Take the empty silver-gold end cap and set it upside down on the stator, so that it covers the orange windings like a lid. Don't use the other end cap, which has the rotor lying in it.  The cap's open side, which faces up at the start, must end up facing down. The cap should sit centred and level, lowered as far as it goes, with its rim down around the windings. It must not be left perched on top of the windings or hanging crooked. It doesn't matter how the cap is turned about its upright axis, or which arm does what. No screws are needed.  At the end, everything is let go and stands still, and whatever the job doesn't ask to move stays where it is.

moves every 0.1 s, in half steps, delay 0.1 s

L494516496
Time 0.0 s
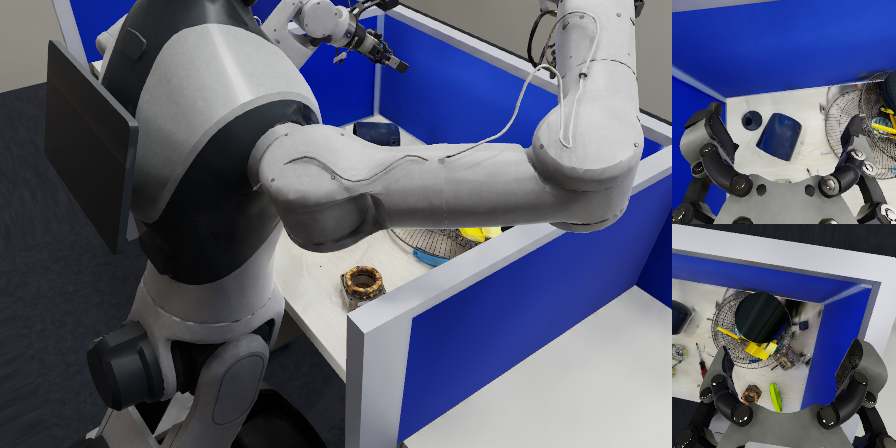C540 R609610470537584540569504428121e565581374 L538635566573557538546501411121e435651522

L487532489
L466570477
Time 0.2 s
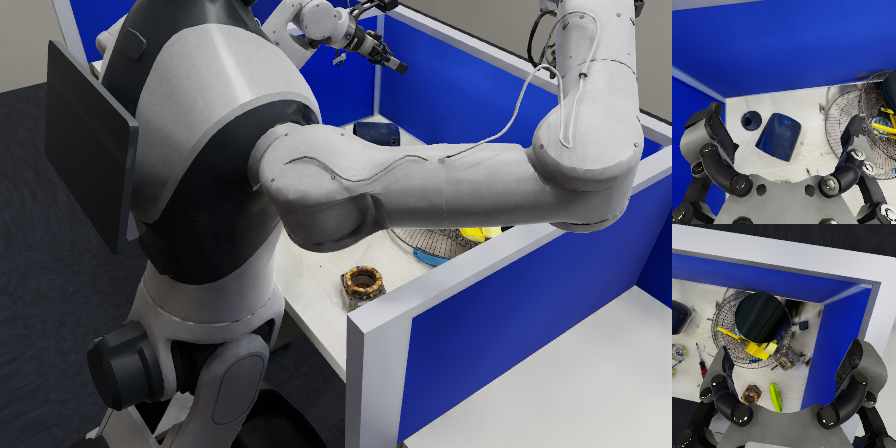C540 R609610470537584540569504428121e565581374 L537638565573557538545500411121e433653520

L448596470e401528463
L429612464495500508500e387520462
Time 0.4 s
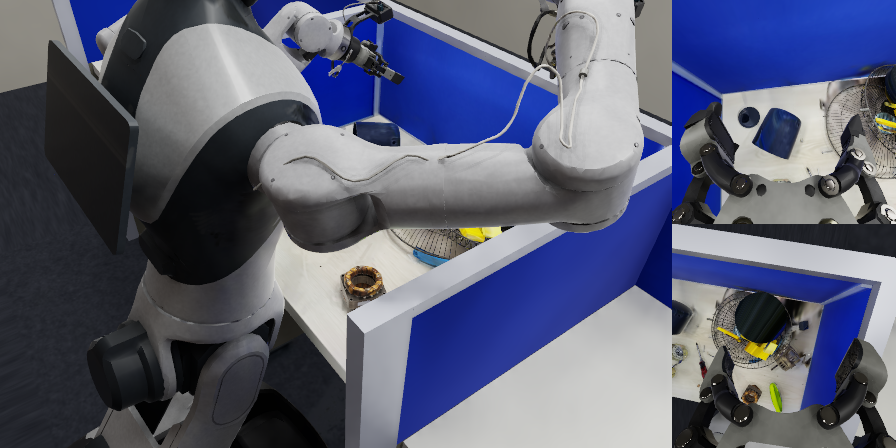C540 R609610470537584540569504428121e565581374 L533646562574556538546500411121e424655516

L417610461495500514500
L407598464493498515500
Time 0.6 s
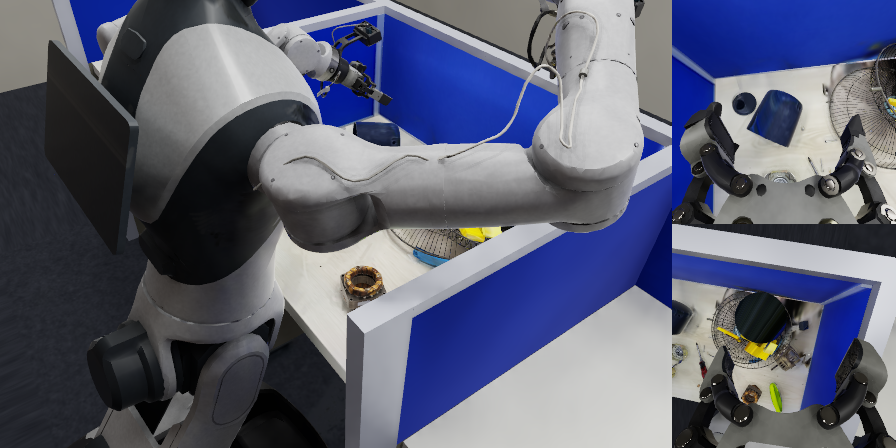C540 R609610470537584540569504428121e565581374 L525657558572559537545500411121e414657512

L399590463490498519500
L392580467488498521500
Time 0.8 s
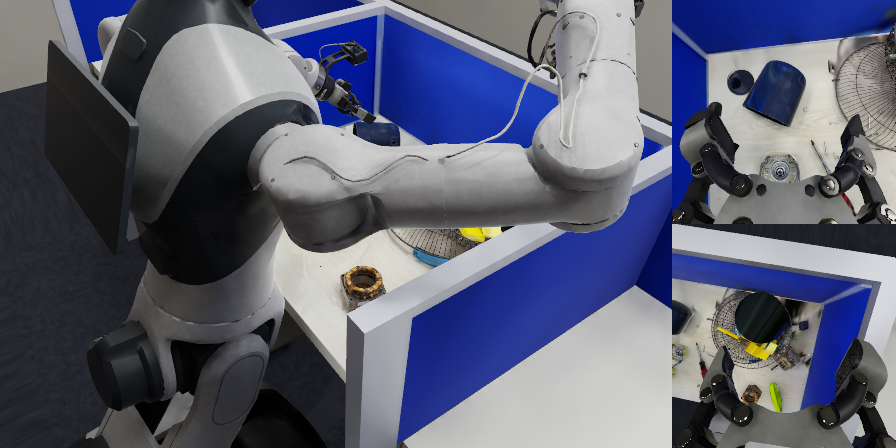C540 R609610470537584540569504428121e565581374 L515666554567565535546500411121e404657507

L390578469488498523500
L394576475486496527500
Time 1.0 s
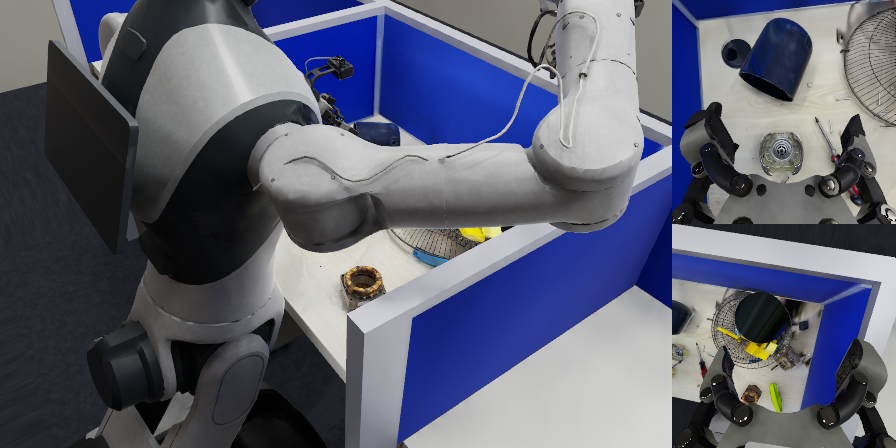C540 R609610470537584540569504428121e565581374 L504674551562572533547500412121e396655503

L402578478485498529500e433468490
L439562489490498519500e455474504
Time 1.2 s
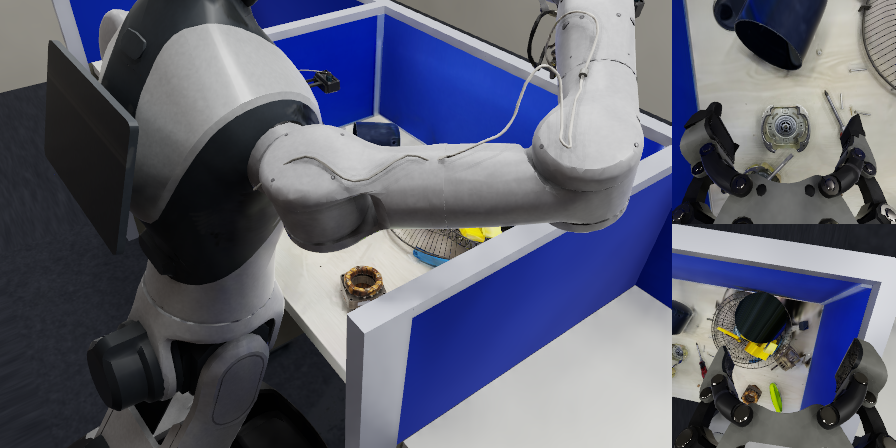C540 R609610470537584540569504428121e565581374 L494682548554579529547500412121e390653502

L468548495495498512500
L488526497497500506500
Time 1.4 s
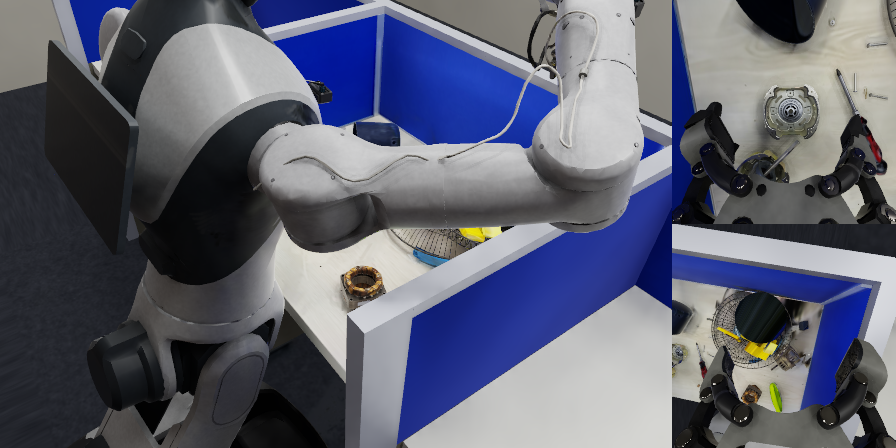C540 R609610470537584540569504428121e565581374 L490686548550582528548500412121e387651502

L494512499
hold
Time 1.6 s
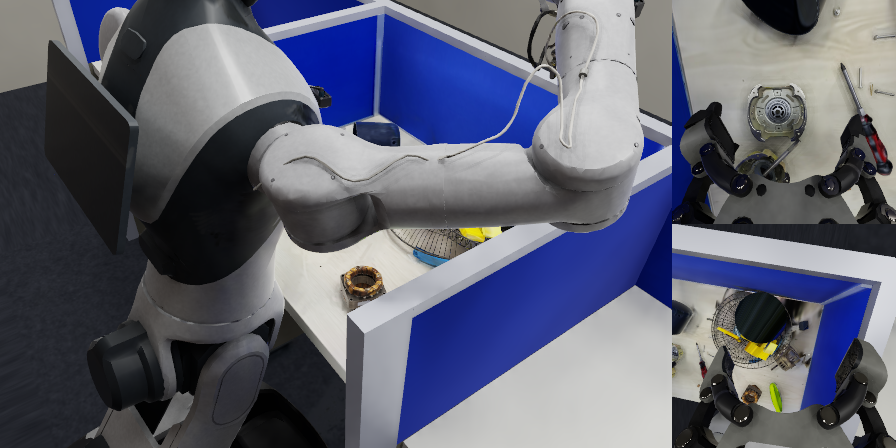C540 R609610470537584540569504428121e565581374 L490687548550582527548500412121e386651502

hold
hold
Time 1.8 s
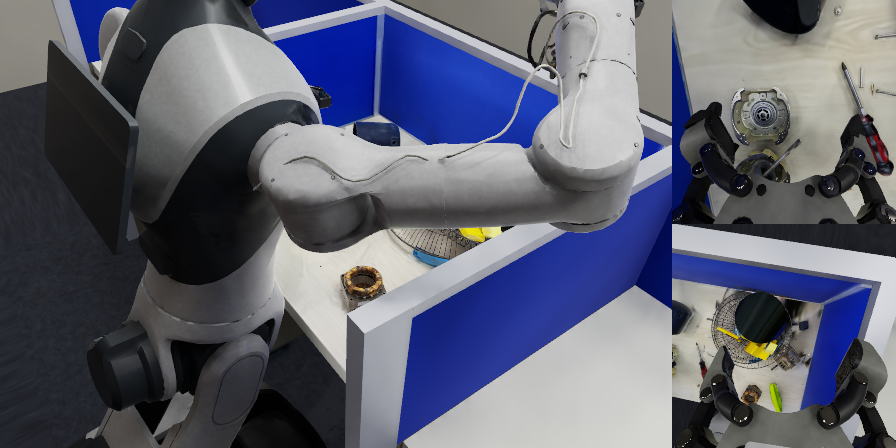C540 R609610470537584540569504428121e565581374 L490687548550582527548500412121e386651502

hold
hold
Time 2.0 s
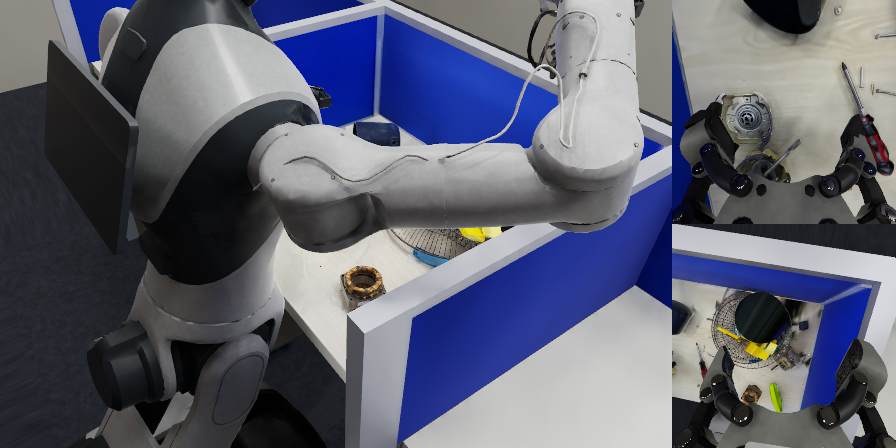C540 R609610470537584540569504428121e565581374 L490688548549582527548500412121e386651502

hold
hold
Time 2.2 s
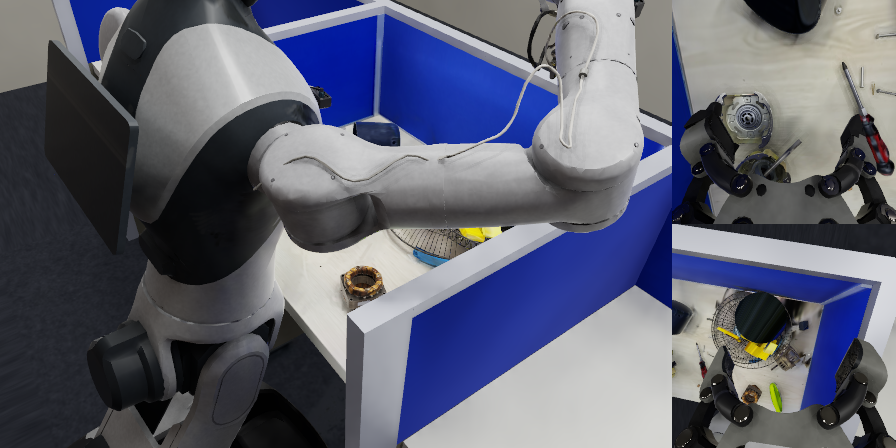C540 R609610470537584540569504428121e565581374 L490688548549583527548500412121e386651502

L496500506
L491500513500498500500
L479498532500492500500
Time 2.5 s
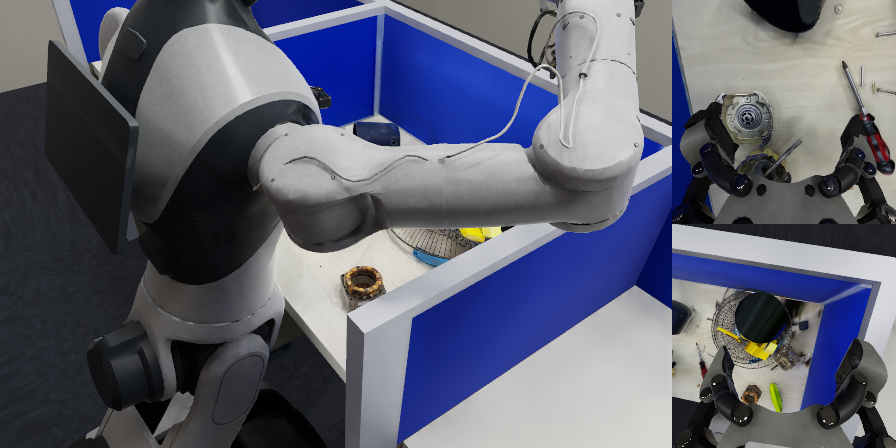C540 R609610470537584540569504428121e565581374 L489688549549583527548500412121e386650502

L472498544500488498500
L468502551502480498500e484490501
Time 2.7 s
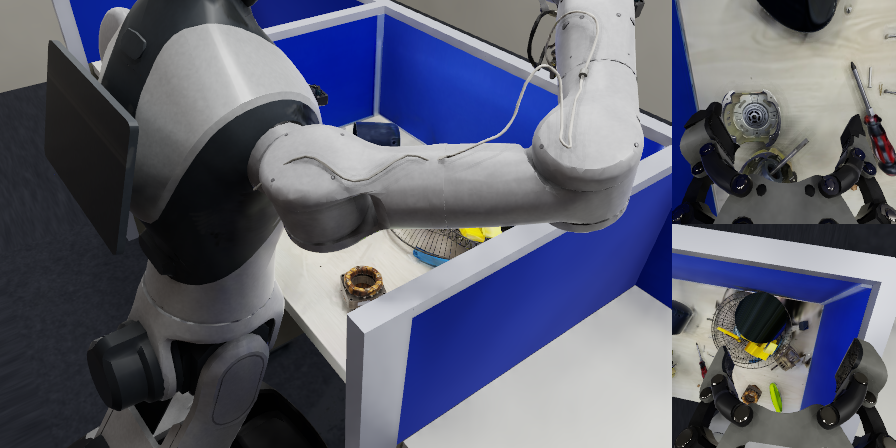C540 R609610470537584540569504428121e565581374 L486687553549582529552500414121e385650502

L466510549502474498500e486492497
L475530536502478498500
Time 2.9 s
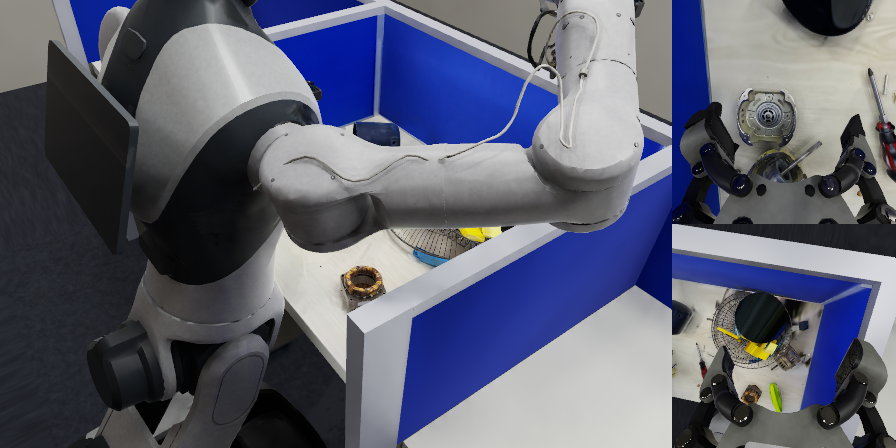C540 R609610470537584540569504428121e565581374 L483688559547582534559500420121e384649502

L482550525500482498500
L489560507498490500500
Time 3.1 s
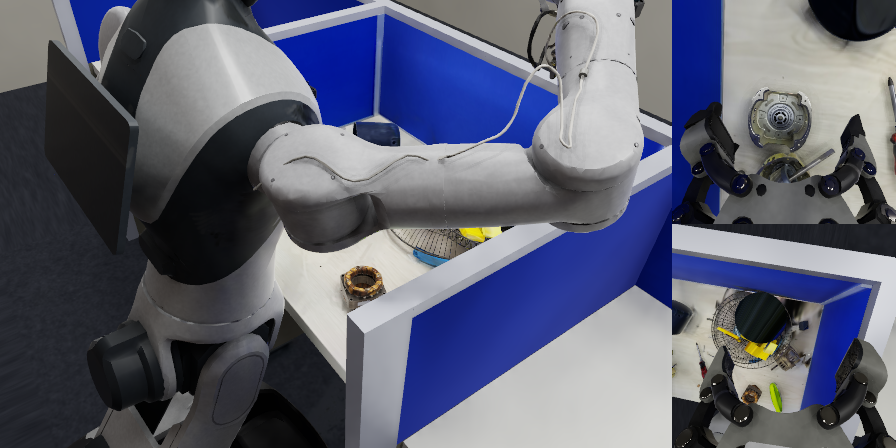C540 R609610470537584540569504428121e565581374 L481693562545581538564500424121e384650500

L494560501
L498544498
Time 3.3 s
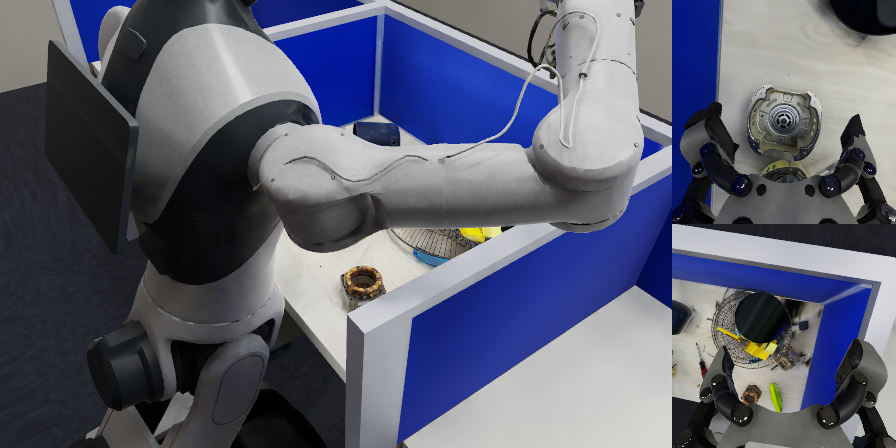C540 R609610470537584540569504428121e565581374 L481698562544581539566500424121e384650498

L498530498
L500512498500500500460
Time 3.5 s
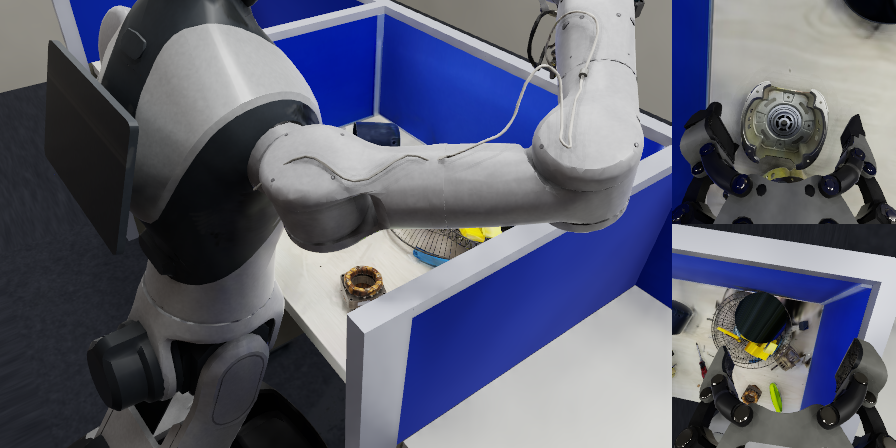C540 R609610470537584540569504428121e565581374 L480702562544581539566500425121e384651498

L500504498500500500460
L502500498500500500460
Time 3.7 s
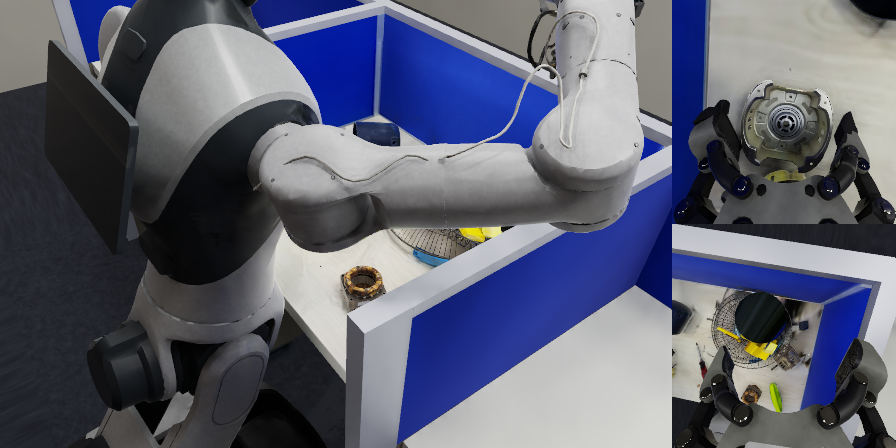C540 R609610470537584540569504428121e565581374 L480702562544581539566500425104e384651498

L502500498500500500460
L502500498498500500460
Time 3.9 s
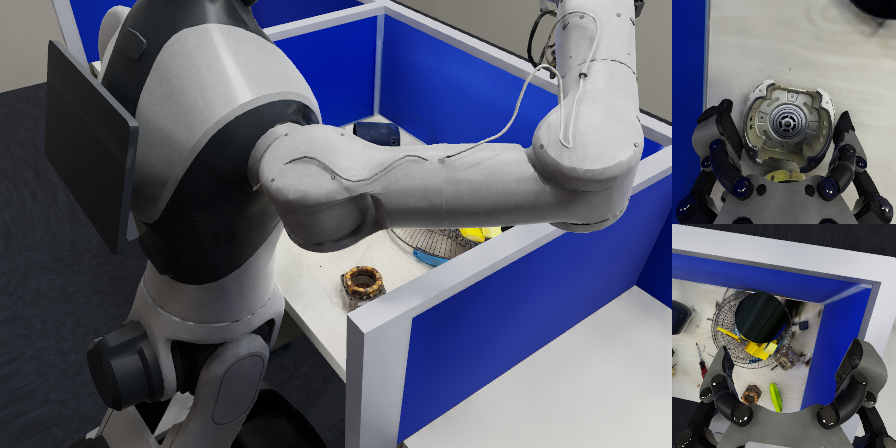C540 R609610470537584540569504428121e565581374 L480702562544581539566501424104e384651498

L502500498498500500460
hold
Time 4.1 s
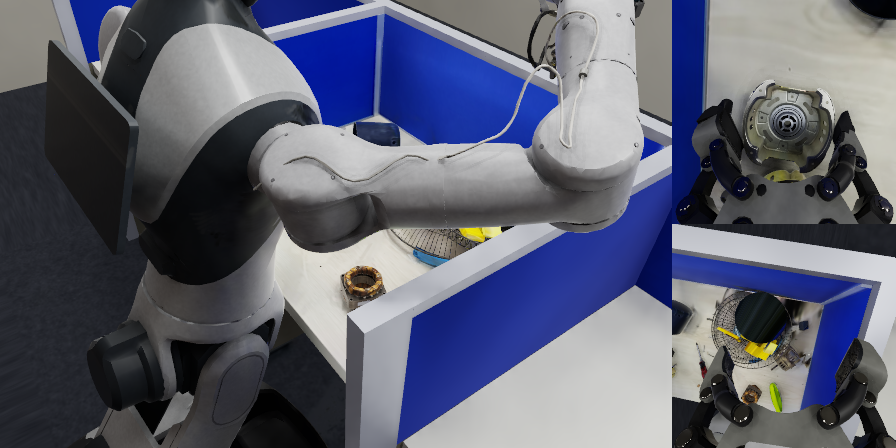C540 R609610470537584540569504428121e565581374 L480702562544581538566500424104e384651498

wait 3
R490504501500498500500 L500482498
R478510502502496500500 L502466498
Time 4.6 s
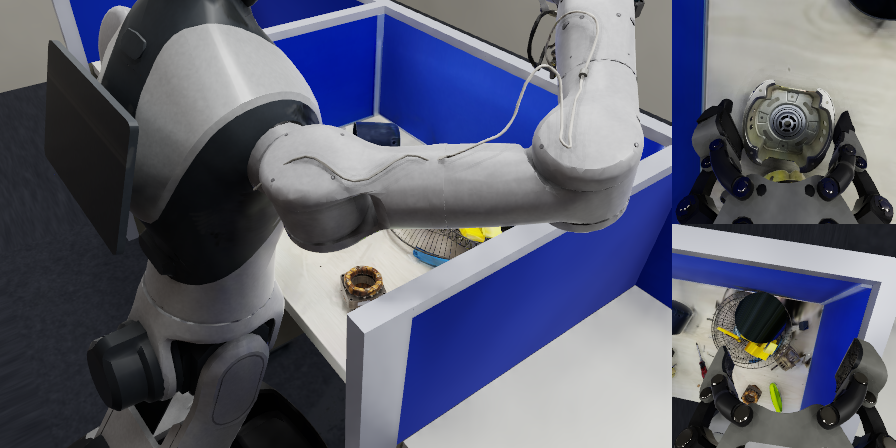C540 R609610470537584540570503428121e565582373 L480702561544582537565500424104e384651498

R453520506504492500500 L513430487492500495490
R433528506506488503500e493506467 L524406472483500490490
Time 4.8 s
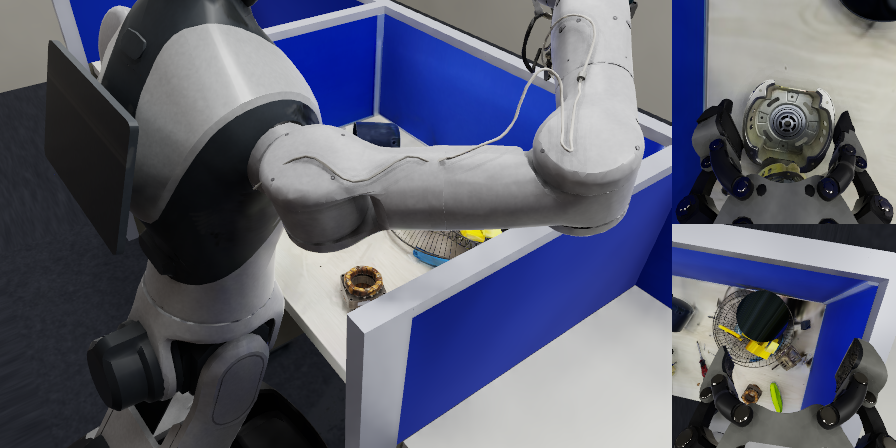C540 R605612471536583542571505430121e565582371 L481697559544583534565496424104e385651499

R421532505506482503500e491508463 L537404461469502483490
R424532500506482501500 L540420453456502480490
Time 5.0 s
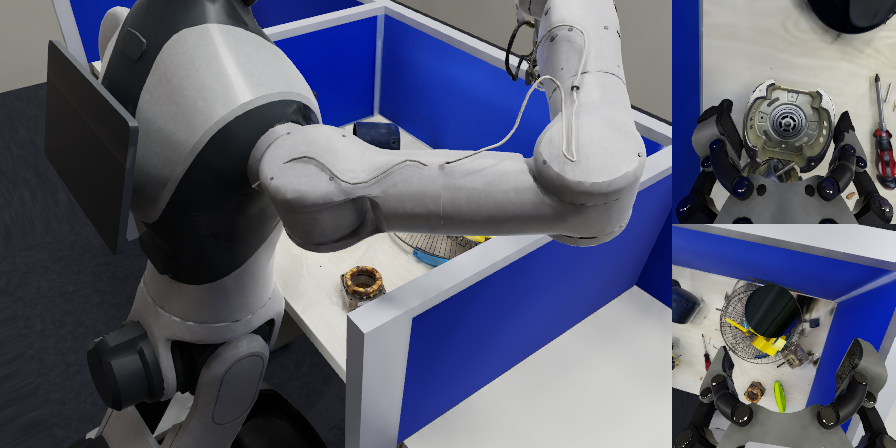C540 R596615472532583546576507435121e564584368 L485688553548585523564484425104e387652501

R422534501508482501500 L542434453452500478490e523500538
R419536503508482503500 L544444452452500478490e515496537
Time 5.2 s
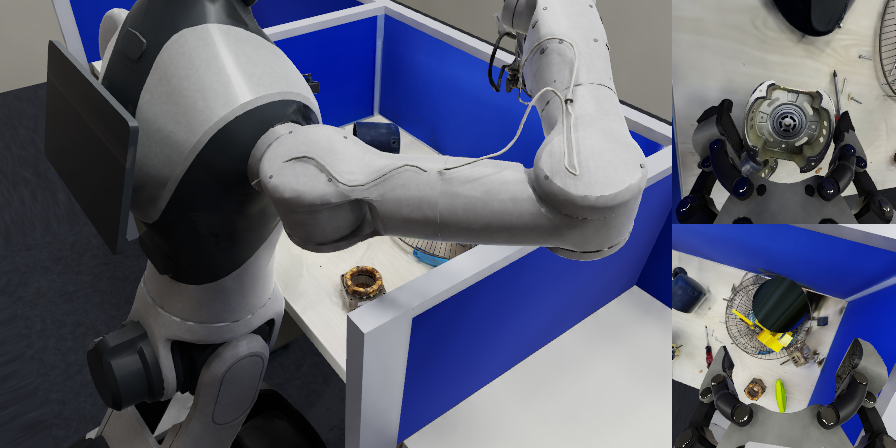C540 R588618473529581551580509440121e563586365 L490681547556583506561464430104e390652504

R419534503508480503500 L536456449451502482490
R419534503508478503500 L541458445450502480490
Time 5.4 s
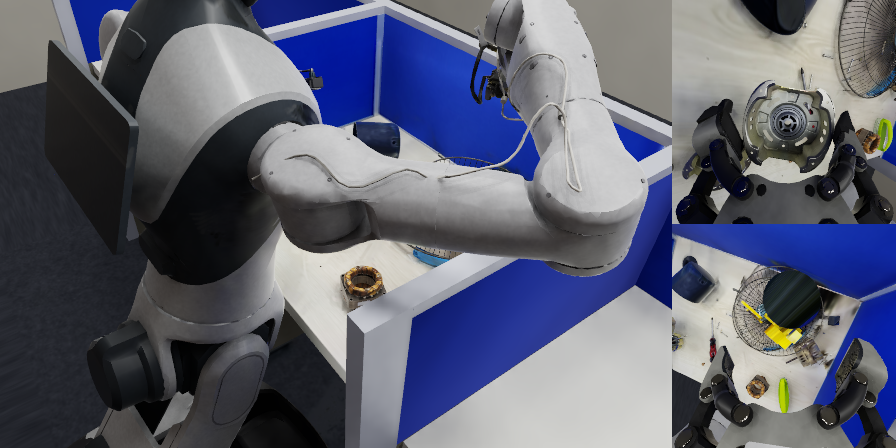C540 R580621473524580555584511446121e563588362 L493676541561579490557448437104e393653506

R419534503510478503500 L545460444448500479490e523508508
R419534503510478503500 L545464442446502479490e515504509
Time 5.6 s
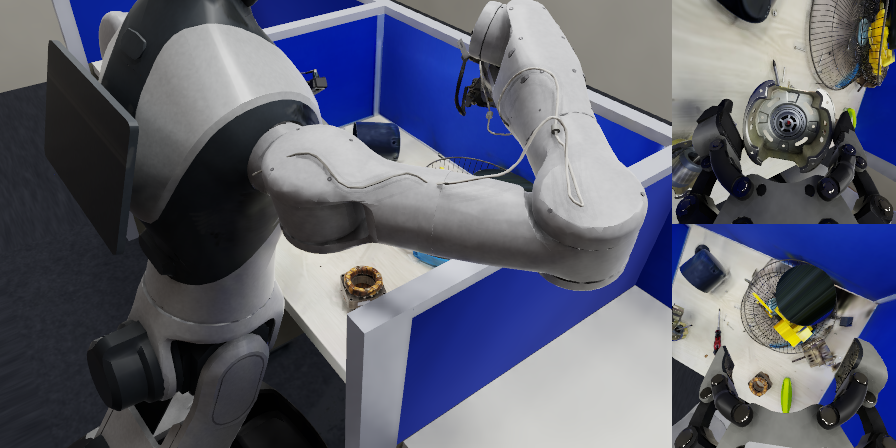C540 R572624474519578560588514454121e562591359 L498672534567570474552431449104e395654507

R420534501508476503500 L541470439447504481490
R420534501508476503500 L543470437447502481490
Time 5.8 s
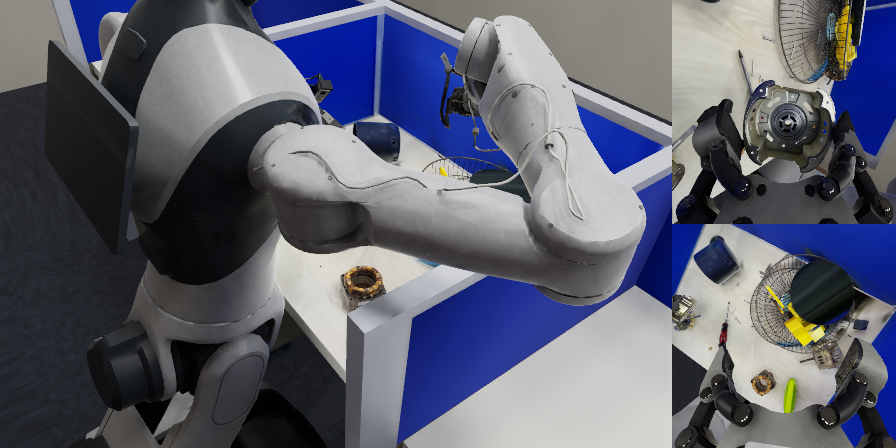C540 R563628475513576564591516462121e561593357 L502669527571559461546419463103e398655506

R421532503510476503500 L546466434448502479490e524516480
R419534503510476505500 L546468434447502481490e518512479
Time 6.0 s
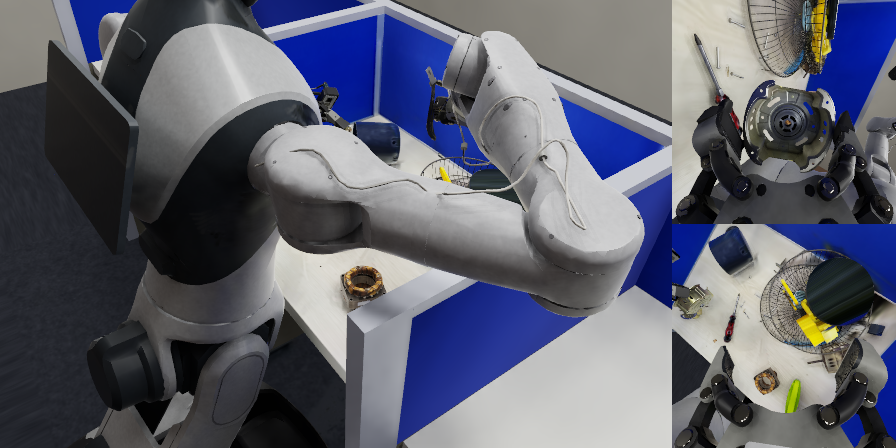C540 R555630476507573568594518472121e560595355 L508665520575543450539410480103e401657504

R421536503510476505500 L544472431447502483490
R421538503510474503500 L548468428445502481490
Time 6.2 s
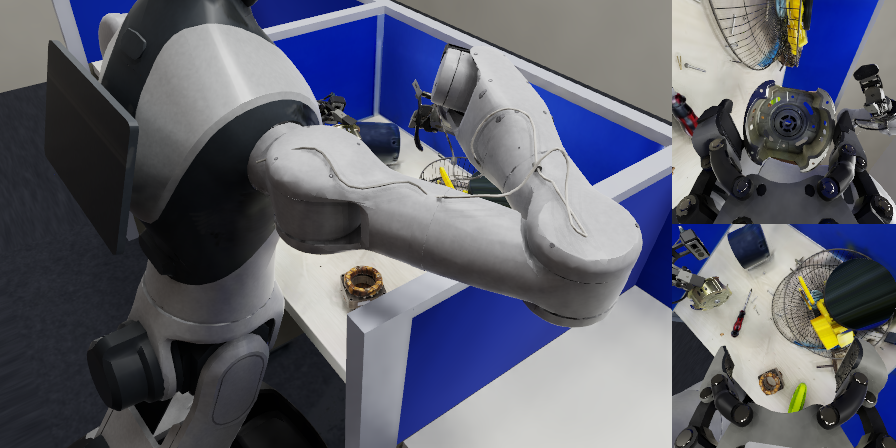C540 R547633476500570571596520481121e560596354 L512662513576528442533406497103e404659500

R423538505510472503500 L550464426447504481490e529516460
R423538507510472505500 L553460424449504482490e523510464
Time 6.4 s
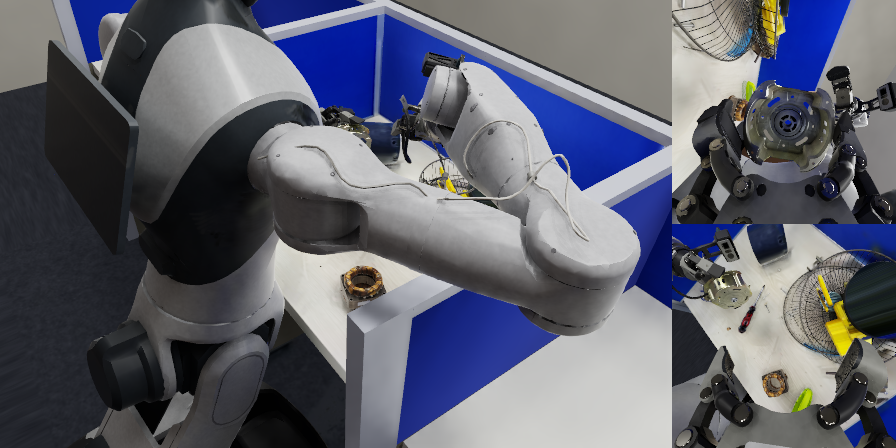C540 R539637477492567574597521492121e559598353 L517658505577510437526405516103e408661495

R431536512510472505500 L551460422453504482490
R435534514510472505500 L549456422455502484490
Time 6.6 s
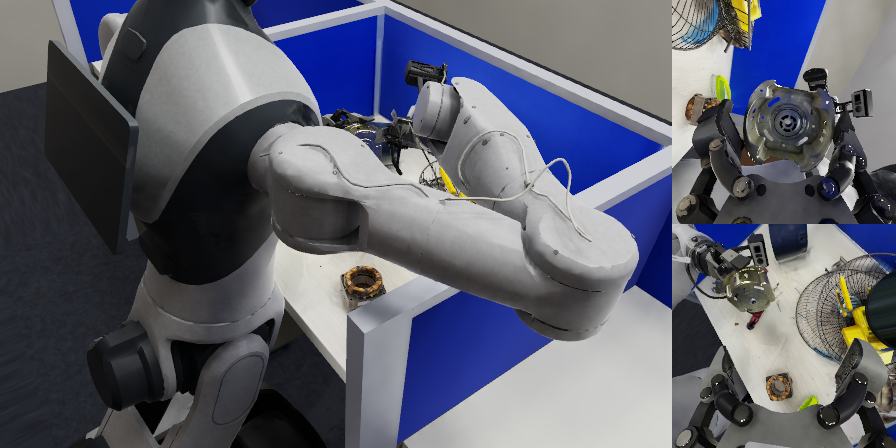C540 R532640479483564575598522503121e560600354 L523653497576494436520407532103e411662490

R457526514508480503500 L535466443469502489490
R477520512504486502500 L523476462480502494490e505502486
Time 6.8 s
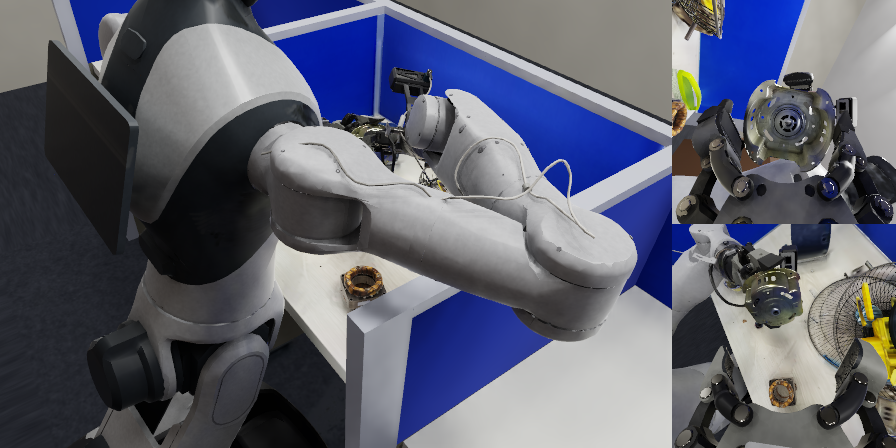C540 R527642480477561576597523512121e560601355 L527649490575483436516411543103e414663486

R491510507502494502500 L511488485490500497490e496500506
R500504502 L501500492
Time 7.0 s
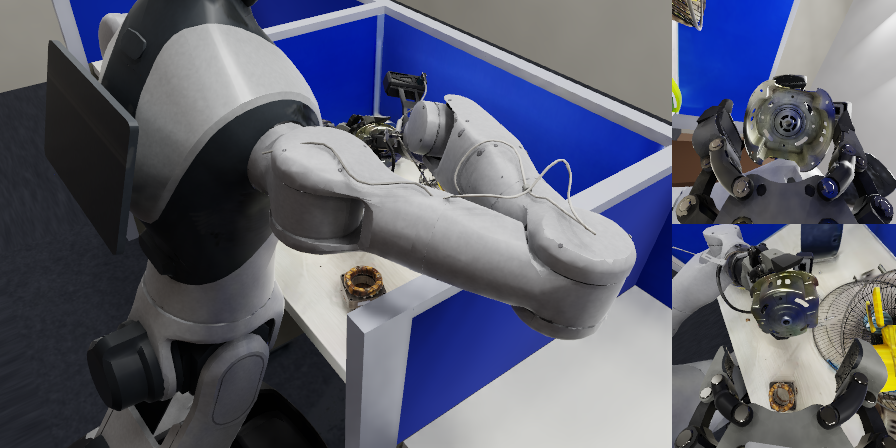C540 R526643481474560575596523515121e561602356 L528647488575479437515413547103e415663485

hold
hold
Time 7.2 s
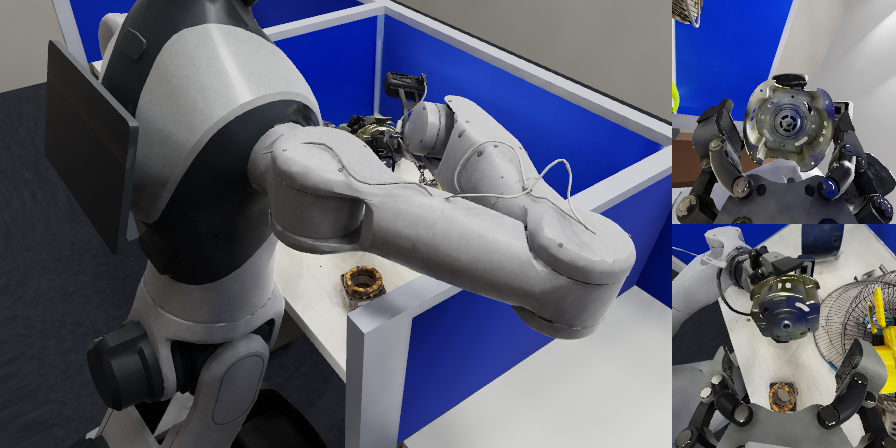C540 R526643481474560576596523515121e561602356 L528648488575479437515413547103e414663485

hold
R497504506
R497506512
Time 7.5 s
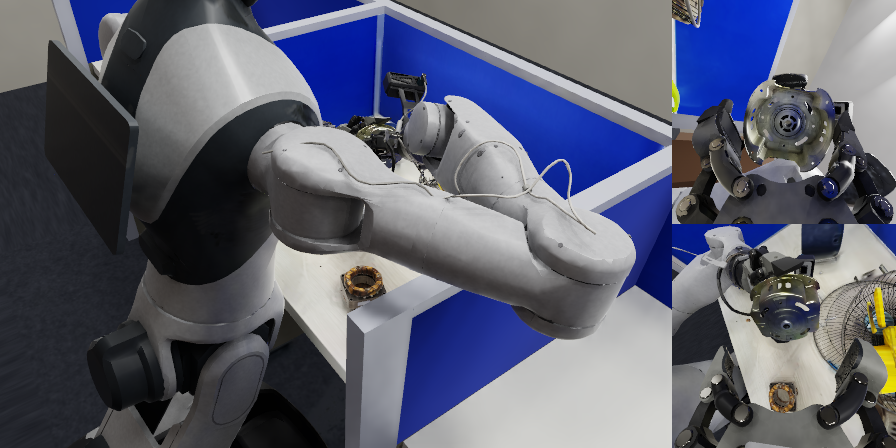C540 R526644481474560576596523514121e561602357 L528648488575479437515413547103e414663485

R492512525498498500500
R489516535
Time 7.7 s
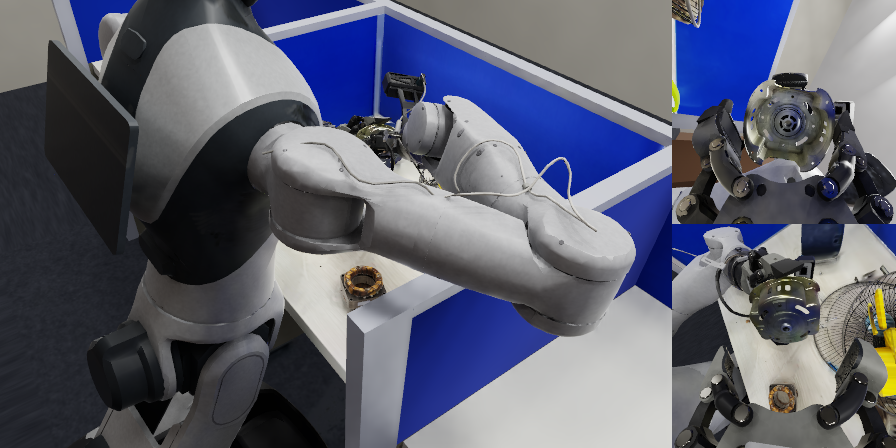C540 R526645483474560575596523514121e562603360 L528648488575479437515413547103e414663485

R485516539498498500500
R485518539
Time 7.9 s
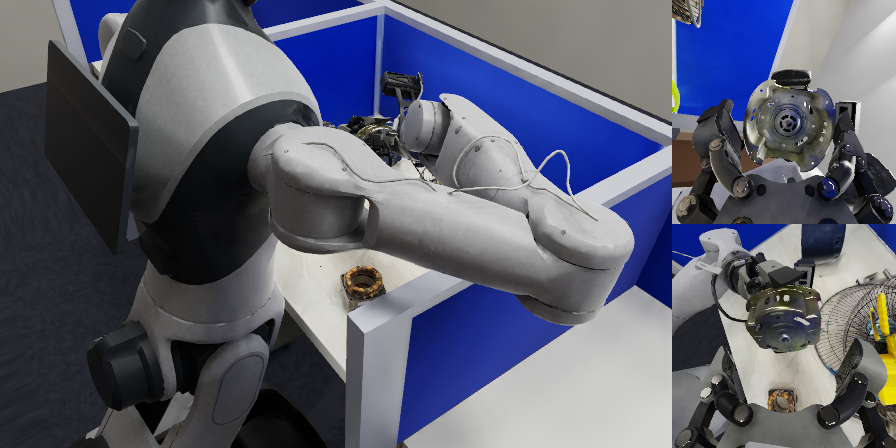C540 R524646487474561575596523514121e564603364 L528648488575479437515413547103e414663485

R487514531498498500500
R490510519
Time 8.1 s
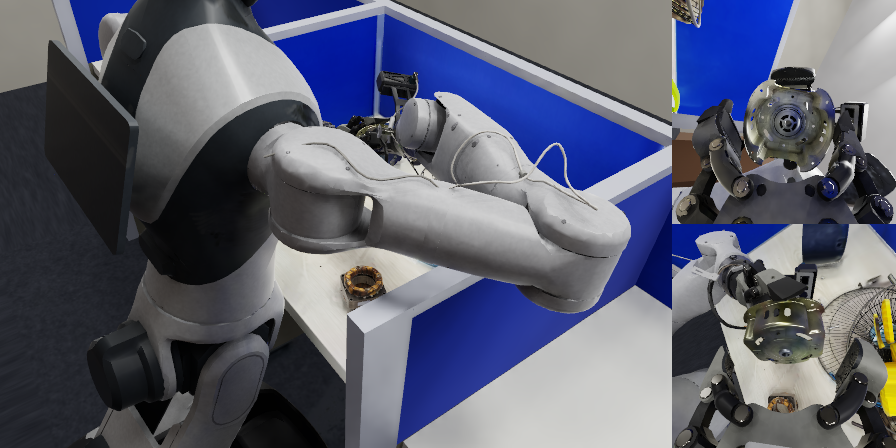C540 R523648491474561574596523515121e565604368 L528648488575479437515413547103e414663485

R495504510498498500460
R498504502500500500460
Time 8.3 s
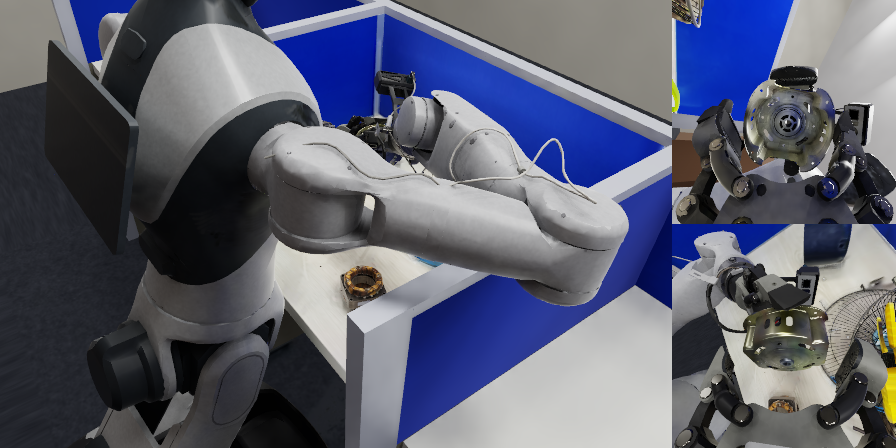C540 R523648492473562574596523515109e565604370 L528648488575479437515413547103e414663485

R498502500500500500460
R498500500500500500460
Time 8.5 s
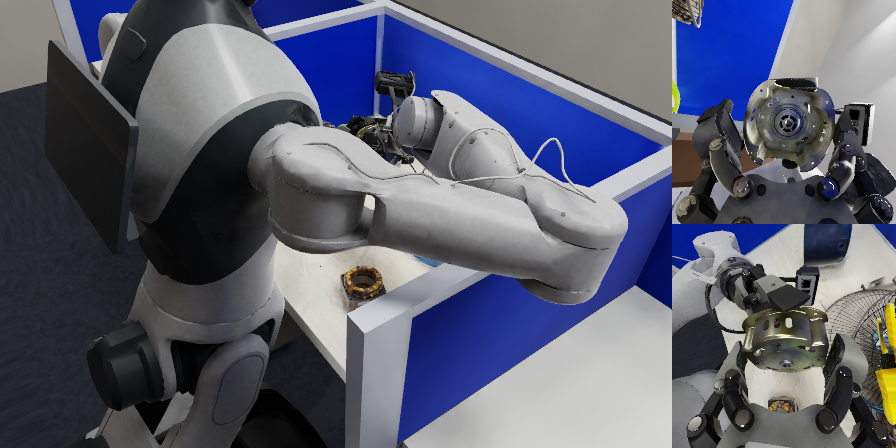C540 R523648492473561574596523515093e565604370 L528648488575479437515413547103e414663485

R498500500500500500460
R498500500500500500460
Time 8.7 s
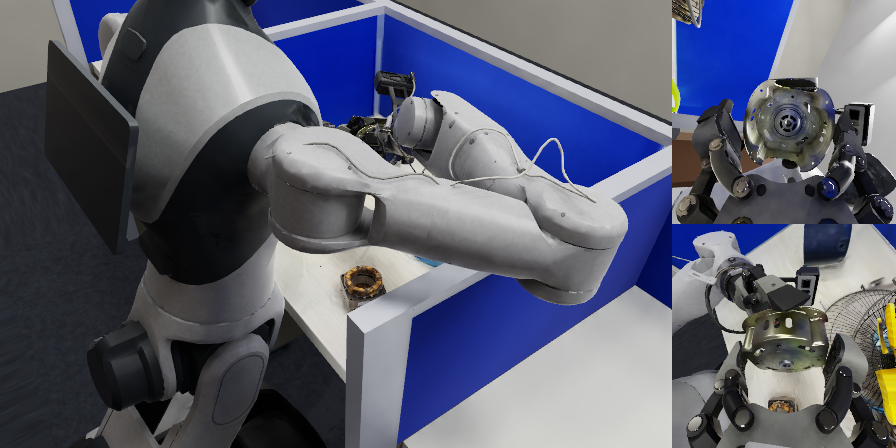C540 R523648492474562574596523515093e565604370 L528648488575479437515413547103e414663485

hold
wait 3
L500500500500500500514
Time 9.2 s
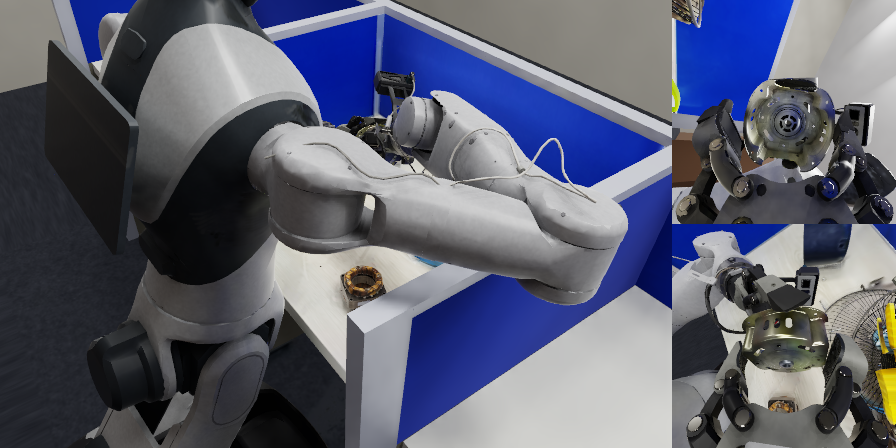C540 R523648492474562574596523515093e565604370 L528648488575479437515413547103e414663485

L500500500500500500514
L500500500500500500512
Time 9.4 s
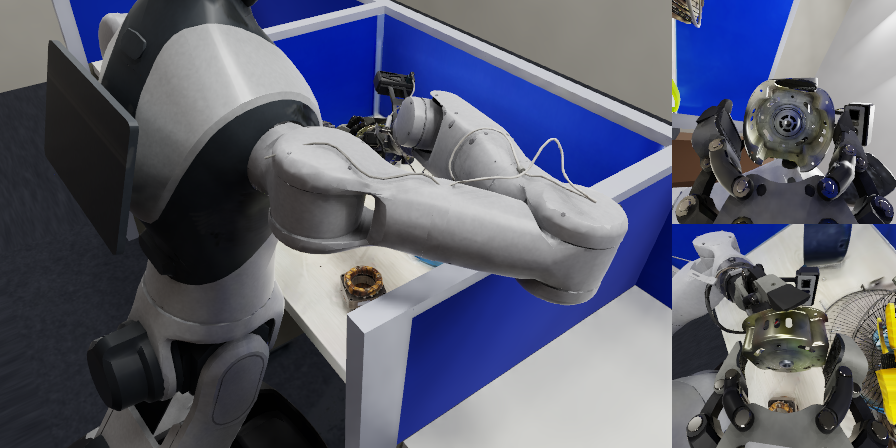C540 R522648492473562574596523515093e565604370 L528648488575479437515413547113e414663485

hold
hold
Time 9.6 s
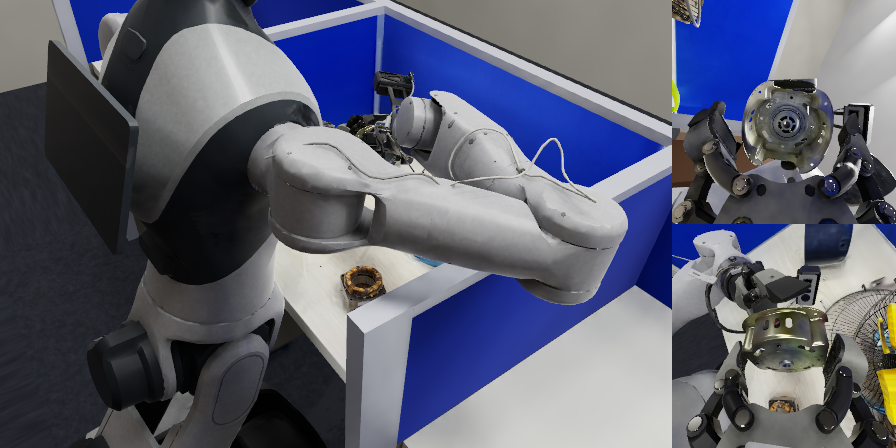C540 R522648492473562574596523515093e565604370 L528648488575479437515413547116e414663485

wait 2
R503498486 L494506520500500500505
R506494474 L487514539500500500505
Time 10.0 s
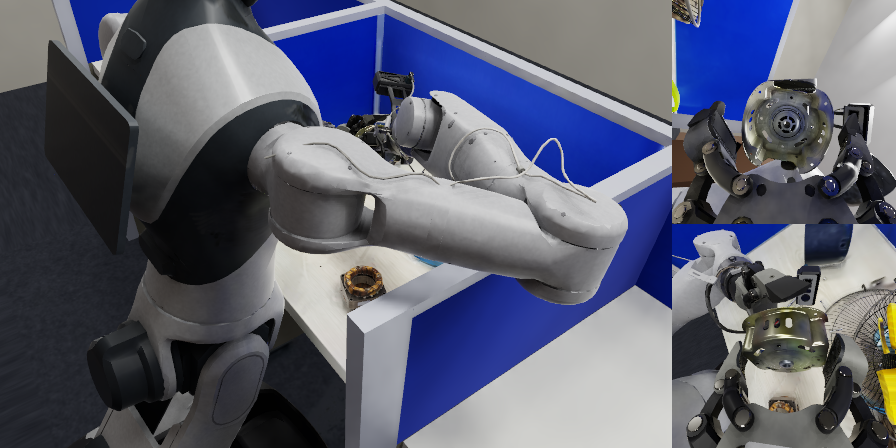C540 R523648491473562574596523515093e565604369 L528648489575479437515413547118e414663486

R503502446484498495490 L474502566
R498510426471496489490 L463486579e475490560
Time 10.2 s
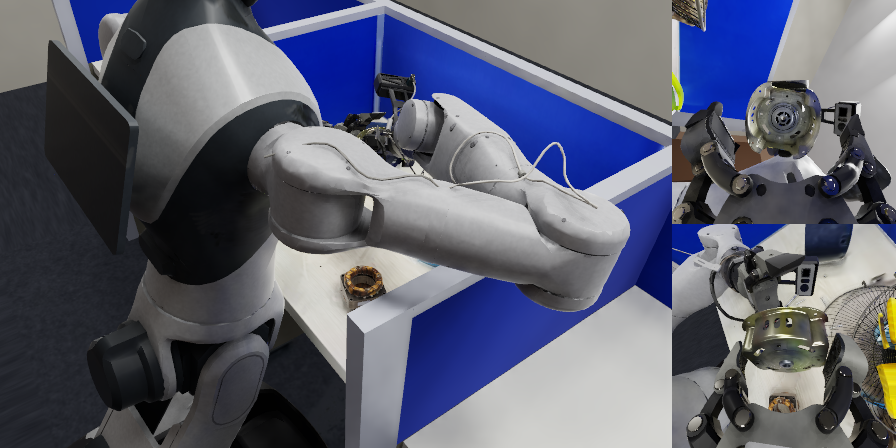C540 R523649486473566570596523515093e564603366 L525649495575479437515413547120e413663490

R491520419461492483490 L470484564e473488558
R485534414456492480490 L482496541
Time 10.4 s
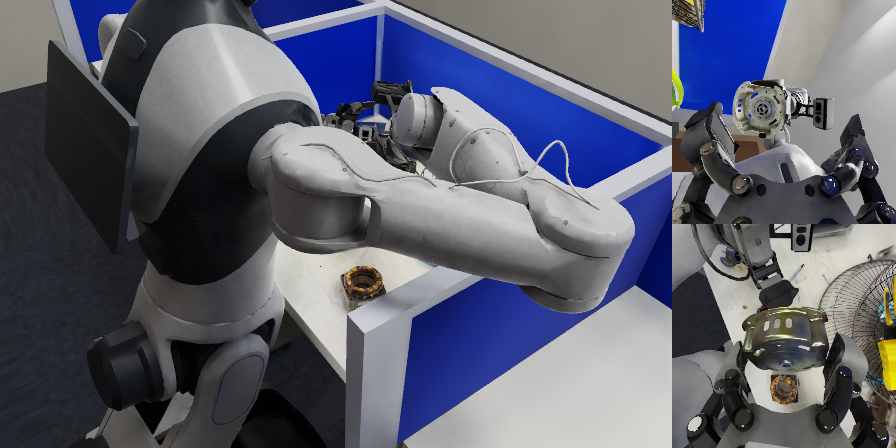C540 R522652477476577559597520513093e564600365 L522647502575479437515413547120e411662494

R477542418454490480490 L492498517
R475550420452490480490 L497498508
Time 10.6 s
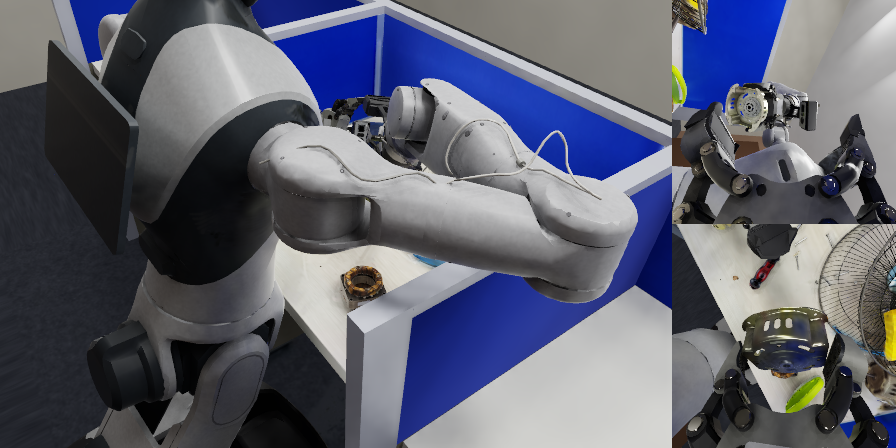C540 R520657467480588544598515513093e565598369 L521647504575479437515413547120e410661497

R474558428452490480490 Le484492521
R472564429452488480490 Le482490525
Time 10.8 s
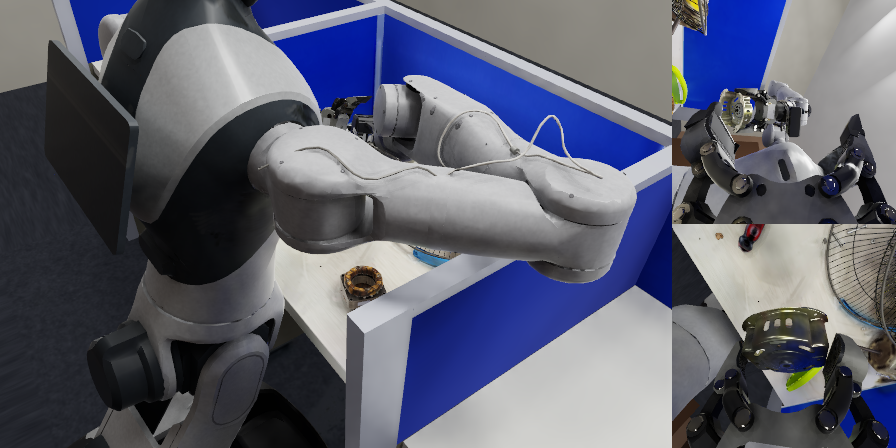C540 R518663459486595526599511513093e567596375 L521646505575478438514413548120e409661498

R473570436451488482490 L498504498
R475576440451488482490
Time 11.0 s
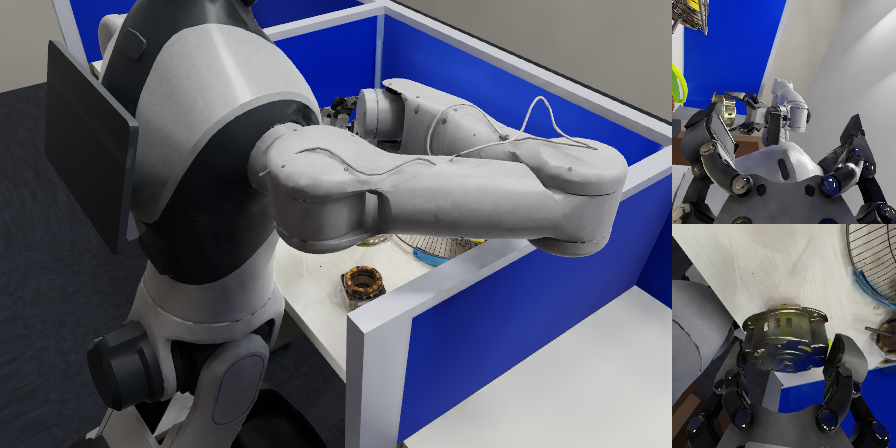C540 R515670452492599508599507515093e567595385 L520647504575479437515413547120e408660499

R480578454457490482490e489482624
R483578464461490485490e480484621
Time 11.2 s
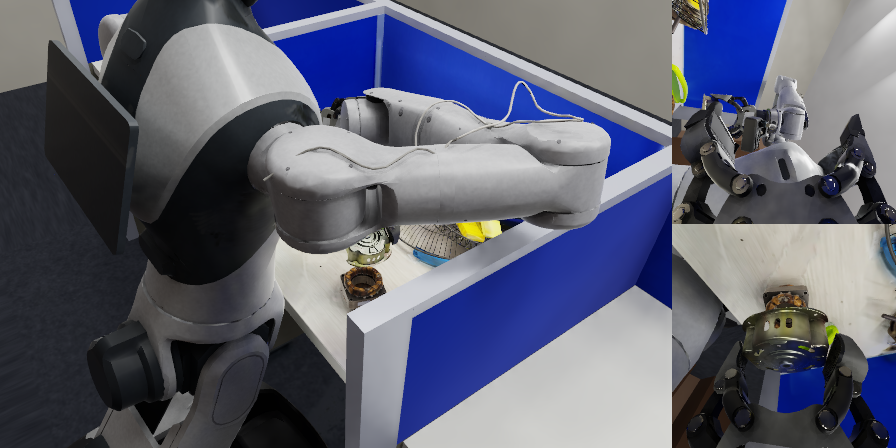C540 R513678446497600492598504517093e567594397 L520647504575479437515413547120e408660499

R498556482475494488490 Le484490523
R499536492485496493490 Le484490523
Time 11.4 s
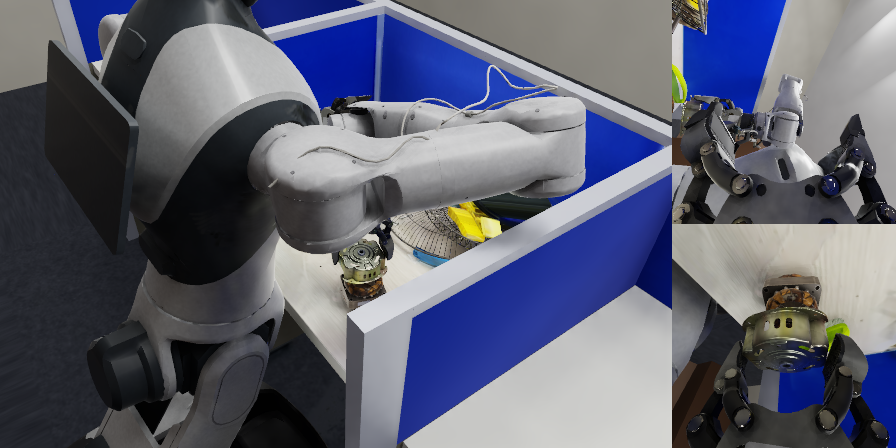C540 R512684444503598482598501519093e565593406 L521646505575478438514413547120e407660501

R498518496492498497490e489492529
R498506500e495486516
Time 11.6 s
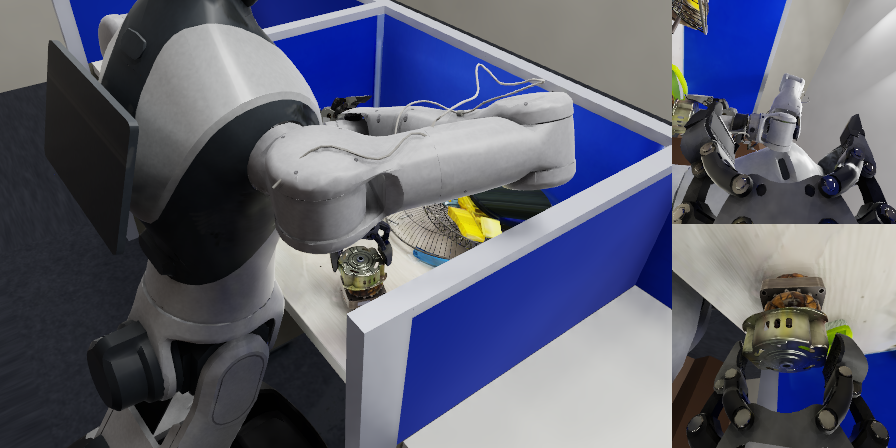C540 R512687444503598479598501520093e564593409 L520647504575479437515413547120e406659502

R504500500
hold
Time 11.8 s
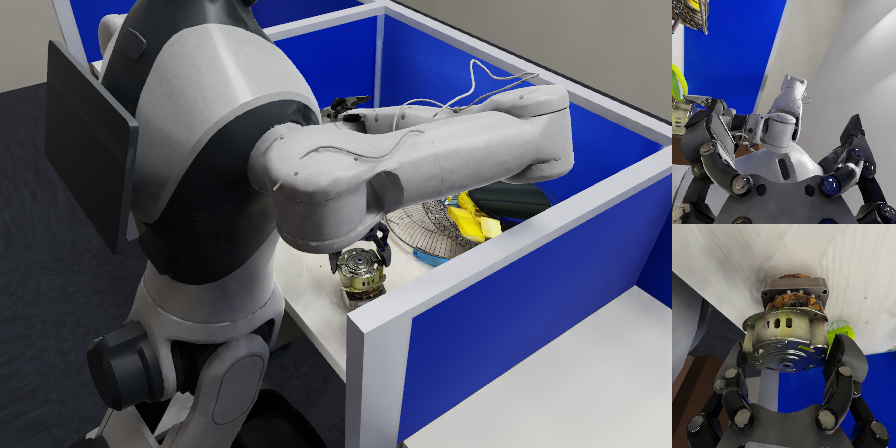C540 R512687444504598479598500520093e564592410 L520647504575479437515413547120e406659502

hold
hold
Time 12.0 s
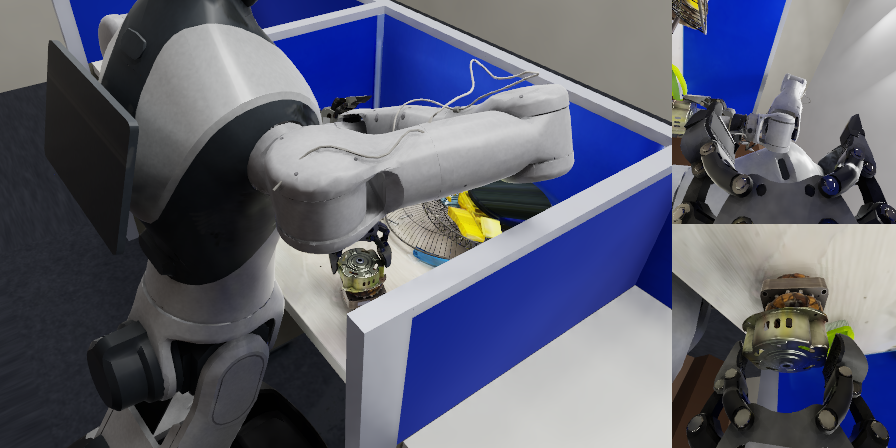C540 R512687444504598479598500520093e564592410 L520647504575479437515413547120e406659502

hold
hold
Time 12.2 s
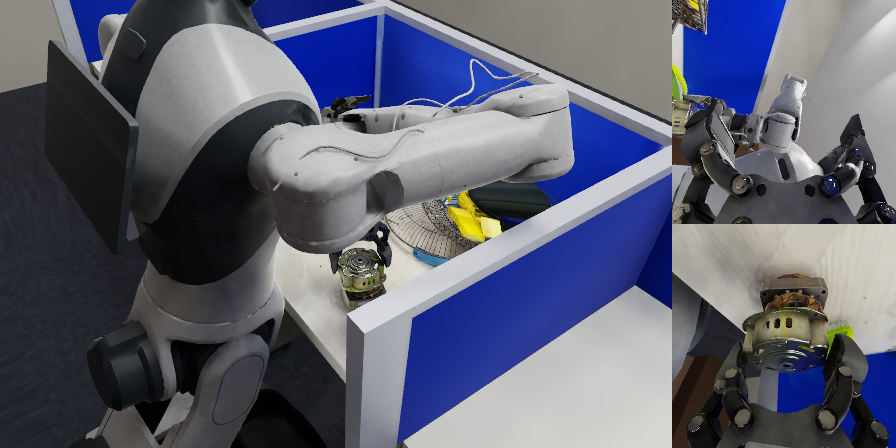C540 R512687444504598479598500520093e564592410 L520647504575479437515413547120e406659502

hold
R504504502
R510508505502500500490
R510510505
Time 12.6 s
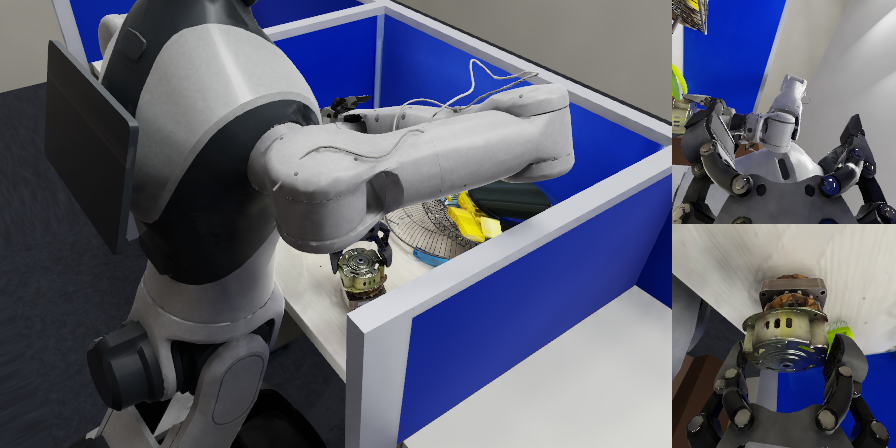C540 R513687444504598480598500521093e564592410 L520647504575479437515413547120e406659502

R508510503e497484506
R504514502e495484512
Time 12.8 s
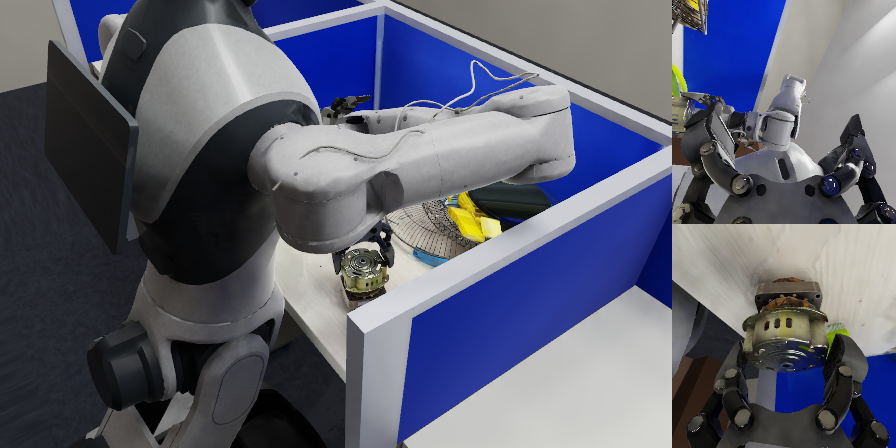C540 R513689444503598480598501520093e564591410 L520647504575479437515413547120e406659502

R506516501
R502520498
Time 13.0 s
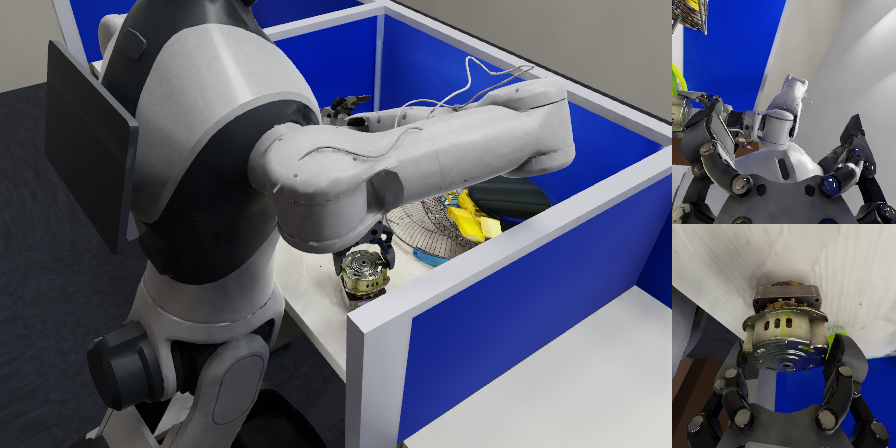C540 R514690445504598480598500520093e563591411 L520647504575479437515413547120e406659502

R500522500
R498522500
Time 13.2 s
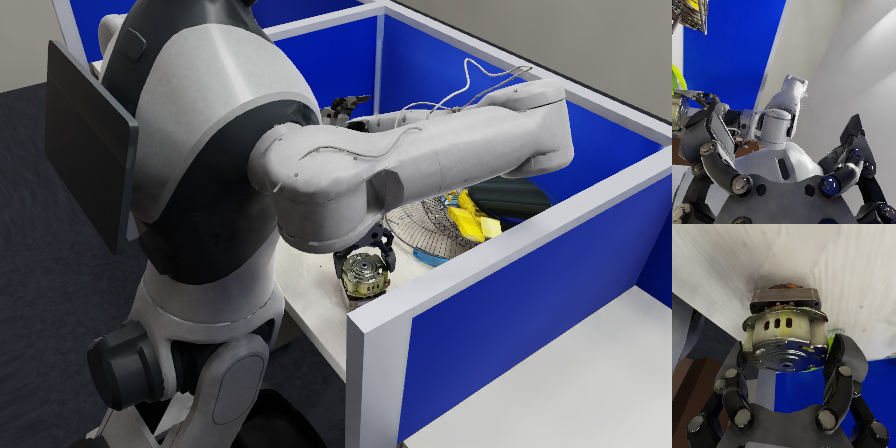C540 R514692445504598480598500520093e563592412 L520647504575479437515413547120e406659502

R498520500
R498516498
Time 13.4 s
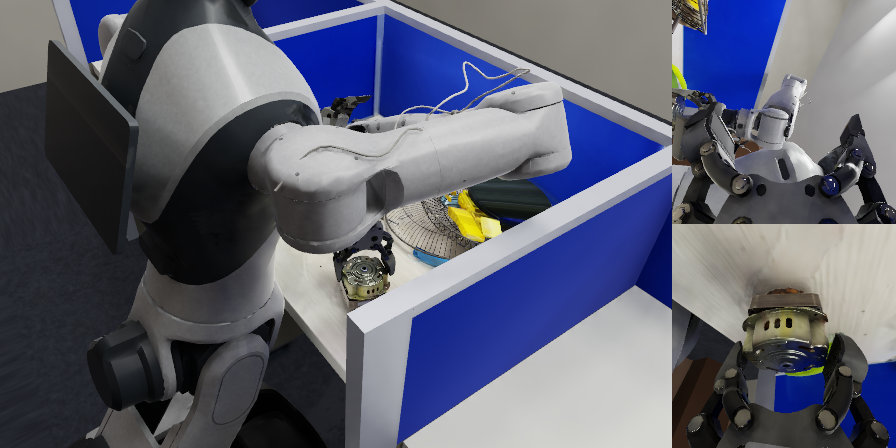C540 R514694445504598480598500520093e563593412 L520647504575479437515413547120e406659502

R500512498
R500506500
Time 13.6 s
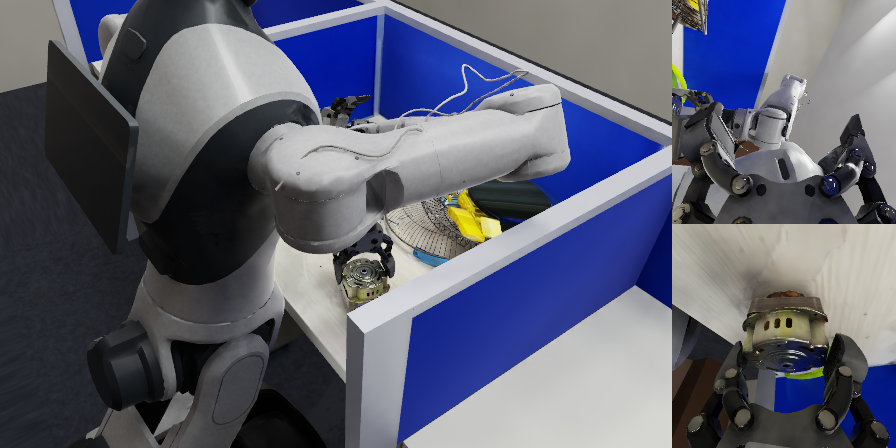C540 R514695445504598480598500520093e563594412 L520647504575479437515413547120e406659502

R498504500
hold
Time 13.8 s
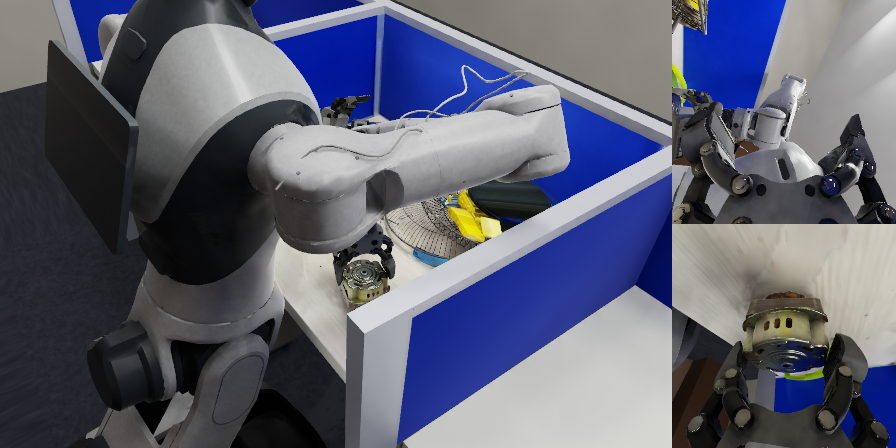C540 R514695445504598480598500520093e563594413 L520647504575479437515413547120e406659502

hold
hold
R500500500502500498518
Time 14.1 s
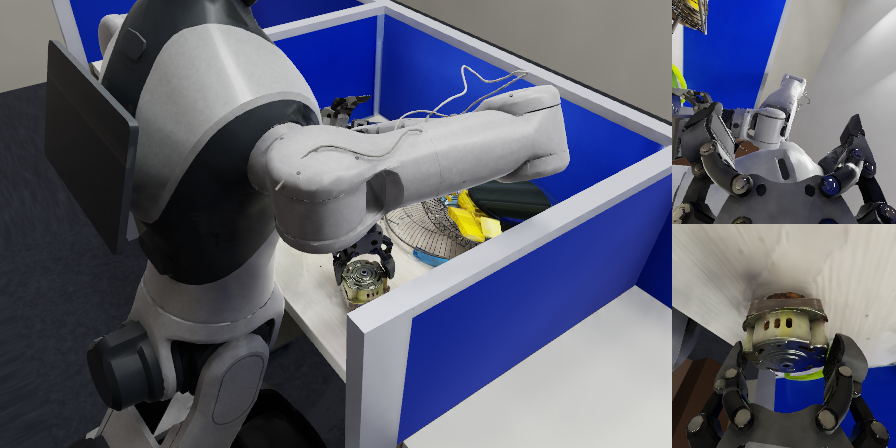C540 R514695445504598480598500520093e563594413 L520647504575479437515413547120e406659502

R500500500502500498518
R500500500500500500515
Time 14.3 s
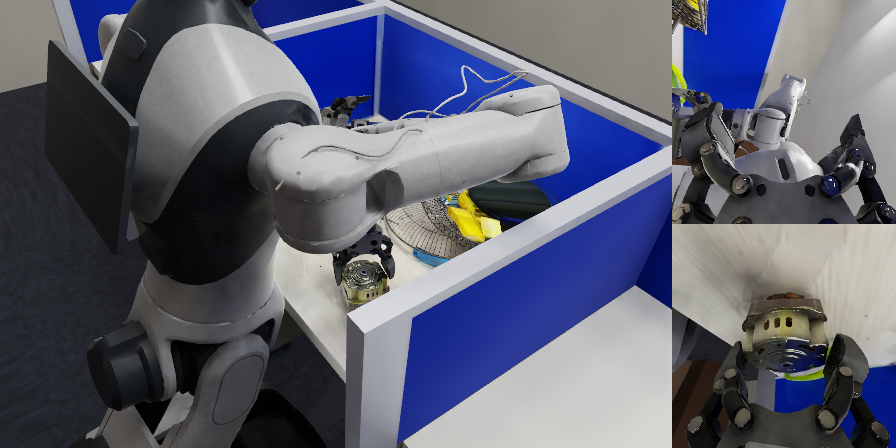C540 R514696445505598481598500520106e563594413 L520647504575479437515413547120e406659502

hold
hold
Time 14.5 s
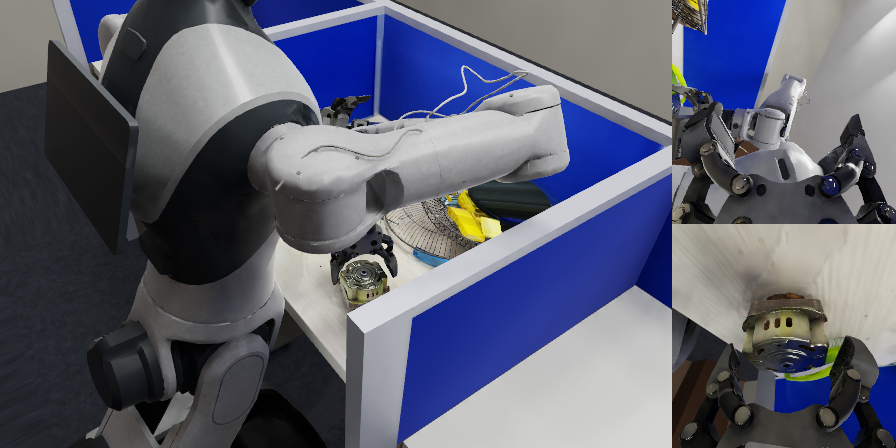C540 R514696445504598481598500520109e563594413 L520647504575479437515413547120e406659502

hold
hold
R500490500500500500511
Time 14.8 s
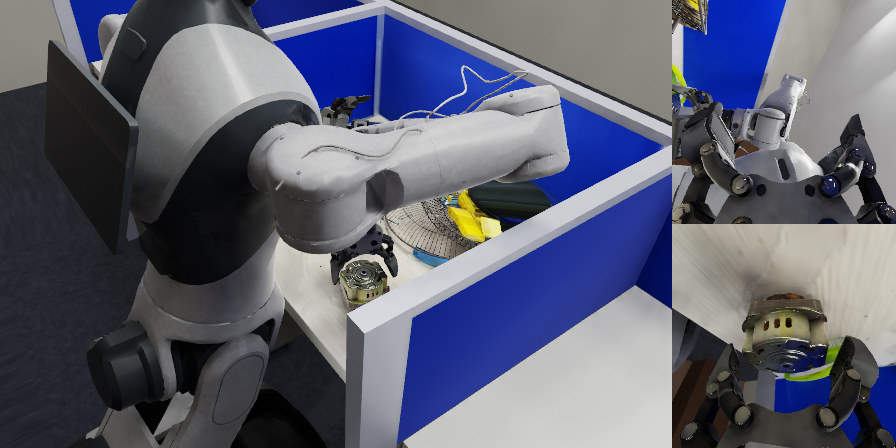C540 R514696445504598481598500520109e563594413 L520647504575479437515413547120e406659502

R500482500500500500511
R500460504502500500507
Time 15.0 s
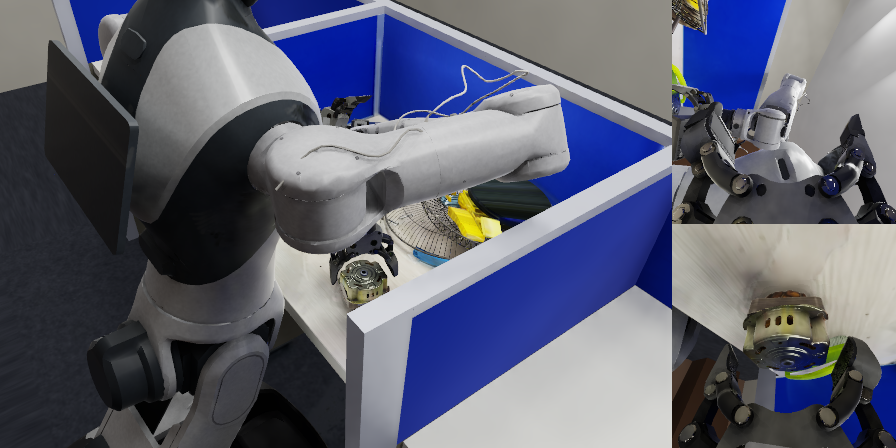C540 R514694444504598480598500520118e563593412 L520647504575479437515413547120e406659502

R499442506
R501436510
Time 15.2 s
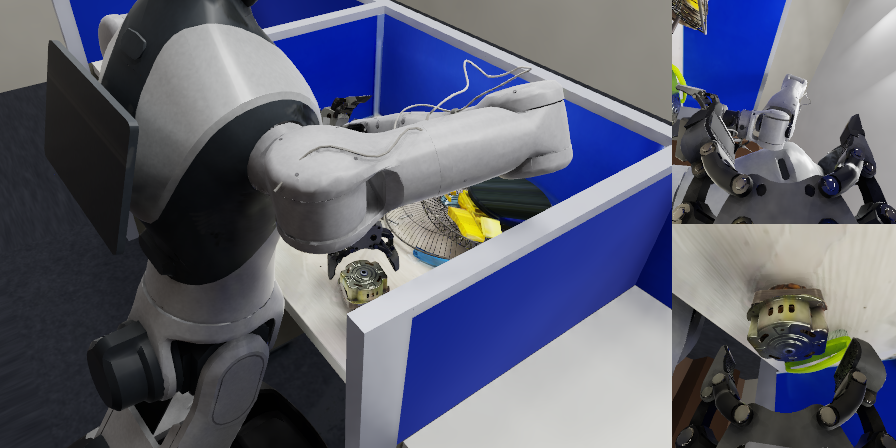C540 R514689444504598480598500520119e563590411 L520647504575479437515413547120e406659502

R503436510
R503452508e492452497
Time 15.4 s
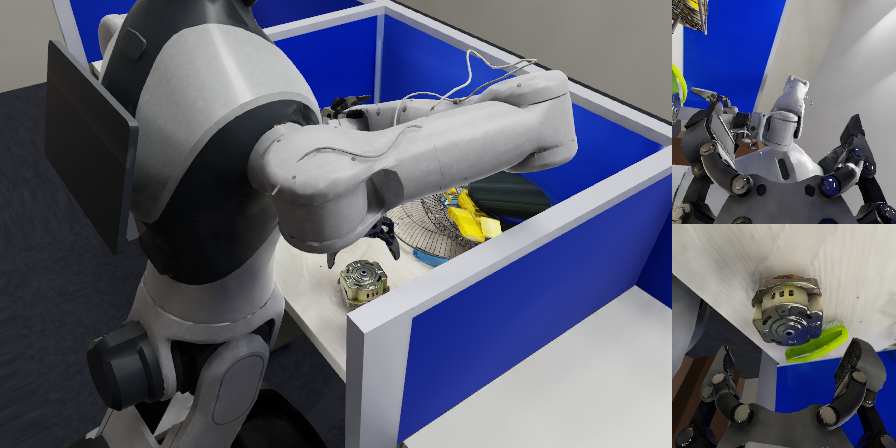C540 R514682445504598480598500520119e563586410 L520647504575479437515413547120e406659502

R501468508e492456503
R506486504
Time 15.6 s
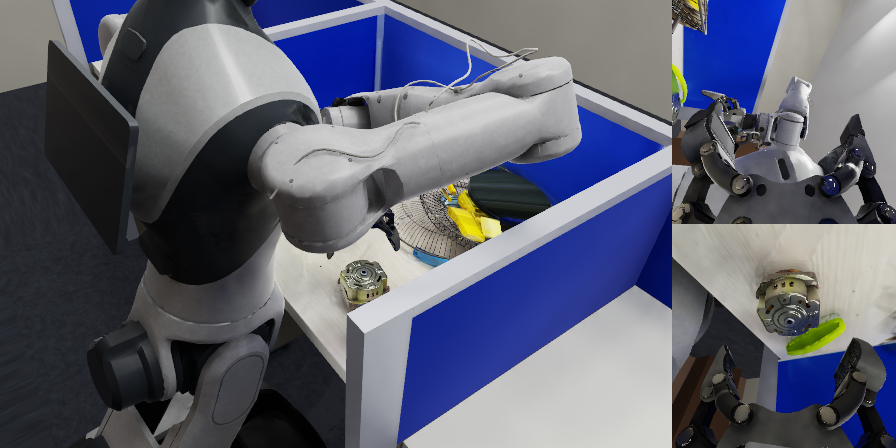C540 R514679446504598480598500520119e563582410 L520647504575479437515413547120e406659502

R504496502
hold
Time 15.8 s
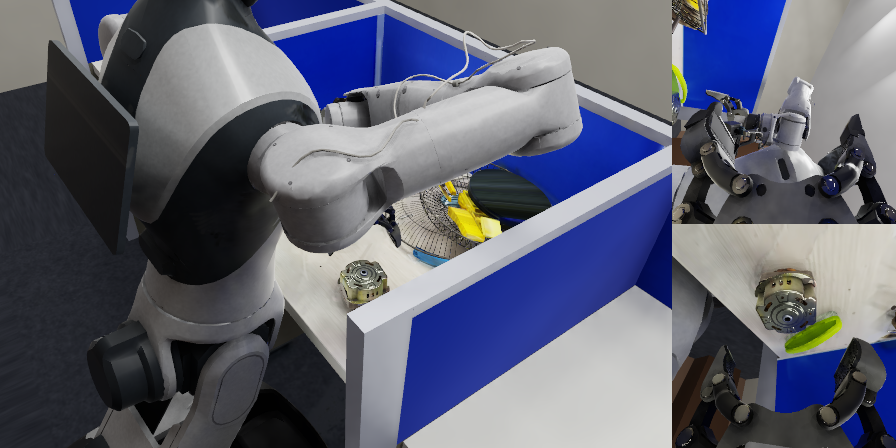C540 R514678446504598481598500520119e562581410 L520647504575479437515413547120e406659502

hold
hold
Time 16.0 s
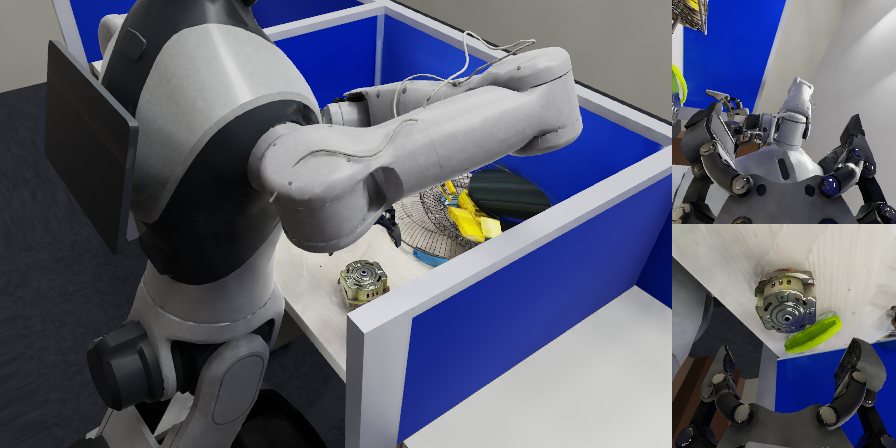C540 R514678446504598481598500520119e562581410 L520647504575479437515413547120e406659502

hold
hold
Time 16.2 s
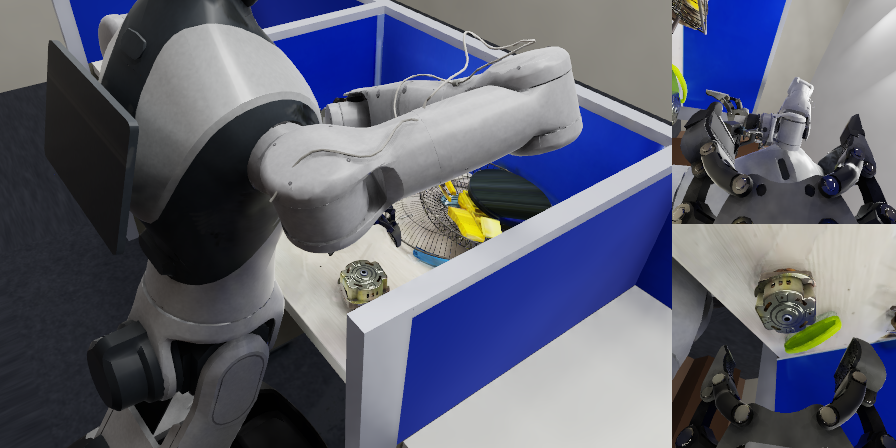C540 R514678446504598481598500520119e562581410 L520647504575479437515413547120e406659502

hold
hold
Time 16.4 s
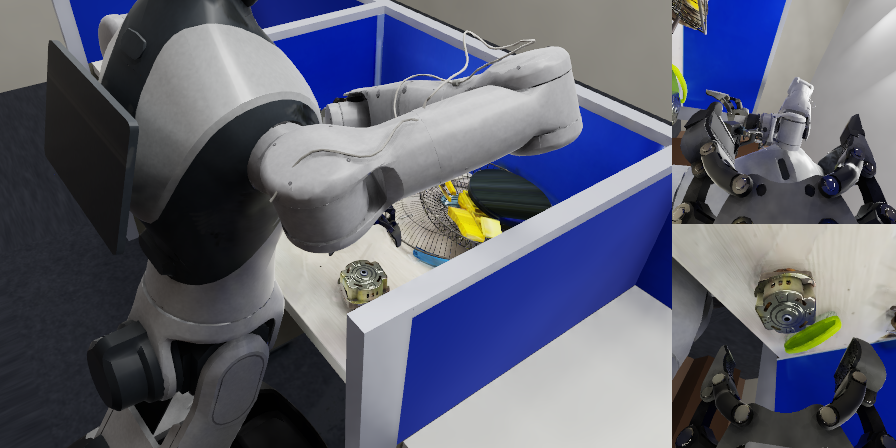C540 R514678446504598481598500520119e562581410 L520647504575479437515413547120e406659502

hold
hold
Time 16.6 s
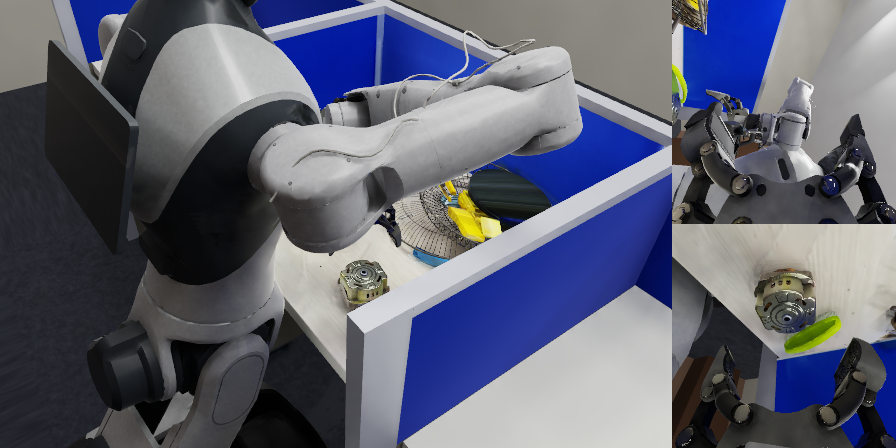C540 R514678446504598481598500520119e562581410 L520647504575479437515413547120e406659502

hold
hold
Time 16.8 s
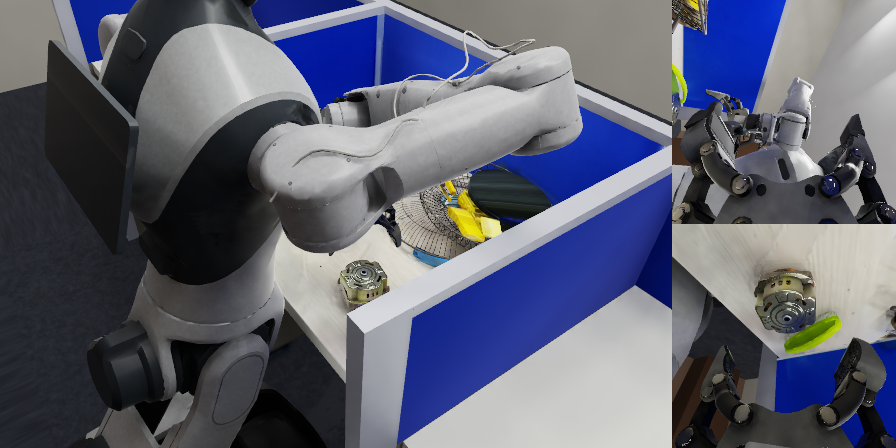C540 R514678446504598481598500520119e562581410 L520647504575479437515413547120e406659502

hold
hold
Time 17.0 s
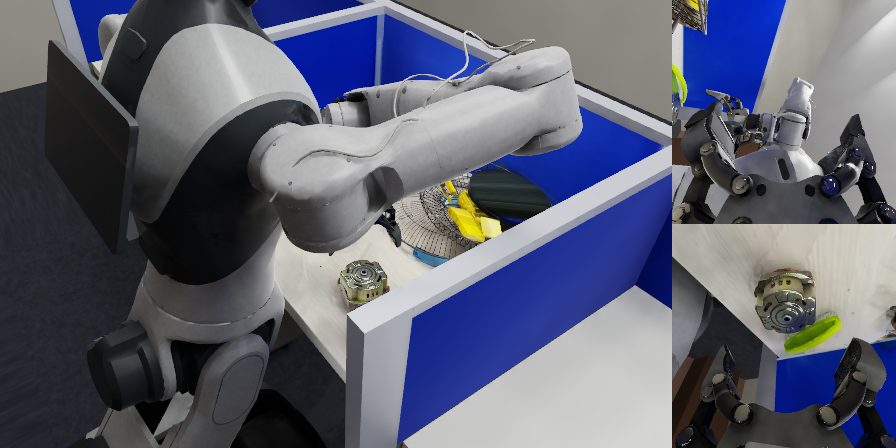C540 R514678446504598481598500520119e562581410 L520647504575479437515413547120e406659502

done
